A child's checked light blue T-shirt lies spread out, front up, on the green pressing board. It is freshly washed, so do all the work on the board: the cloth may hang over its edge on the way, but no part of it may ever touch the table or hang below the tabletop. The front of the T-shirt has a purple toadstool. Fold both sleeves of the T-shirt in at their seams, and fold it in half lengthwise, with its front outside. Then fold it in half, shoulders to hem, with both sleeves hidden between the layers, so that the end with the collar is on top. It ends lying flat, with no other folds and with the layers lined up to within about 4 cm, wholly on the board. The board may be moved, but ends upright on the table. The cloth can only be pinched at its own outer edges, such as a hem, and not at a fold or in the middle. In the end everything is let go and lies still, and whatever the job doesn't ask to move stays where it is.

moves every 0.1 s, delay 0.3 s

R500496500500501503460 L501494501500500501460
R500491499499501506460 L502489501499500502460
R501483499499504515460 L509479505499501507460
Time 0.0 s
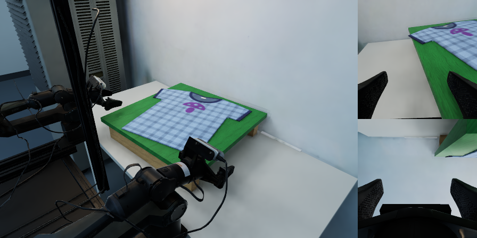C531 R525610379574524563435500576092 L429614486576533556557506418092

R502479499499506523478 L515471509499502511479
R503482499502511530491 L530472515501505514492
R503488498504515535500 L542475520504508515500
R502495497505517534500 L558483517502513514500
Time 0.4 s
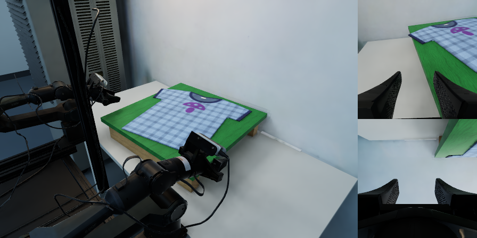C531 R525604379572536560439491579045 L432609487573542554556509418045

R500498497505516532500 L569488512499516513500
R495500501503513528500 L576488505496516509500
R491500506501510527500 L578486500493515504500
R484500514497506527500 L578487495492513501500
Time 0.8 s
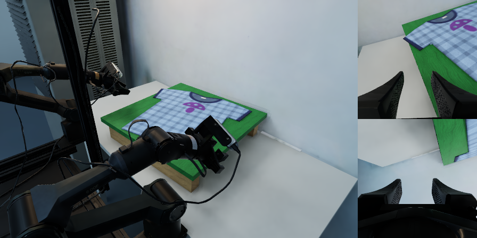C531 R525601378564557551461467586044 L449606492570557544541519411045

R486499513495505519500 L553490495495509499500
R482498518492505520500 L552494494494508500500
R477501533491509521500 L559494496495510501500
R469505547490511524500 L572495498495512501500
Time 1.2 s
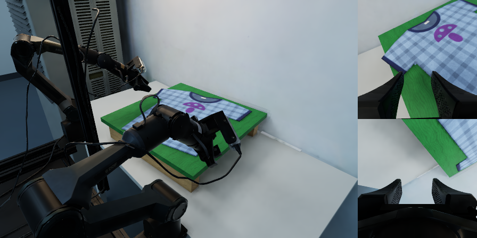C531 R520601382549572549474458587044 L469604491571563530527514405045

R467516550491517522500 L575497500496514502500
R469524547491521519500 L576500500497515502500
R474529534490520515500 L575503500497516501500
R478530524490517511500 L575504501496517500500
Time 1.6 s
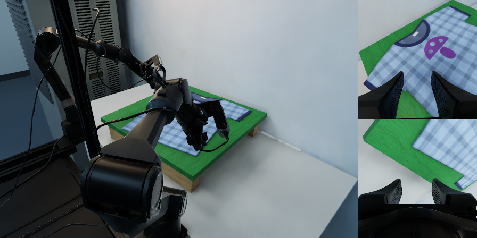C531 R510602396532587538493462592044 L490604492573566519516510402045

R485524512492511507500 L574506500496518499500
R489518506494508505500 L574507501495519498500
R494509503496504503500 L573509502496518496500
R497505502498502501500 L571510504496517494500
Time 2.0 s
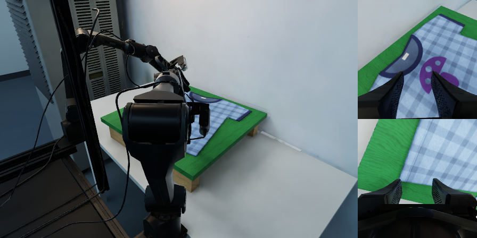C531 R502612406524595522518473595044 L519607493574567501494507400045

R499502502 L566511505497513493500
L562510505497510492500
L549507502497506492500
L539504498496504493500
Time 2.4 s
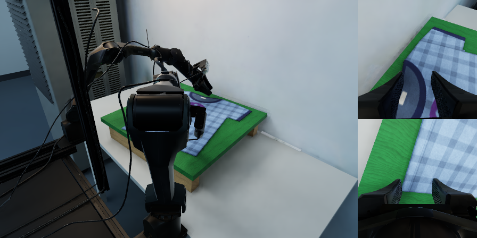C531 R501613406523595520521475595044 L540612494576564486478505403045

L525501496496502495500
L516498495497501496500
L508497494
L504496494
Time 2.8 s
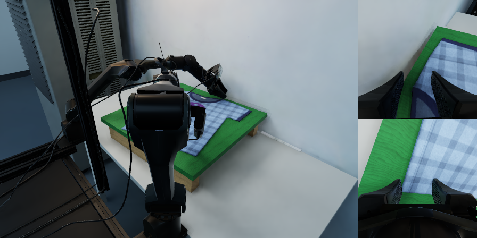C531 R501614406523595519521476595044 L554616497580558482474505404045

L502495494
L502495495
L501495496
L501495496
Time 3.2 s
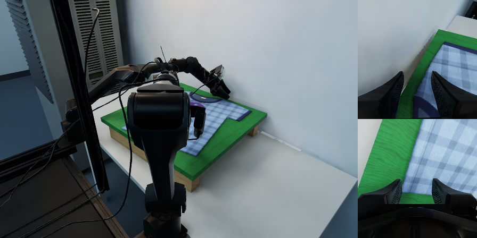C531 R501614407523595519521476595044 L556617497580556481474505404045

L501496496
L501497497
L500498498
hold
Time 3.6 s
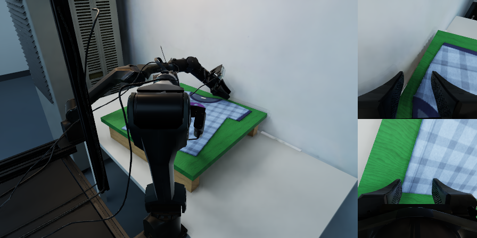C531 R501614407523595519521476595044 L556616496581556481474505404045

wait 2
R499504499498500499500 L499506499499500502500
R498509498495500499500 L498511498499500503500
R498516498492500497500 L498519497499501505500
R498521498489500496500 L498526497499501506500
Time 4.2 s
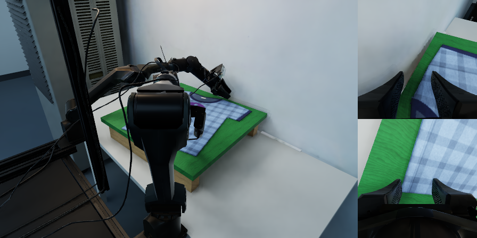C531 R501614407523595519520476595044 L556615495581556480474504404045

R499519498490500496500 L498525498499501505500
R500514497492500497500 L499519499499500503500
R501508497495500498500 L500512500
R501505496497500499500 L500509500
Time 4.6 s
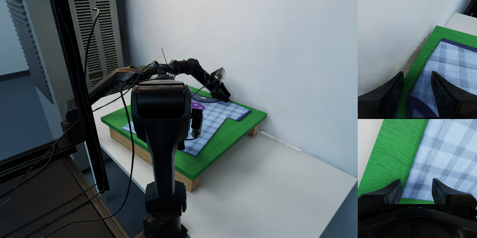C531 R500620407526596510519485597044 L556622494577560479473501404045

R501503497498501499483 L500508500500500501482
R501502497499501499483 L500508500500500501482
R501502496499501500473 L500508501501500501473
R501503496499500500481 L499509501501500501481
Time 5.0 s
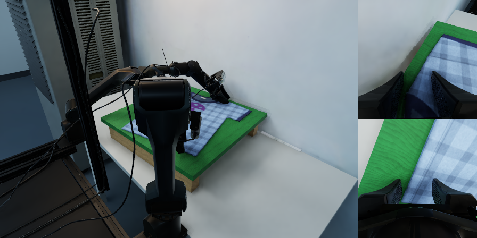C531 R500622407528596508519487597036 L556623494577560478473500404036

R501503496499500500482 L499508501500500501481
R500502498499499500487 L500508500499500501487
R499501500500499500488 L500507500499500502488
R499500501500499500488 L500506500499500501488
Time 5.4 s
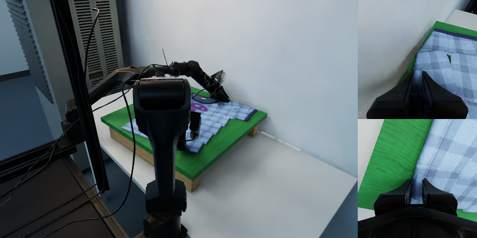C531 R500622406528596506520488597013 L556623494577560479472502404013

R500500501501499500488 L499506500499500502488
L498506500
L499505500
L499505500
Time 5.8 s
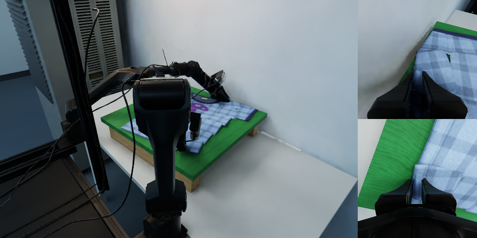C531 R500622406528596506520488597012 L556623494578559479473502404013

L499504500
L498504500
L498504500
L499504500
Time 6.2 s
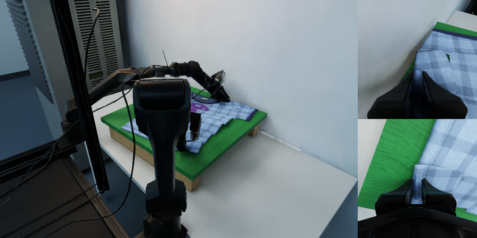C531 R500622406528596506520488597012 L556623494578559479473501404012

L499504500
L499503500
L499503500
R500499500500500500514 L499503500
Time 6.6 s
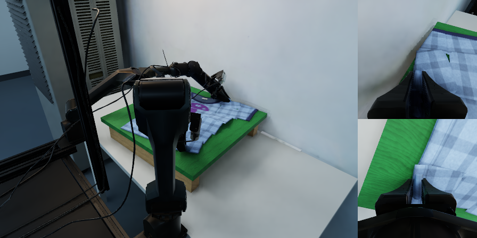C531 R500622406528596506520488597012 L556623494578559479473501404012

R500497500500500500511 L499503500
R500494500501500501507 L499503500
R500491500503500501500 L499503500
R499486500506499502515 L499503500
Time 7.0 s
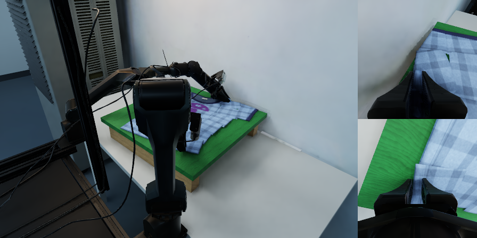C531 R500622406528596507519488597022 L556623494578559479473501404012

R499482500508498503515 L499503500
R499485500507499503515 L499503500
R499489499505500502508 L499503500
R499495499503501502500 L499503500
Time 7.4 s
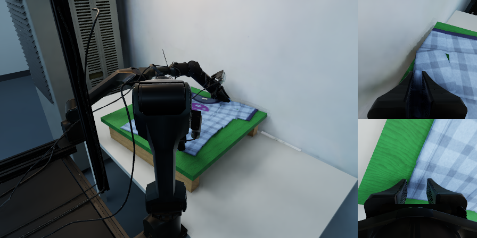C531 R500617406527595514515481597038 L556623494578559479473501404012

R499498499 L499503500
L499503500
R499501498 L499503500
R499501498 L499503500
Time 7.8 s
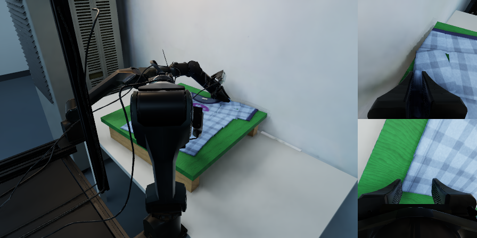C531 R500615406526595518515477596043 L556623494578559479473501404012

R499501498 L499503500
L499503500
L499503500
L499503500
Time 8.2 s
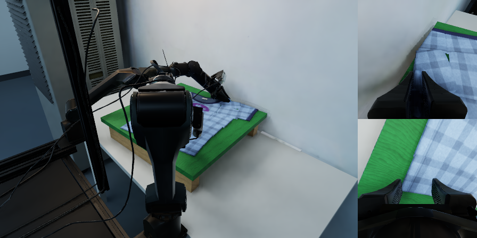C531 R500615406526595518515477596043 L556623494578559479473501404012

L499503500
R506501497499501499500 L499503500
R511501495498503499500 L499503500
R519502490497505498500 L499503500
R525503486496506496500 L499503500
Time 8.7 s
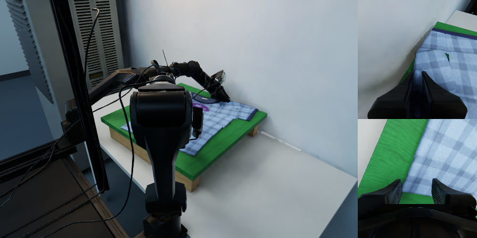C531 R500615406525595518517478596043 L556623494578559479473501404012

R521511488493507496500 L499503500
R516518492489507496500 L499503500
R509520495489506497500 L499503500
R505518496491505497500 L499503500
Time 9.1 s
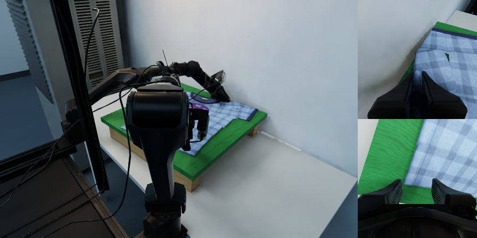C531 R506617403528595514523480595043 L556623494578559479473501404012

R504511497494503498500 L499503500
R503507498496501498500 L499503500
R502504499498500498483 L499503500
R501503499498500498483 L499503500
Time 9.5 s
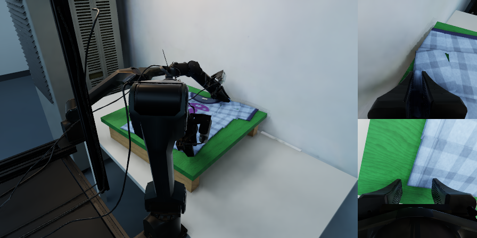C531 R508622402530595503528488595043 L556623494578559479473501404012

R501502500498500499473 L499503500
R501502500499500499481 L499503500
R501502500499500499483 L499503500
R501502500499500499485 L499503500
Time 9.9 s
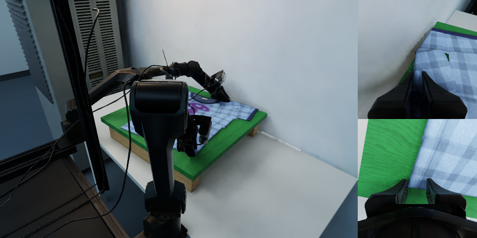C531 R509623402530595502528489595017 L556623494578559479473501404012

R501502500499500499486 L499503500
R501501500499500499486 L499503500
L499503500
L499503500
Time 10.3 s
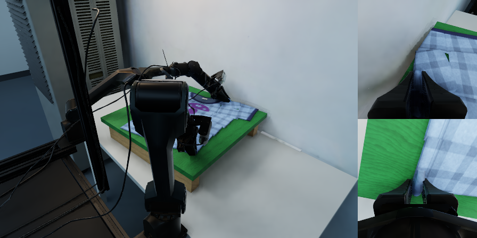C531 R509623402531595501528490595015 L556623494578559479473501404012

L499503500
L499503500
L499503500
L499503500
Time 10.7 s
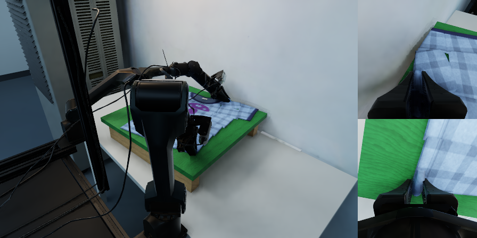C531 R509623402531595501529489595015 L556623494578559479473501404012

R500501500500499500514 L499503500
R500500500500499500512 L499503500
R500500500500500500509 L499503500
L499503500
L499503500
L499503500
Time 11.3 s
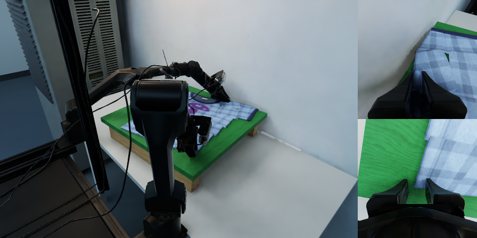C531 R509623401531595500529490595025 L556623494578559479473501404012

R499493501503497500505 L499503500
R498487502505495500505 L499503500
R492480504507487498516 L499503500
R487476506508480497514 L499503500
R480481508506478497507 L499503500
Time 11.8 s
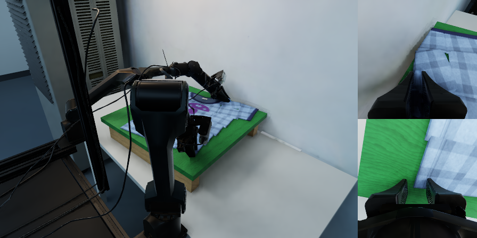C531 R509622402532595502527489596030 L556623494578559479473501404012

R477489510504479497500 L499503500
R479496508502486498500 L499503500
R484499507501492499500 L499503500
R491499504501497500500 L499503500
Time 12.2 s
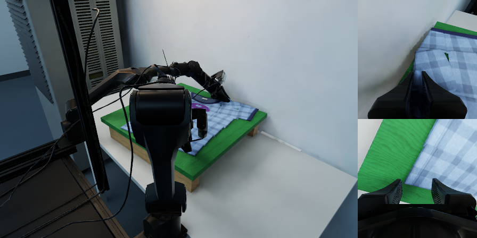C531 R503617404532593516504482598043 L556623494578559479473501404012

R496499503 L499503500
R499499502 L499503500
R500498502 L499503500
R500498502 L499503500
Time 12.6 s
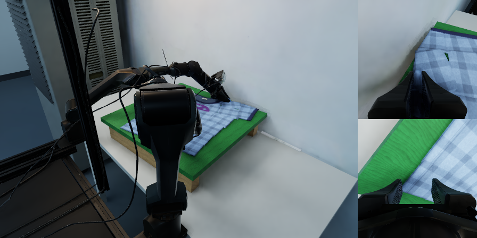C531 R499617405532593518496483598043 L556623494578559479473501404012

R500498501 L499503500
R500498502 L499503500
R500498501 L499503500
L499503500
L499503500
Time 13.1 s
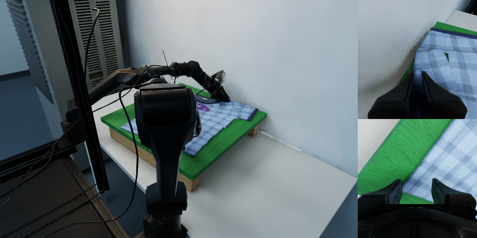C531 R499617405532593518496483598043 L556623494578559479473501404012

L499503500
R500503501499500499500 L499503500
R500506501498501498500 L499503500
R500513501495502497500 L499503500
R500518500492503497500 L499503500
R500516500493502497500 L499503500
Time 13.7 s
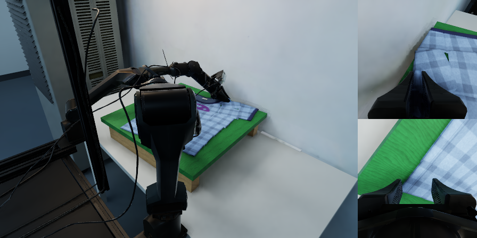C531 R499617406532593517497483598043 L556623494578559479473501404012

R500512500495502498500 L499503500
R500507500497501499500 L499503500
R500505500 L499503500
R500504500499500500484 L499503500
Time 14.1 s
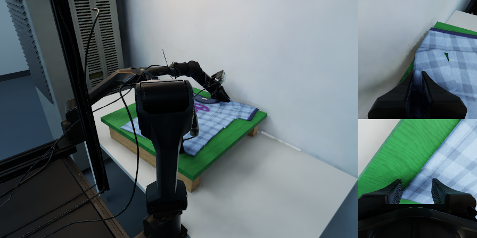C531 R499622406535593511499489599043 L556623494578559479473501404012

R500503500499500500484 L499503500
R500503499499500500473 L499503500
R500503499499500499481 L499503500
R500503499499500499481 L499503500
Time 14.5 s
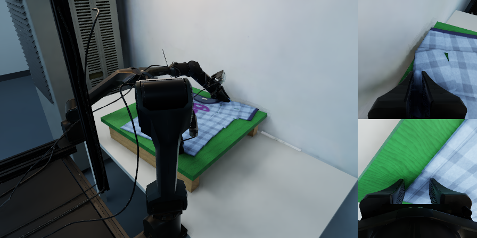C531 R499623406536593510500490599028 L556623494578559479473501404012

R499504498499499500486 L499503500
R499504498498498500487 L499503500
R499504498498498500487 L499503500
R499503498498498500488 L499503500
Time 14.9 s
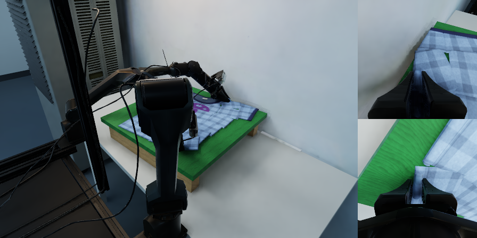C531 R499623407536593510501489599013 L556623494578559479473501404012

R499503498 L499503500
R499503498 L499503500
R499503498 L499503501
R500503498 L499503500
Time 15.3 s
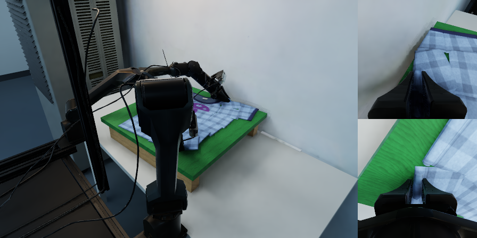C531 R499623407536593510501489599013 L556623494578559479473501404012

R500503498 L499503500
R500502498 L499503500
R501497497502501501490 L499497501502501499490
R502492497505502502490 L498492502503502498490
R505477498513505504490 L495476507507504496490
R508461501521507505490 L492459510511506493490
R517449505521506504490 L483444518511504494490
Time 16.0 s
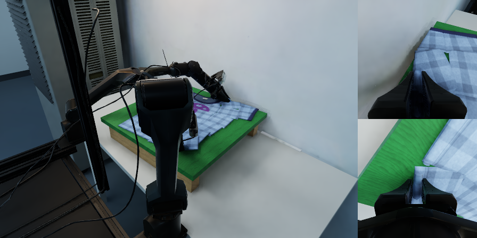C531 R499623406536593510500489599013 L556623494578559479472503404012

R524444506518503501490 L477430527510500494490
R531445507513500498490 L472422536507495493490
R536447507511498496490 L467420540505491493490
R540450508508498495490 L463426541503489493490
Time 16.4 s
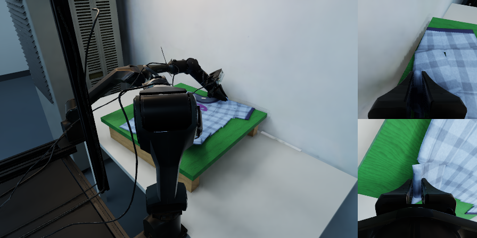C531 R504609408534590528503469595012 L550616499575563480467510406012

R541452510507497494490 L461430541502489494490
R541450516507496493490 L462430539502488493490
R541451520507495492490 L462429536502488493490
R541452527507493491490 L463429532502487493490
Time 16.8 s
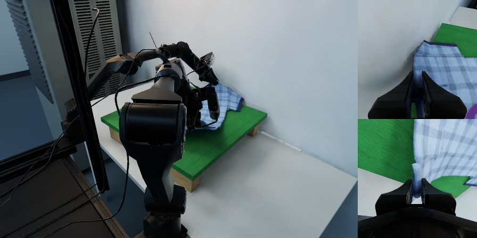C531 R515596410537586535497463593012 L540603511577563488475511404012

R542452532507491490490 L464430528503486492490
R543452536507489489490 L465433525503485491490
R544453537507488488490 L466435523503484490490
R544453537507487487490 L468435522503484489490
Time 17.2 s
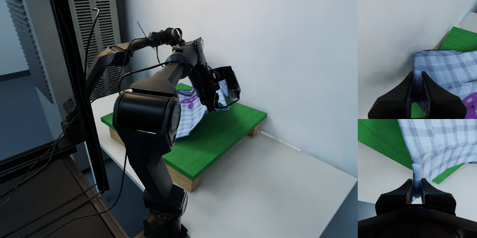C531 R528584418541581542486461591011 L529589523578563498488511401012

R545453537508487487490 L469434521504483488490
R545452536508487486490 L470433518504484488490
R544450536508487485490 L471432517504484487490
R542446535509487484490 L471430514505484486490
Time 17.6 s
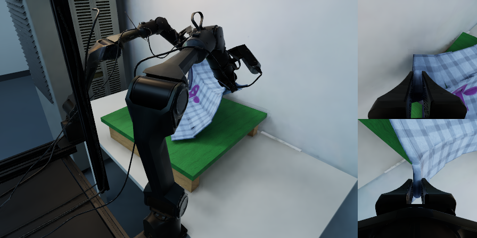C531 R543573431543575551466461586011 L519578530578562510505510401012

R541444533510488484490 L471428511505484486490
R537442534512489483490 L472426508505485485490
R534441535514489482490 L472424505505486484490
R529438535516490481490 L472420503507487482490
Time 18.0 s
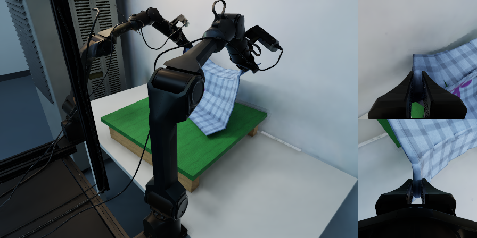C531 R557561445544565562447464577011 L511567535578557524522510403012

R527435535518491479490 L472416500508488481490
R521430529522493478490 L475410499509488480490
R516425522524495477490 L478407497509488479490
R511428511524497479490 L482412495509490479490
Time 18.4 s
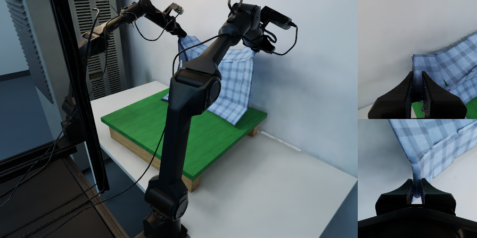C531 R569546461546546576429468562011 L503551538579549537538508408012

R507431502523499482490 L485423493509493480490
R504444495519501487490 L490441493508496485490
R502453492515501491490 L493453492507498488490
R501464490511502494490 L494462491506499490490
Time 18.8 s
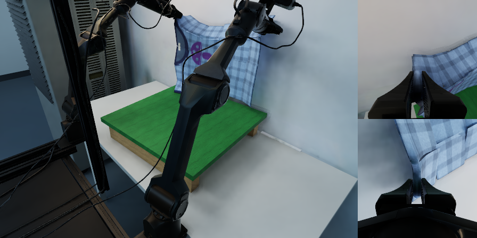C531 R572533468548524585420473553011 L500533540580536548549507413012

R500471489508501497490 L494468490505500492490
R500475489507501498490 L494470490505501492490
R499476489507501498490 L493470490505501493490
R499477489506501498490 L493470490505501493490
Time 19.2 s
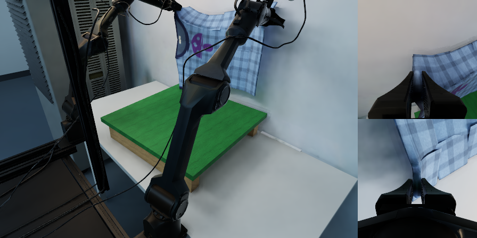C531 R573527469549514586418474551011 L500529541580531551552506415012

R500477489506502499490 L493470490505501493490
R499478489506502499490 L494475491505501494490
R498484491504501499490 L495481492503501495490
R499493495 L497486494503501496490
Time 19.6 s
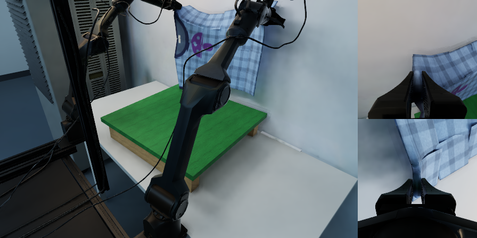C531 R573525469549512586418474551011 L500526540581529551552506415012

R501498499 L499494498
R501502501
R500503502 L501503501
R501504502 L501503501
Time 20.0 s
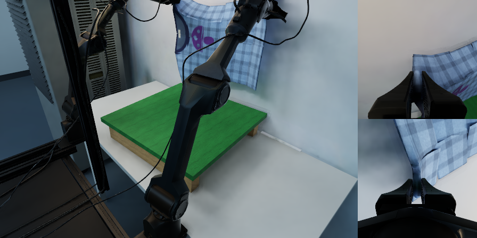C531 R573520466550508586418473550011 L498520538582523552552506415012

R501504502 L501503501
R501504501
R500503501
L499498499
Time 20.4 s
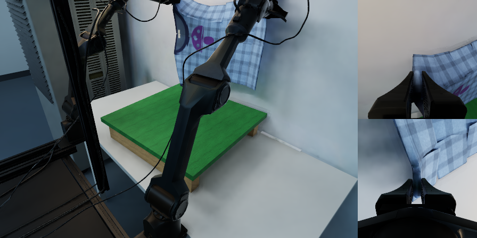C531 R573520466550508586418473550011 L498521538582524551551506415012

L499498499
L499498499
hold
hold
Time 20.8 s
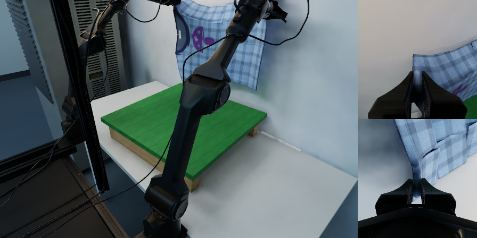C531 R573521467550508586418473550011 L499522539582524551551506414012

hold
hold
hold
hold
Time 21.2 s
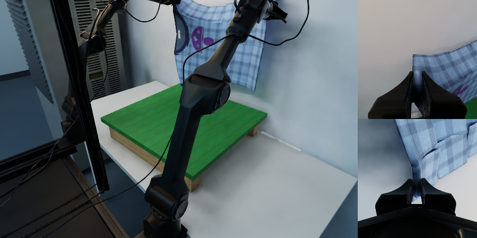C531 R573521467550508586418473551011 L499521538582524551551506415012

hold
hold
hold
hold
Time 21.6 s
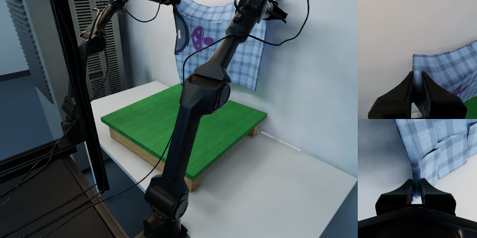C531 R573521467550509586418473551011 L499521538582524551551506415012

hold
hold
hold
hold
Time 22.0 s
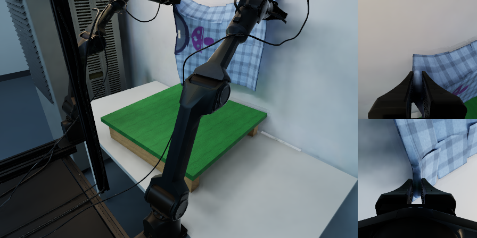C531 R573521467550509586418473551011 L499521538582524551551506414012

hold
hold
hold
hold
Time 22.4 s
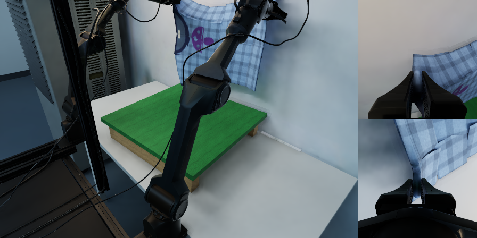C531 R573521467550509586418473551011 L499521538582524551551506414012

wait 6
R496503496497499502490 L496503496498500502490
R492505492494499503490 L492505492497499503490
R487511485490498506490 L487513485495499505490
R483516480486498508490 L482520481493498507490
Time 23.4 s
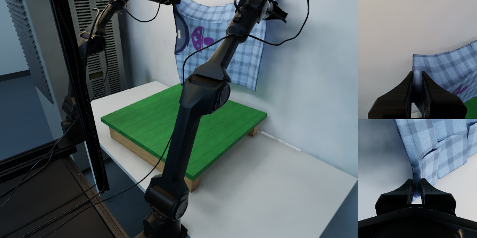C531 R573522467550509586418473551011 L498521538582524551551506414012

R483523478484498509490 L482528481492497508490
R485528478484498509490 L483531483493497508490
R487531479485499509490 L483533484493497508490
R487533479485499508490 L483534484494497508490
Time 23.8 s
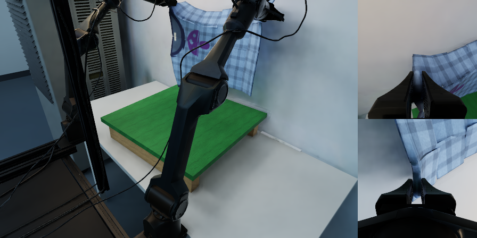C531 R566526461546524586418473551011 L493525531581532550551505414012

R484531477486499507490 L481532481494497507490
R482529475487500507490 L479530479495497506490
R479528472488500506490 L476530477495497505490
R478528471489500506490 L475530475495498505490
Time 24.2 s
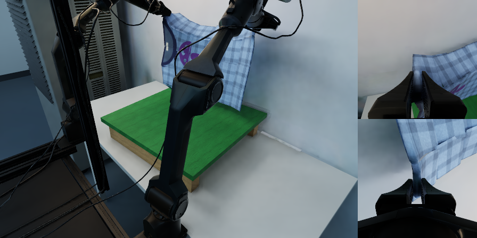C531 R559537453540545580420474554011 L485536523576543549553503415012

R476531470489500505490 L474533474495498505490
R476533470489500505490 L474535473496498505490
R475536469489500505490 L473538472496498505490
R475538470489499505490 L473540472495498505490
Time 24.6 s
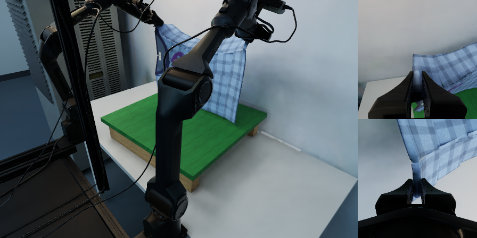C531 R552544444536555575422474556011 L478544515573549547554502416012

R474542469488499505490 L472542472495498505490
R474543468488500505490 L472544471495498505490
R473546468488500505490 L471547471495499505490
R473547468487500506490 L471549471495499505490
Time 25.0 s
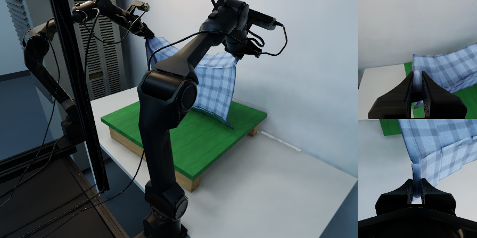C531 R543556434531565569423475559011 L468555504570555545554500416012

R474550468487500507490 L472551472494499505490
R474551468487501507490 L472552472494499504490
R475554469487501507490 L473554473494499504490
R475554470488501507490 L473556473493499504490
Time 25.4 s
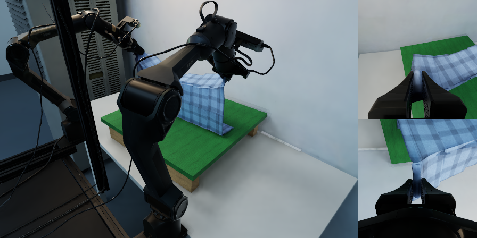C531 R531572421525577559423479561011 L456572492567562541554498416012

R478556472489501506490 L475557475493500505490
R480556474490501505490 L476558477493500505490
R479553474492501504490 L476556476492500506490
R478550473494501503490 L474554474492500507490
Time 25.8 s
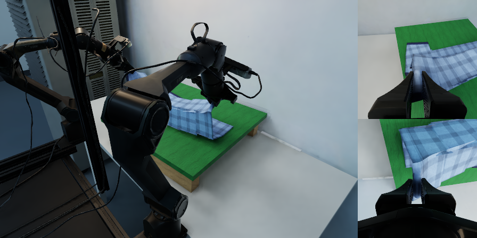C531 R523588412518585549425480563011 L448587483565567537554494416012

R477546473496501503490 L472550474492501509490
R477544473496501502490 L470551476492500511490
R482540478497501502490 L474546482494499511490
R486536482 L479542487496499510490
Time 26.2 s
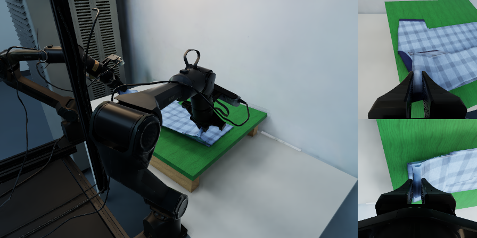C531 R514605402514590542426481564011 L440603473563572528551488415012

R492527489498500500490 L485531495499498508490
R496519493 L489523499501498506490
R499510497 L493514502502498504490
R501506499 L495509505503498503490
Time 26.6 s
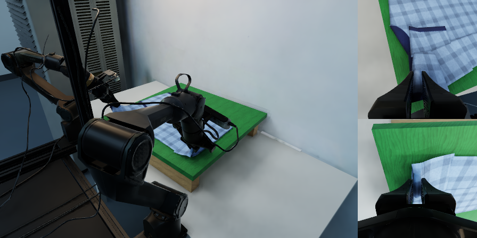C531 R508618395512591540426481565011 L433616465556580520551486415012

R501503499 L496507506503498503490
R502503499 L496507506503499503490
R501503499 L496507506503499504490
R501503499 L496507506503499503490
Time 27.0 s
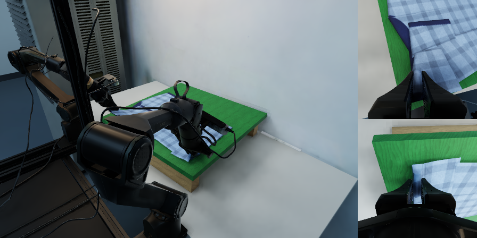C531 R507619395512591540426481565011 L433617465556580520551485415012

R501503499 L497505504502499503490
R501502499 L497504502502500502490
L498503502
L498503502
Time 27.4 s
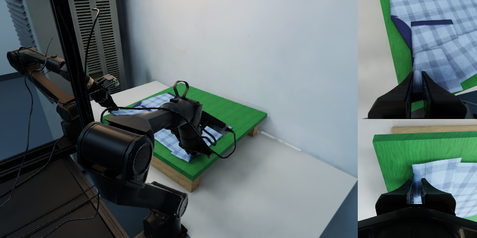C531 R508619395513591540426482565011 L432618466555581521552487416012

L498502501
L498502501
L499502500
hold
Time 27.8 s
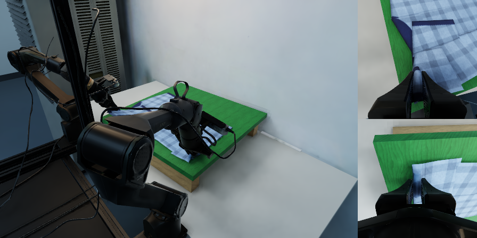C531 R508619395513591540426482565011 L432618466555581522551488415012

hold
hold
hold
L499500500500500501515
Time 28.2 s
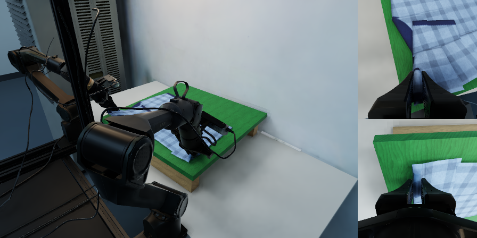C531 R508619395513591540426482565011 L432618466555581522552488415012

L499500500500500501515
L500500500500500500511
L501498499
L503497498
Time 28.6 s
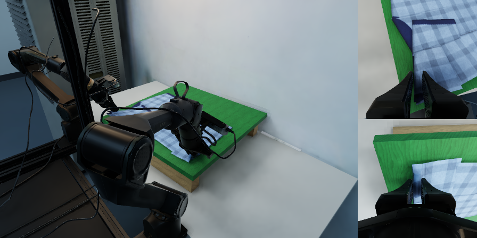C531 R508619395513591540426482565011 L431619467553581523553490416025

L502497498
L504491500500500499500
L505485501500499500500
L509476503503502504518
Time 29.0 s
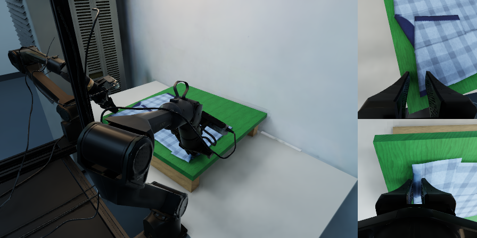C531 R508619395513591540426482565011 L431619467553582524553491416025

L512470505505504507518
L519474508507510509509
L525481510507515509500
L532486517507518506500
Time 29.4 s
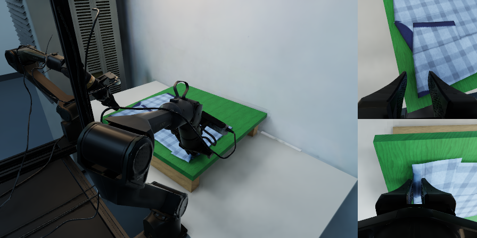C531 R508619395513591540426482565011 L434613468550583525552494415042

L538487523507520502500
L541488527506523502500
L541489528506526504500
L545489529505530503500
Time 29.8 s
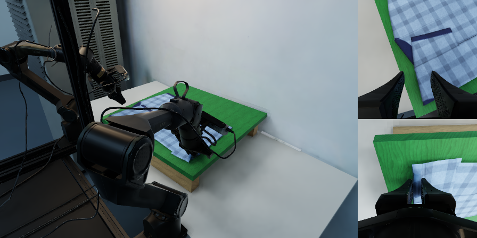C531 R508619395513591540426482565011 L443609474545586523536506407043

L549490530503532501500
L553492533502535499500
L554495535502538498500
L553499534500540496500
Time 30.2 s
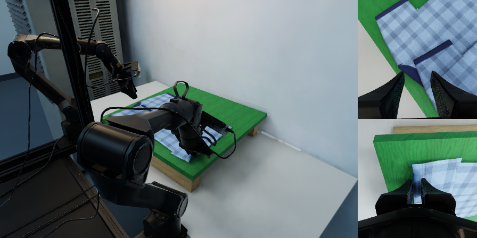C531 R508619395513591540426482565011 L458608484545589511504510401043

L551503531497540495500
L552508530496534495500
L553511530496527494500
L546511526497518495500
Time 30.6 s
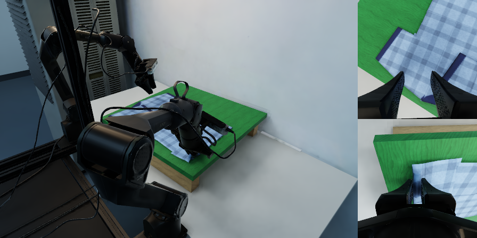C531 R508619395513591540426482565011 L473609495547588492467510406043

L538509523499512495500
L525504516499507497500
L517500511499504497500
L508497505
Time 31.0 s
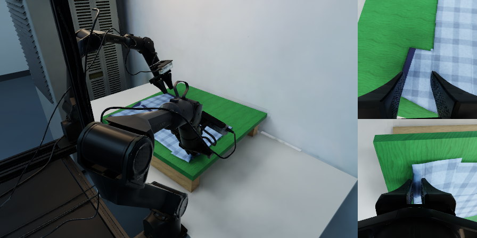C531 R508619395513591540426482565011 L490615505547585477445509417043

L504495501
L502495499
L501495499
L501495499
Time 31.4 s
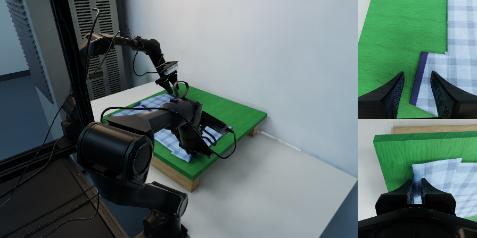C531 R508619395513591540426482565011 L493616508548584476443509418043

L501495499
L501495500
L500496500
L500498500
hold
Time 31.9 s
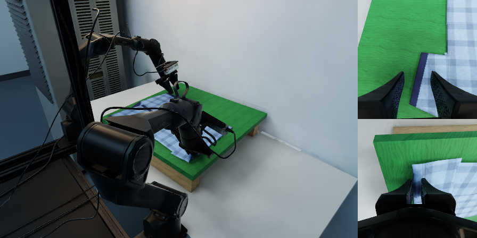C531 R508619395513591540426482565011 L494616507548584475443509418043

hold
L500504500
L500508500499501501500
L500516500498502502500
L500523501497502503500
L500522501497502503500
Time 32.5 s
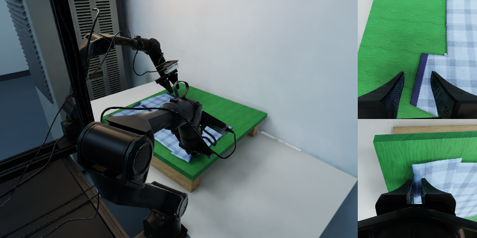C531 R508619395513591540426482565011 L494615507549584475443509419043

L500517500498501503500
L500511500
L500506500
L500504500500500500484
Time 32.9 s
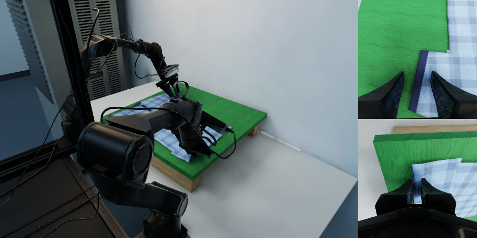C531 R508619395513591540426482565011 L494622507546584471441504419043

L500504500500500500484
L500504500500500500474
L500505500500500501481
L499505500500500501482
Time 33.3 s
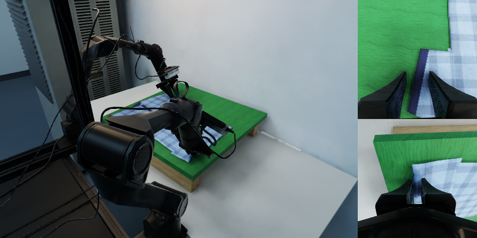C531 R508619395513591540426482565011 L494622507546584471440504420023

L499504500500500501488
L500504500500500501489
L500503500500500500489
L500503500
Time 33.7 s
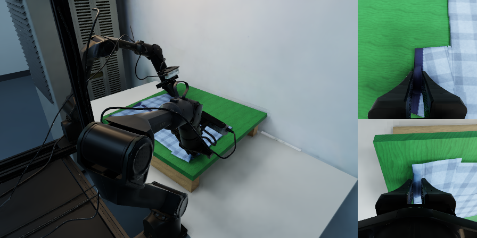C531 R508619395513591540426482565011 L494623507545584470440504420012

L500503500
L499503500
L499502500
L499502499
L499502499
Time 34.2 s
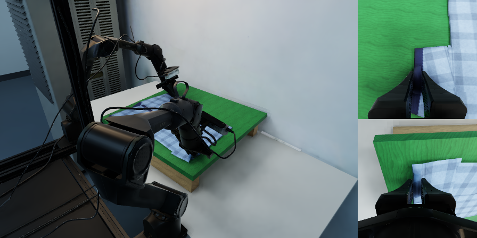C531 R508619395513591540426482565011 L494623507545584470440504420012

L499502499
L499502499
L499502499
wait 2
L499495500503502500490
L500489500507505499490
L499472500515509497490
L499456501522513495490
L497443497524510493490
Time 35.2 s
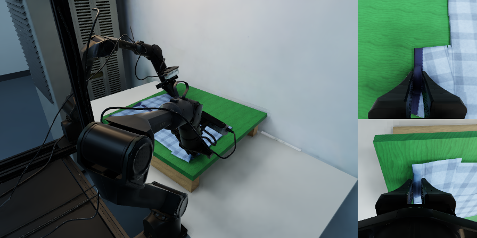C531 R508619395513591540426482565011 L494623507546584471440505420012

L496436494524506491490
L490444485522502490490
L483455479520498489490
L479473474516496490490
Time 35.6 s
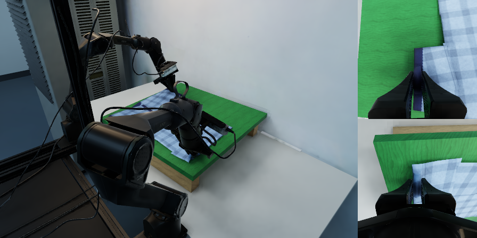C531 R508619395513591540426482565011 L492611506546587483431524431012

L477484472514494489490
L479502473512493488490
L480515475512492488490
L485522481511492488490
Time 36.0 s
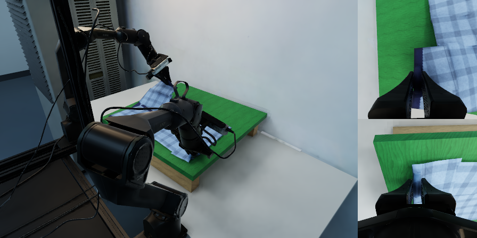C531 R508619395513591540426482565011 L483603496555583502436543436012

L490522486509493488490
L497512493507495489490
L501503497505496491490
L504495499503497493490
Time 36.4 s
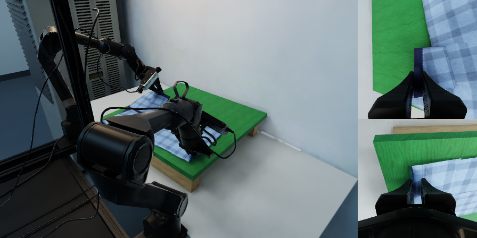C531 R508619395513591540426482565011 L476614488561578514445555438012

L505491500501498495490
L505489500501499496490
L504488500501500496490
L504488500501500496490
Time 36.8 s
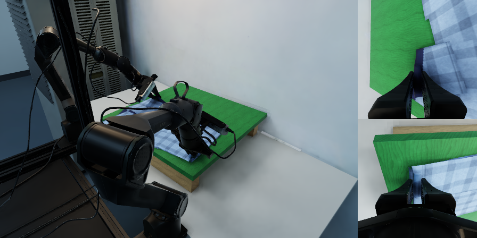C531 R508619395513591540426482565011 L476617488564575518448559438012

L505488501501500496490
L504490501501500497490
L504492500
L504493500
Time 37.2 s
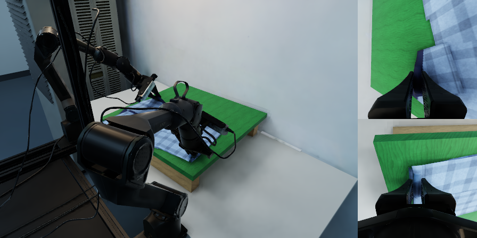C531 R508619395513591540426482565011 L476616488565574518449560438012

L503496501
L501498501
hold
hold
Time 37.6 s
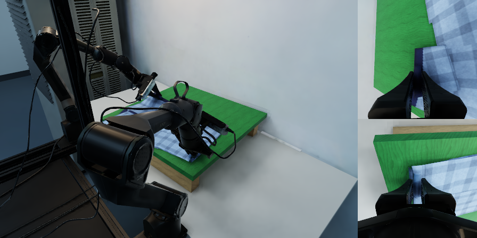C531 R508619395513591540426482565011 L477614488566573518450561438012

L503502505497502502490
L506504508495503505490
L511510515489507510490
L515516519484508514490
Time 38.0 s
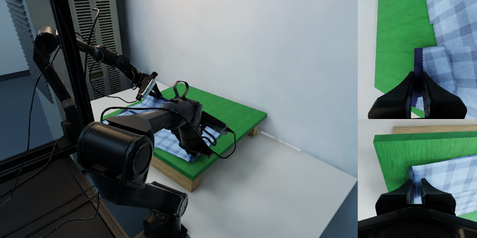C531 R508619395513591540426482565011 L478613488566573517450561439012

L517517521481508515490
L517517520479508514490
L517516521478506512490
L517515521477505511490
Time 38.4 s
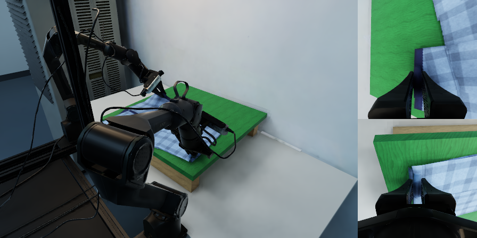C531 R508619395513591540426482565011 L483616495558581504440547435012

L517512520476499509490
L516510519475493508490
L511508513478490506490
L507506509482490505490
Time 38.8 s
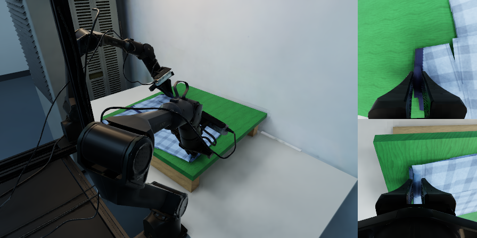C531 R508619395513591540426482565011 L490620504548586484433525430012

L503504503489494503490
L501503500493497502490
L499502498496499501490
L499502498496499500490
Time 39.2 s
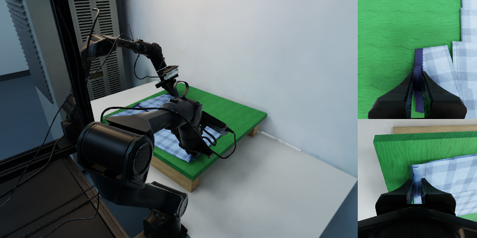C531 R508619395513591540426482565011 L494622508545585473439507421012

L499502498496499500490
L499502498497499500490
L498502499
L498502499
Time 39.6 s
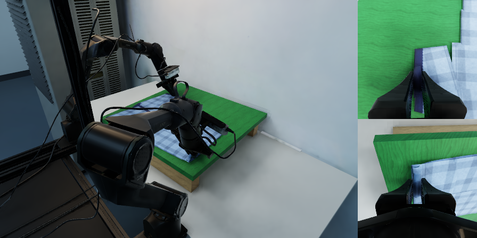C531 R508619395513591540426482565011 L494621508545585473440506420012

L498502499
L499503499
L499502499
hold
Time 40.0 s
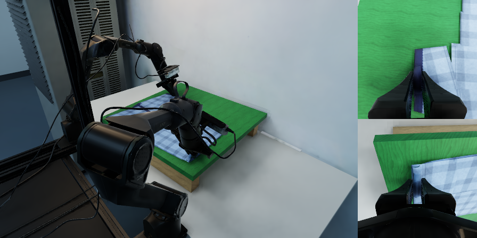C531 R508619395513591540426482565011 L494621508546584472441505420012

hold
L500495500503503499490
L500489500507506498490
L500477499514510496490
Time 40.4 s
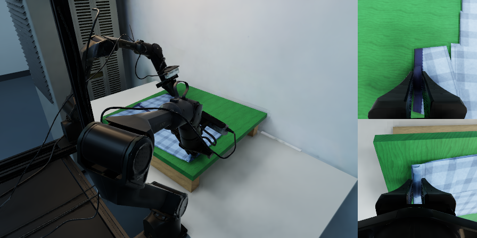C531 R508619395513591540426482565011 L494622508545584471441504420012

L500466499519513495490
L499460498521511494490
L499458498520508494490
L497459495518504494490
L493462493517502494490
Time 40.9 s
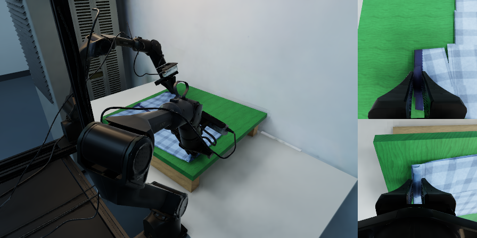C531 R508619395513591540426482565011 L493615507546586477434516427012

L488470487516499494490
L485476482515498494490
L482484479514496493490
L481489478513496492490
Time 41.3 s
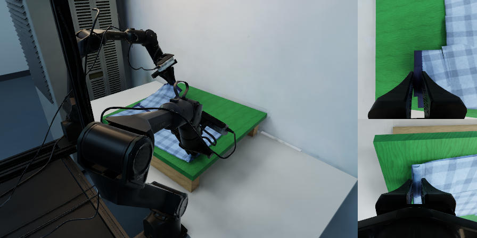C531 R508619395513591540426482565011 L490602503551585491433534434012

L482500479511495492490
L484509481510495492490
L487517484510495492490
L489520487510495491490
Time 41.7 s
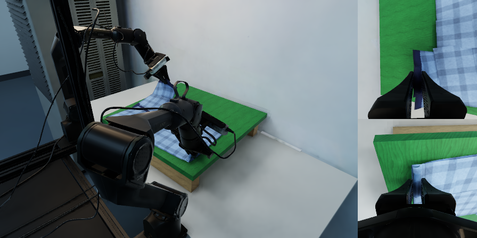C531 R508619395513591540426482565011 L483601496556583501437544436012

L492520490510495491490
L494520492509495491490
L495518494507497494490
L496515496505498496490
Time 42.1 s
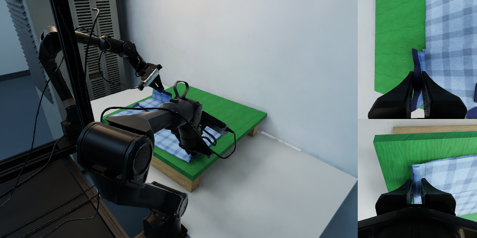C531 R508619395513591540426482565011 L478608490562577511445554436012

L500503500504499496490
L503497501503500496490
L503495501503500497490
L502495500502501498490
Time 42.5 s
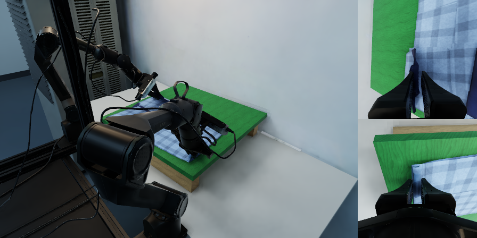C531 R508619395513591540426482565011 L476615488564575517449558437012

L502495500502500498490
L502495500503501498490
L502496500
L502496501
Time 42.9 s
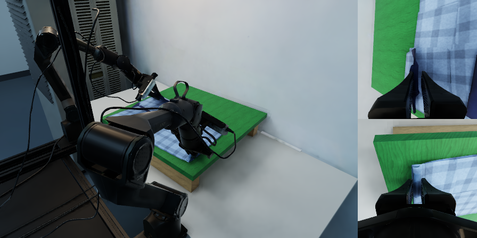C531 R508619395513591540426482565011 L476615488565574517450559437012

L501497501
L501498501
hold
hold
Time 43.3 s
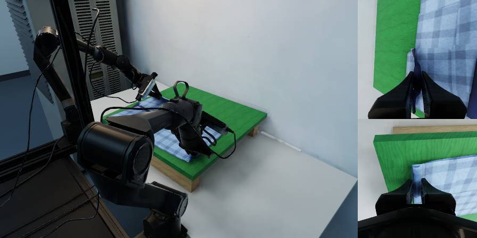C531 R508619395513591540426482565011 L476614488566573518450561438012

hold
hold
hold
hold
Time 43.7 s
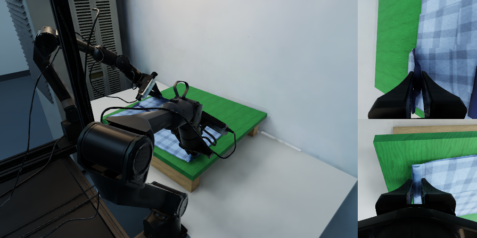C531 R508619395513591540426482565011 L477614488566572518451561438012

hold
L500500500500500500515
L500500500500500500515
L500500500500500500511
hold
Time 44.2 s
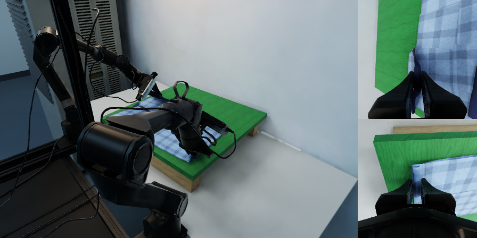C531 R508619395513591540426482565011 L477614488566572518450561438014

hold
hold
L500496495498501500505
L499492491496501501505
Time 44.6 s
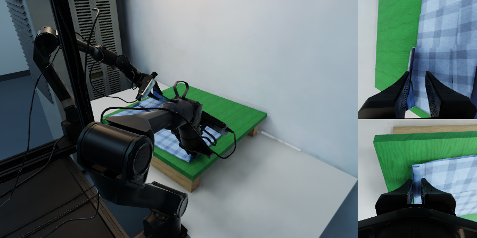C531 R508619395513591540426482565011 L477614488566572518450561438025

L499490479489502505516
L499491469481502510514
L497491461475502516507
L494491457472502521500
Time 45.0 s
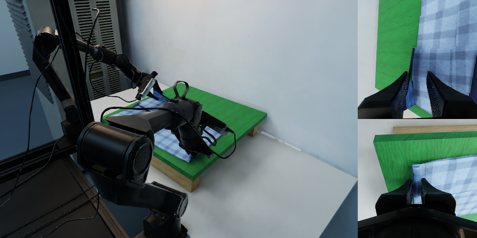C531 R508619395513591540426482565011 L477612486566574515449559437036

L492499459474499521500
L490505462477497520500
L492514456480496518500
L494518449482497516500
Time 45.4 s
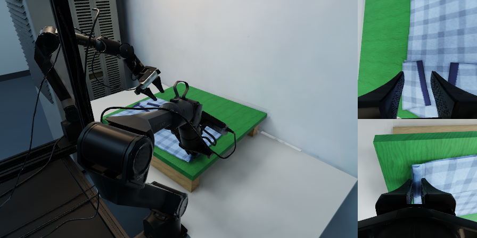C531 R508619395513591540426482565011 L476607474552585494440532427043

L494518450485499513500
L493515454488500510500
L493511466491500508500
L492510475493500507500
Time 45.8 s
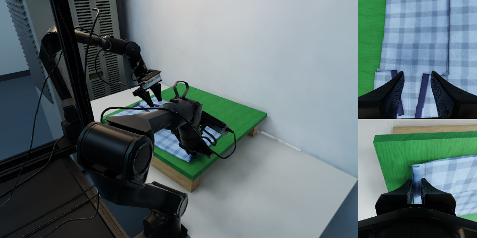C531 R508619395513591540426482565011 L474611460538590480438509422043

L493508486495500506500
L494507491496500505500
L495506494497499504500
L496506494497499504500
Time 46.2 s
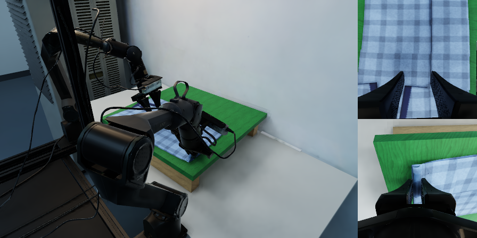C531 R508619395513591540426482565011 L474613452535591475436503423043

L495505495497499504500
L495505495497499504500
L496504496497499503500
L497503497
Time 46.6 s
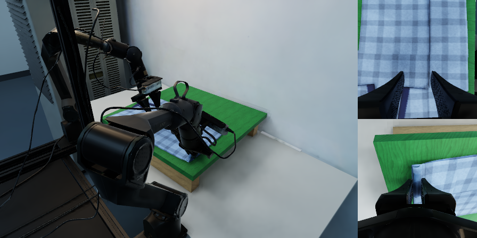C531 R508619395513591540426482565011 L473613452534591475437502423043

L499502499
hold
hold
hold
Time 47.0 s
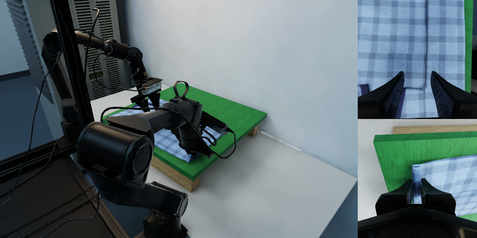C531 R508619395513591540426482565011 L473614451532591473437499422043

hold
L497499497
L494499494500501499500
L490503489500502499500
L487506486
L491512488
L497517493501502497500
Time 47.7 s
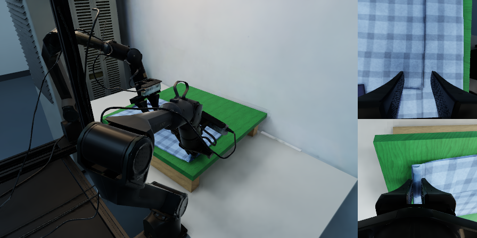C531 R508619395513591540426482565011 L470616449530591472436497423043

L502514498501501497500
L505510500501502496500
L505506500501502497500
L504503500501501498500
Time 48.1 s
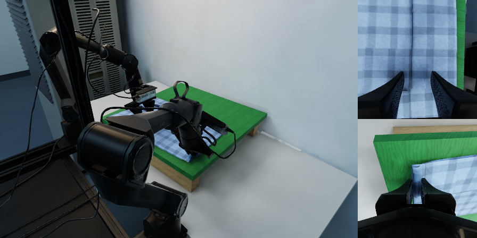C531 R508619395513591540426482565011 L467621446529591471435496424043

L504501501501501498484
L503501501501501498484
L503501501501501498491
L502501500
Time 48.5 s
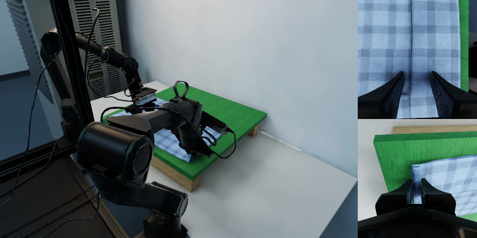C531 R508619395513591540426482565011 L467622446529591471435497424036

hold
hold
hold
L500501500500500500481
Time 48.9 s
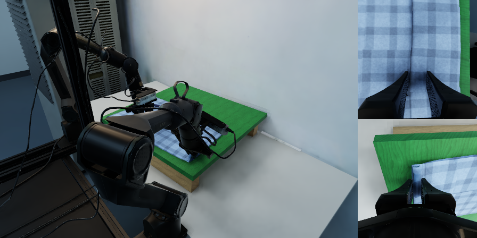C531 R508619395513591540426482565011 L468622446530591471434498425027

L500501500500500500481
L498501499500500501490
L498501499
L497501499
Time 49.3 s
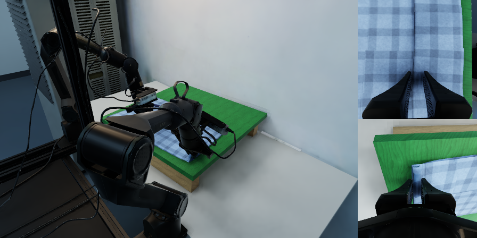C531 R508619395513591540426482565011 L469622447532590472435500424012

L498501500
L499500500500500501488
hold
hold
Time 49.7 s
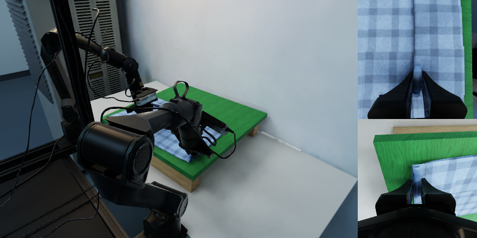C531 R508619395513591540426482565011 L469622446532590472434500425012

hold
hold
hold
hold
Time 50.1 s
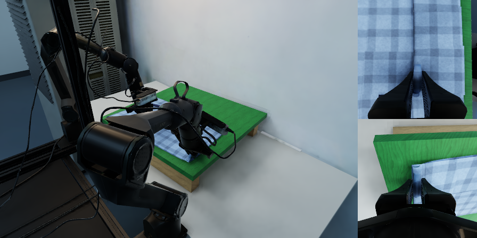C531 R508619395513591540426482565011 L468622446532591472435499424012

hold
hold
hold
R500498500501500500490 L500494501
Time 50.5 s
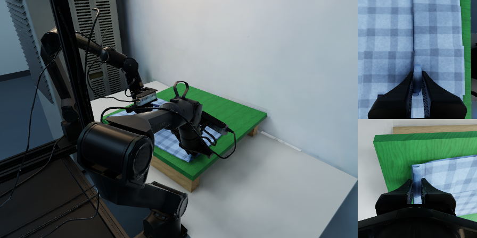C531 R508619395513591540426482565011 L468622446531591471435499424012

R500495500503500499490 L500488501501500499490
R500488501506500497490 L501473500503501497490
R501481502509501496490 L502459500504501495490
R502474503510501495490 L503447500505501492490
R503470504511501494490 L503443500505500491490
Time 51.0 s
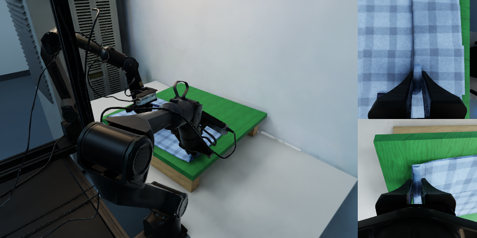C531 R508618395513590541425482564011 L467621446529592472434498425012

R506465508511501494490 L505443503505500491490
R509462510512501493490 L507443506505500492490
R514464515509501494490 L511452511505500492490
R517467519507501495490 L514460515506499491490
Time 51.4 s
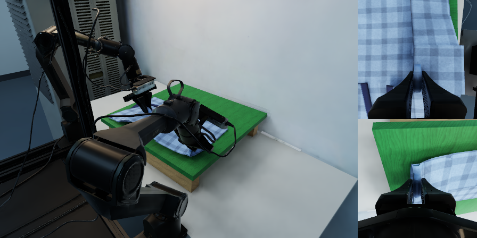C531 R508610396519584550424479562011 L468606446534591477433507426012

R522474525503501497490 L522473523505499492490
R525481529500502499490 L529482531504498493490
R525491530498502500490 L532497534503499495490
R523497528497502502490 L531508532502500496490
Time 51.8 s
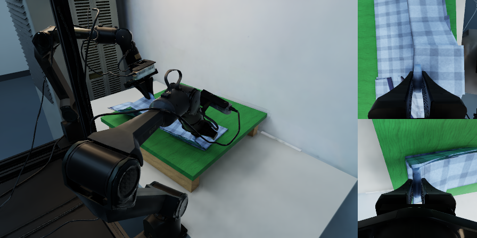C531 R513600402524579556424479561011 L472594450539591483433515427012

R523504527496501503490 L531516529500500496490
R523507527495501503490 L532520527499500494490
R524511529495501503490 L534519528499500494490
R525515531496501503490 L534518530500500494490
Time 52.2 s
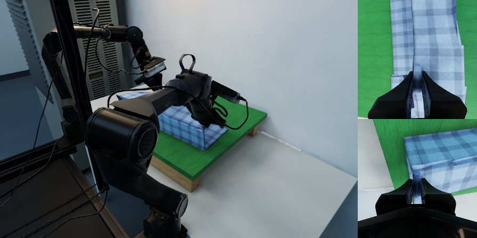C531 R521600410522584550425481564011 L481598461538592486434516427012

R525522530497501502490 L532520528500500494490
R524527529498501502490 L531522527500500494490
R520529524499501501490 L526523521499499494490
R516530519499501500490 L522523517499499495490
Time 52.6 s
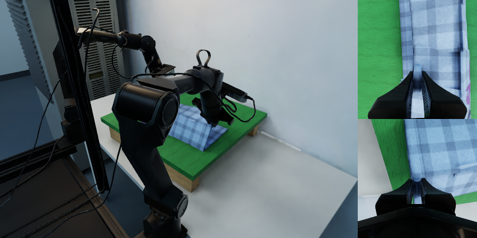C531 R528607419518588543426483565011 L489609470538591485433515427012

R510521513 L516515511500499495490
R507515508 L510510507500499495490
R503507504 L507502504500499495490
R502503503 L506498503500499496490
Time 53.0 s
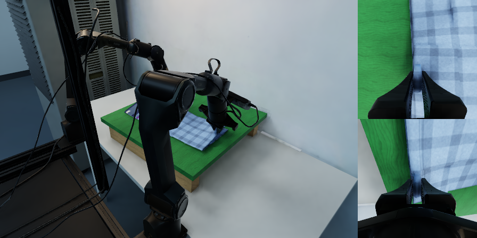C531 R533618425517590540427484566011 L495619475538591484433515427012

R501500502 L505496503500498496490
R501499502 L504495503500498496490
R501499502 L504496503500499496490
R501499502 L504496503500499497490
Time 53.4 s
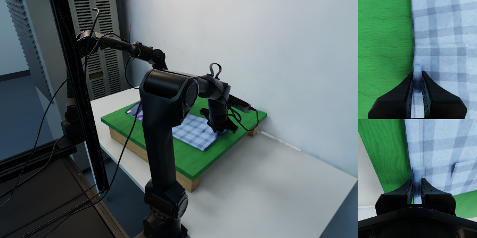C531 R533620425517590540427484566011 L496620475539591484433516427012

R501499502 L503495502
L502496502
L502496501
L501497501
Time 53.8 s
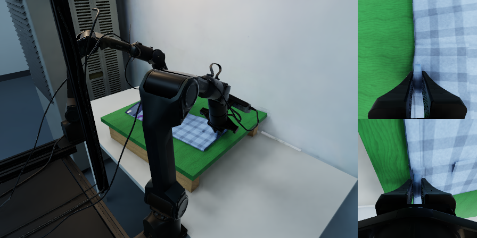C531 R533619426518590541427484566011 L496620475540590484434517427012

L501497501
L501497500
L500498500
L500498500
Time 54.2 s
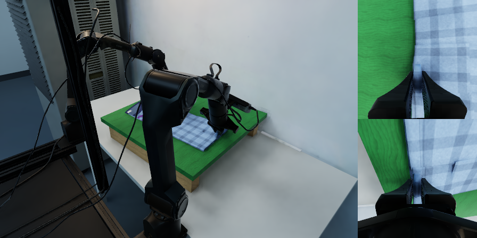C531 R533619426518589541427484566011 L497620476541590484434517427012

hold
hold
hold
hold
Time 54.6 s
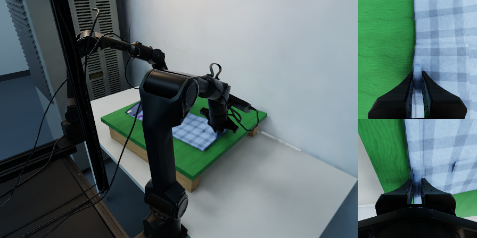C531 R533619426518589541427484566011 L497620476541590484434517427012

hold
R500500500500500501515 L500499500500500500515
R500500500500500501515 L500500500500500500515
R500500500500500501512 L500500500500500500511
hold
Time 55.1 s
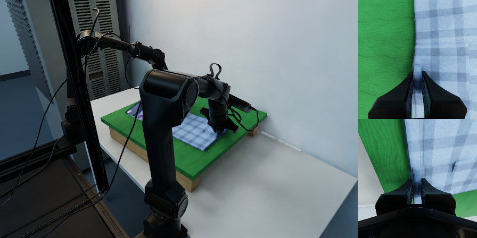C531 R533619426518590541427484566014 L497620476542590484434517427014

hold
hold
hold
R500494500 L500494500499500499505
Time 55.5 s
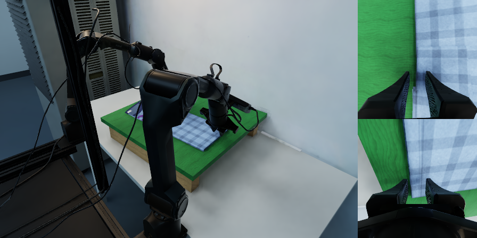C531 R533620426517590541427484566026 L497620476542590484434517427025

R498489500 L499488500499499499505
R494479504500499499518 L494472503499496498500
R489471507501498499518 L489460506498492498500
R476473516501496499509 L476451513496482497500
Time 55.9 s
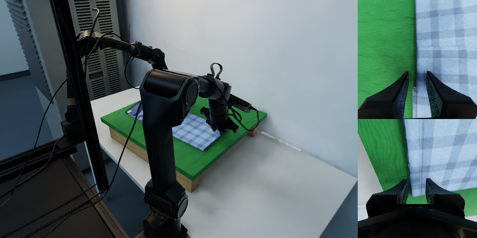C531 R533619426517590541427484566026 L497618476543589484435518426030

R465479522501494499500 L465448520495474497500
R452485529501493498500 L456449526494468496500
R444486533501492498500 L452453528494465496500
R441489537500492498500 L448459530493464497500
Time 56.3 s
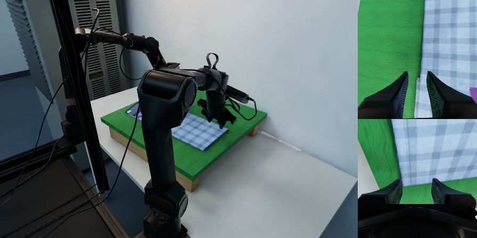C531 R525610432515589543423483562043 L490599481552585491453519414030

R440492538500492498500 L446462530493464497500
R441495538499492497500 L442468532493464497500
R441496538500492497500 L440474533493464498500
R441498538500493496500 L438482536494463498500
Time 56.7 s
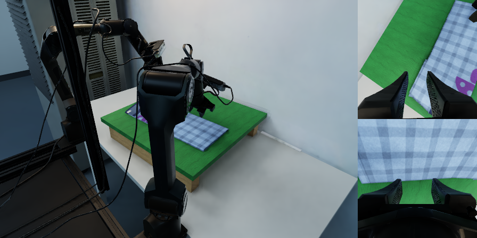C531 R508607444512588545418484554043 L477584489558581505486516402030

R441500538501493496500 L437487538495462497500
R441503538501493495500 L435499539495462498500
R441504538501493495500 L435509538494462500500
R442506538502494495500 L440519536494469503500
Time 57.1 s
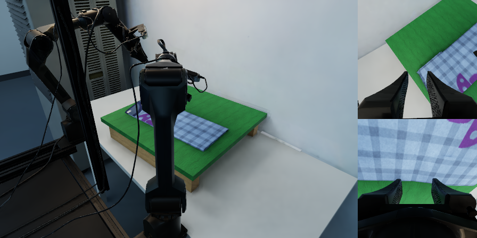C531 R488606458510588546412486545043 L458574501556579525528510405030

R442508537502494494500 L444524533494475504500
R446509535503495495500 L454524527496484505500
R450509532503496497500 L462522520497490505500
R459508526503498498500 L476516513498495504500
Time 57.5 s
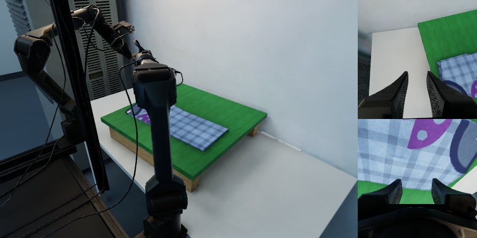C531 R468609471510587549408490537043 L438577514544580541562506422030

R466506521 L484512508498498503500
R477504514 L492509505
R486501508501500499500 L497508502
R493499503 L500508501
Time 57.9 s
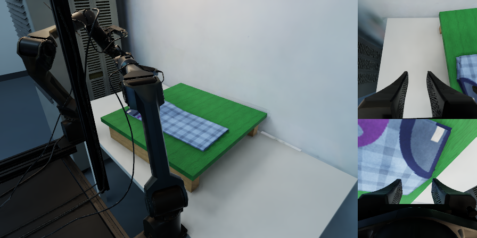C531 R453613482509585551406491532043 L428581520536582544569508428030

R497497501 L500508501
R498497500 L500507501
R499497499 L500507500
R500498499 L500506500
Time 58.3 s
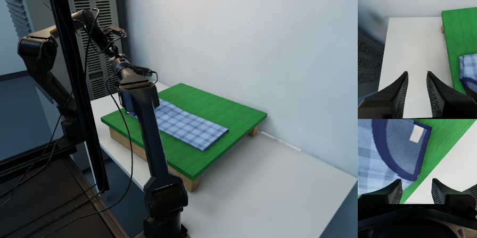C531 R449614484509585552406491532043 L427581520536582544569508428030

R500497499 L500504500
R500498499 L500502500
R500498499
R500498499
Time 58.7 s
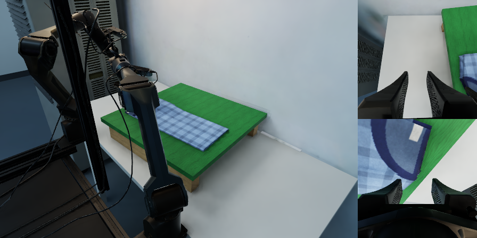C531 R449614484510585552406491532043 L427583520536583542569507428030

hold
hold
hold
hold
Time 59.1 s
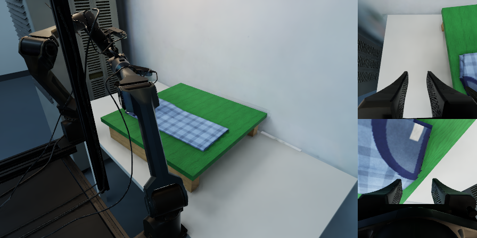C531 R449614484510585552406491533043 L427583520536583542569507428030

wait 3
R494502498
R488504495
R488512494498499499500
R490520495497499498500
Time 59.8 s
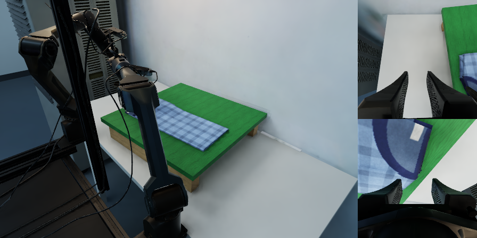C531 R449614484510585552406492533043 L427583520536583542569507428030

R495522498497500498500
R498523500497500498500
R499518502
R498512502
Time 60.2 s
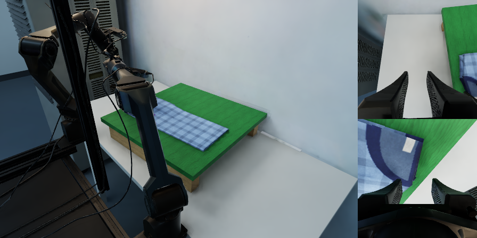C531 R446617482511586550405494532043 L427583520536583542569507428030

R498507503500499500484
R498505503500499500484
R498505503500499500473
R498505503500500500481
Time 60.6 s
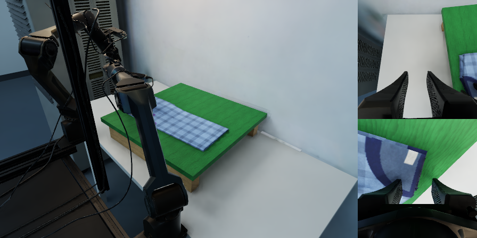C531 R446621481513587548406496533036 L427583520536583542569507428030

R498504503501500500482
R498503503501500500488
R499503502500500500489
R499503501500500500489
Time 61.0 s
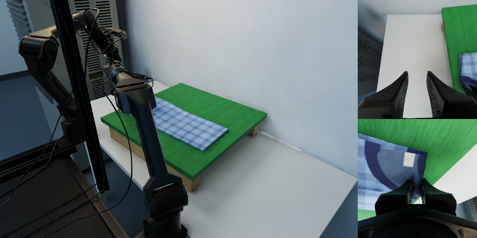C531 R446621481513587548406496533011 L427583520536583542569507428030

R500502500500500500489
R500502500
R500502500
R501502499
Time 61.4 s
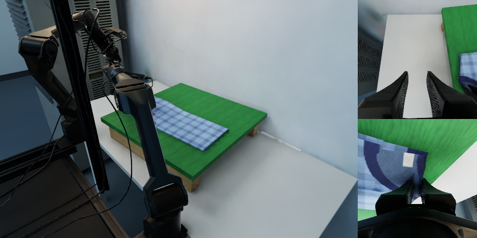C531 R445621482512586549406495532011 L427583520536583542569507428030

R501502499
R501502499
R501502499
R501502499
R501502499
R501502499
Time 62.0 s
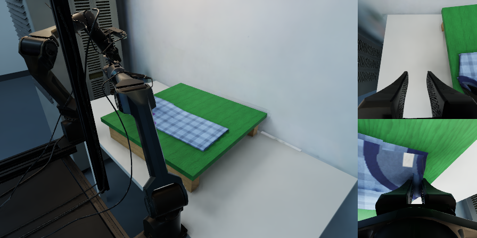C531 R445621482512586550405495532011 L427583520536583542569507428030

R501501499
R500501499
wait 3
R501495499501501503490
R501489499503502505490
R500473499508503512490
R499456500513505518490
R501439501518505523490
R504428502521505525490
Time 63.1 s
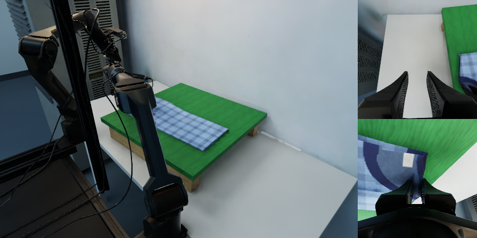C531 R445621481511586550406493533011 L427583520536583542569507428030

R511427497522503525490
R516430492522502524490
R522434486521501522490
R525437483521501520490
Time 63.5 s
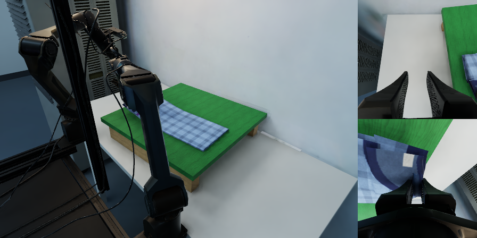C531 R447606479495578562413466535011 L427583520536583542569507428030

R529440480520502517490
R532442478520503515490
R535447475519504513490
R538451473518505511490
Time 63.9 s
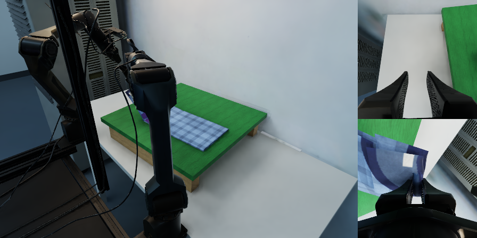C531 R455591472481564575424442530011 L427583520536583542569507428030

R540457471516507508490
R542462469515508506490
R544467468513508504490
R546471467512508504490
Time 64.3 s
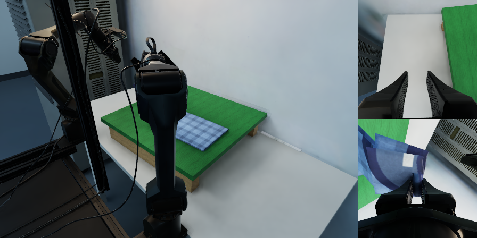C531 R467581462478551583434429526011 L427583520536583542569507428030

R546477467510509503490
R545483465508508502490
R543491465506507502490
R542497465506506501490
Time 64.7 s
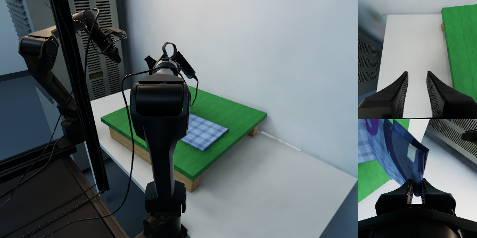C531 R482576451484542589441424526011 L427583520536583542569507428030

R540503466506505501490
R538507467506504501490
R535513469506502502490
R532517472507501501490
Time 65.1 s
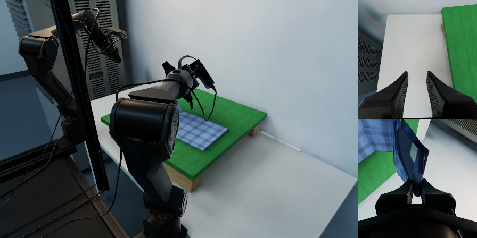C531 R498580437491540591446421530011 L427583520536583542569507428030

R527524476507500501490
R522529481508498501490
R520535485506497501490
R519537487505496500490
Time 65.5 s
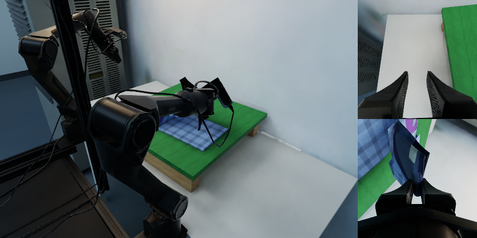C531 R509589428493538592450418530011 L427583520536583542569507428030

R516531490504496499490
R515526492504497498490
R512516495503498497490
R510509496503499497490
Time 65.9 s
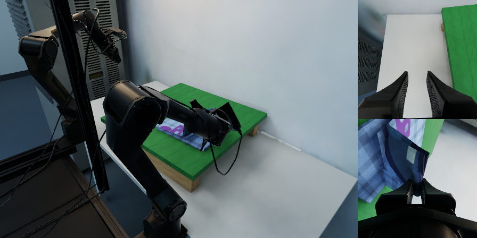C531 R515606422488536592453416527011 L427583520536583542569507428030

R507505498
R504502499
R503498501
R503496501502499497490
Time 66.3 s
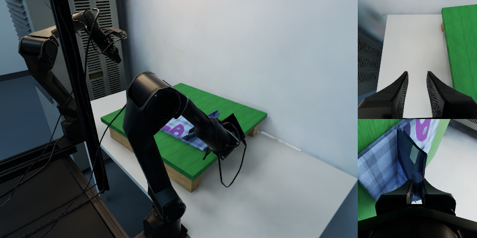C531 R517610421487535593453415526011 L427583520536583542569507428030

R503495501502500497490
R503495501502500497490
R502495501
R502495501
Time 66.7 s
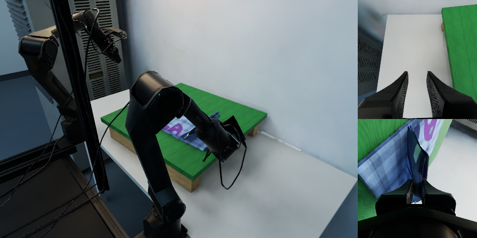C531 R517610421487535593453416526011 L427583520536583542569507428030

R502496501
R501496501
R501497501
R501497501
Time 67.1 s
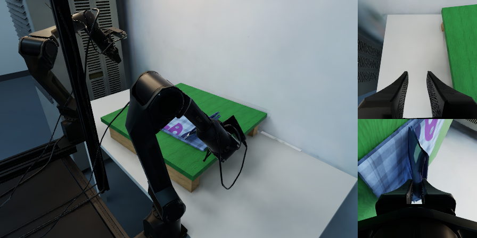C531 R517610421487535593452416525011 L427583520536583542569507428030

R501498501
hold
hold
hold
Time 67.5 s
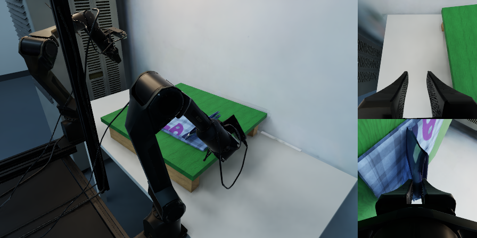C531 R517610421488535593451416525011 L427583520536583542569507428030

hold
R500500500500500501515
R500500500500500501515
R499500500500500501512
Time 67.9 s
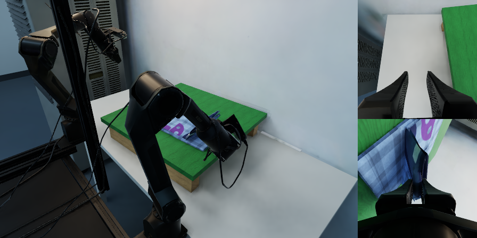C531 R517609421488534593451416525011 L427583520536583542569507428030

hold
hold
hold
hold
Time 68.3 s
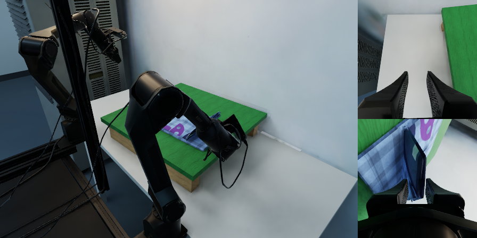C531 R517609421488534593451416524026 L427583520536583542569507428030

R501498495499501500500
R502496490499502499500
R503492475496506497500
R503489462492510495500
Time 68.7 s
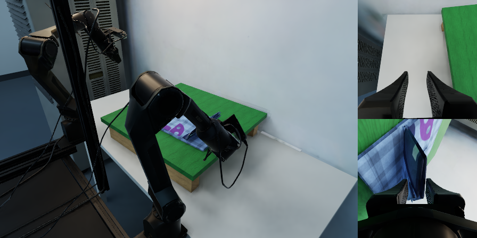C531 R518609421488534593452416525026 L427583520536583542569507428030

R507485450484516494500
R511483444477520494500
R515488442472524495500
R518494441471527496500
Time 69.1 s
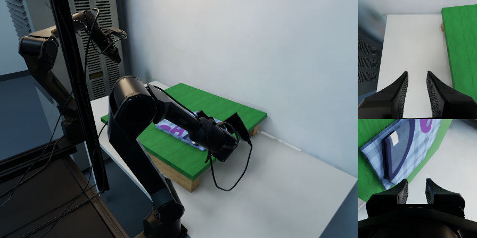C531 R520602408504542590449423538026 L427583520536583542569507428030

R521498440471527495500
R523499438472527494500
R519508439473525497500
R514517440473523501500
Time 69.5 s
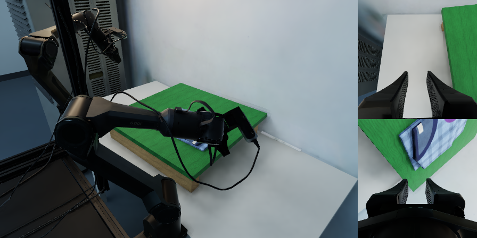C531 R525599392527563573458440568026 L427583520536583542569507428030

R516523440473524501500
R521523438472525497500
R529520443476521487500
R534519449481517480500
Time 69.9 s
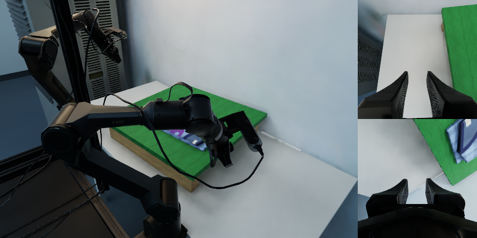C531 R529604371541583538482467593026 L427583520536583542569507428030

R531524452485514475500
R526528453487514473500
R518526459489513475500
R512521465490511478500
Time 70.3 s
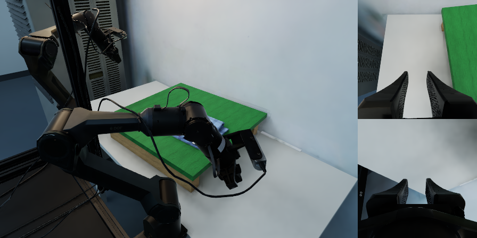C531 R536611357557581513496486599026 L427583520536583542569507428030

R509511475492508483500
R506505482495505487500
R506499490496502492500
R505497495497501494500
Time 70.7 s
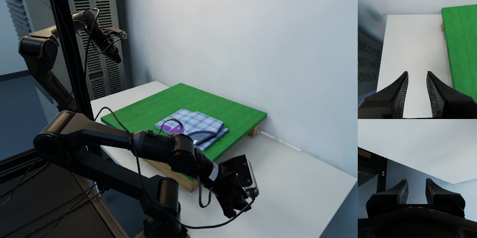C531 R539621346574568497508496600026 L427583520536583542569507428030

R505496498498500496500
R504496498499500497500
R504496498499500497500
R504497498498500497500
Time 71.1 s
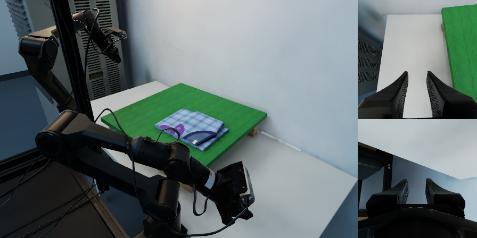C531 R539622343576564493511497599026 L427583520536583542569507428030

R503497499499500497500
R502499499
hold
hold
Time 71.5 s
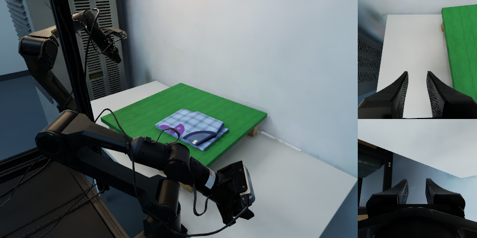C531 R540621343578562493510498599026 L427583520536583542569507428030

hold
hold
hold
hold
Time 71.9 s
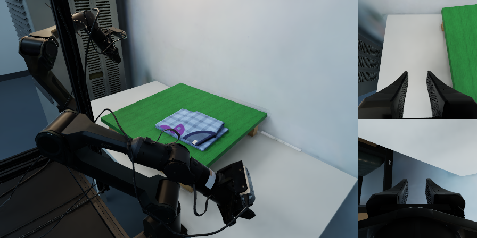C531 R541621343578562493511498599026 L427583520536583542569507428030

hold
hold
hold
hold
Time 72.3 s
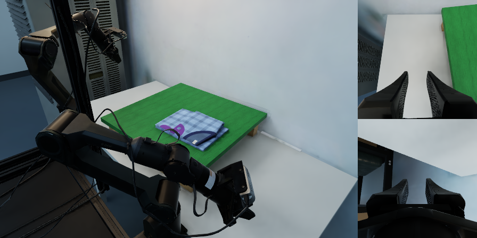C531 R540621343578562493511498599026 L427583520536583542569507428030

hold
hold
hold
hold
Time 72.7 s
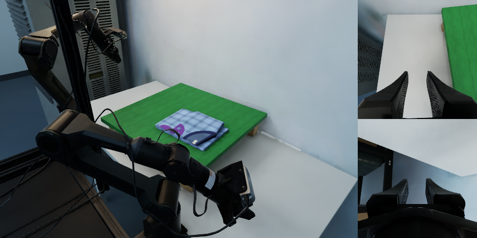C531 R540621343578562493511498599026 L427583520536583542569507428030

done
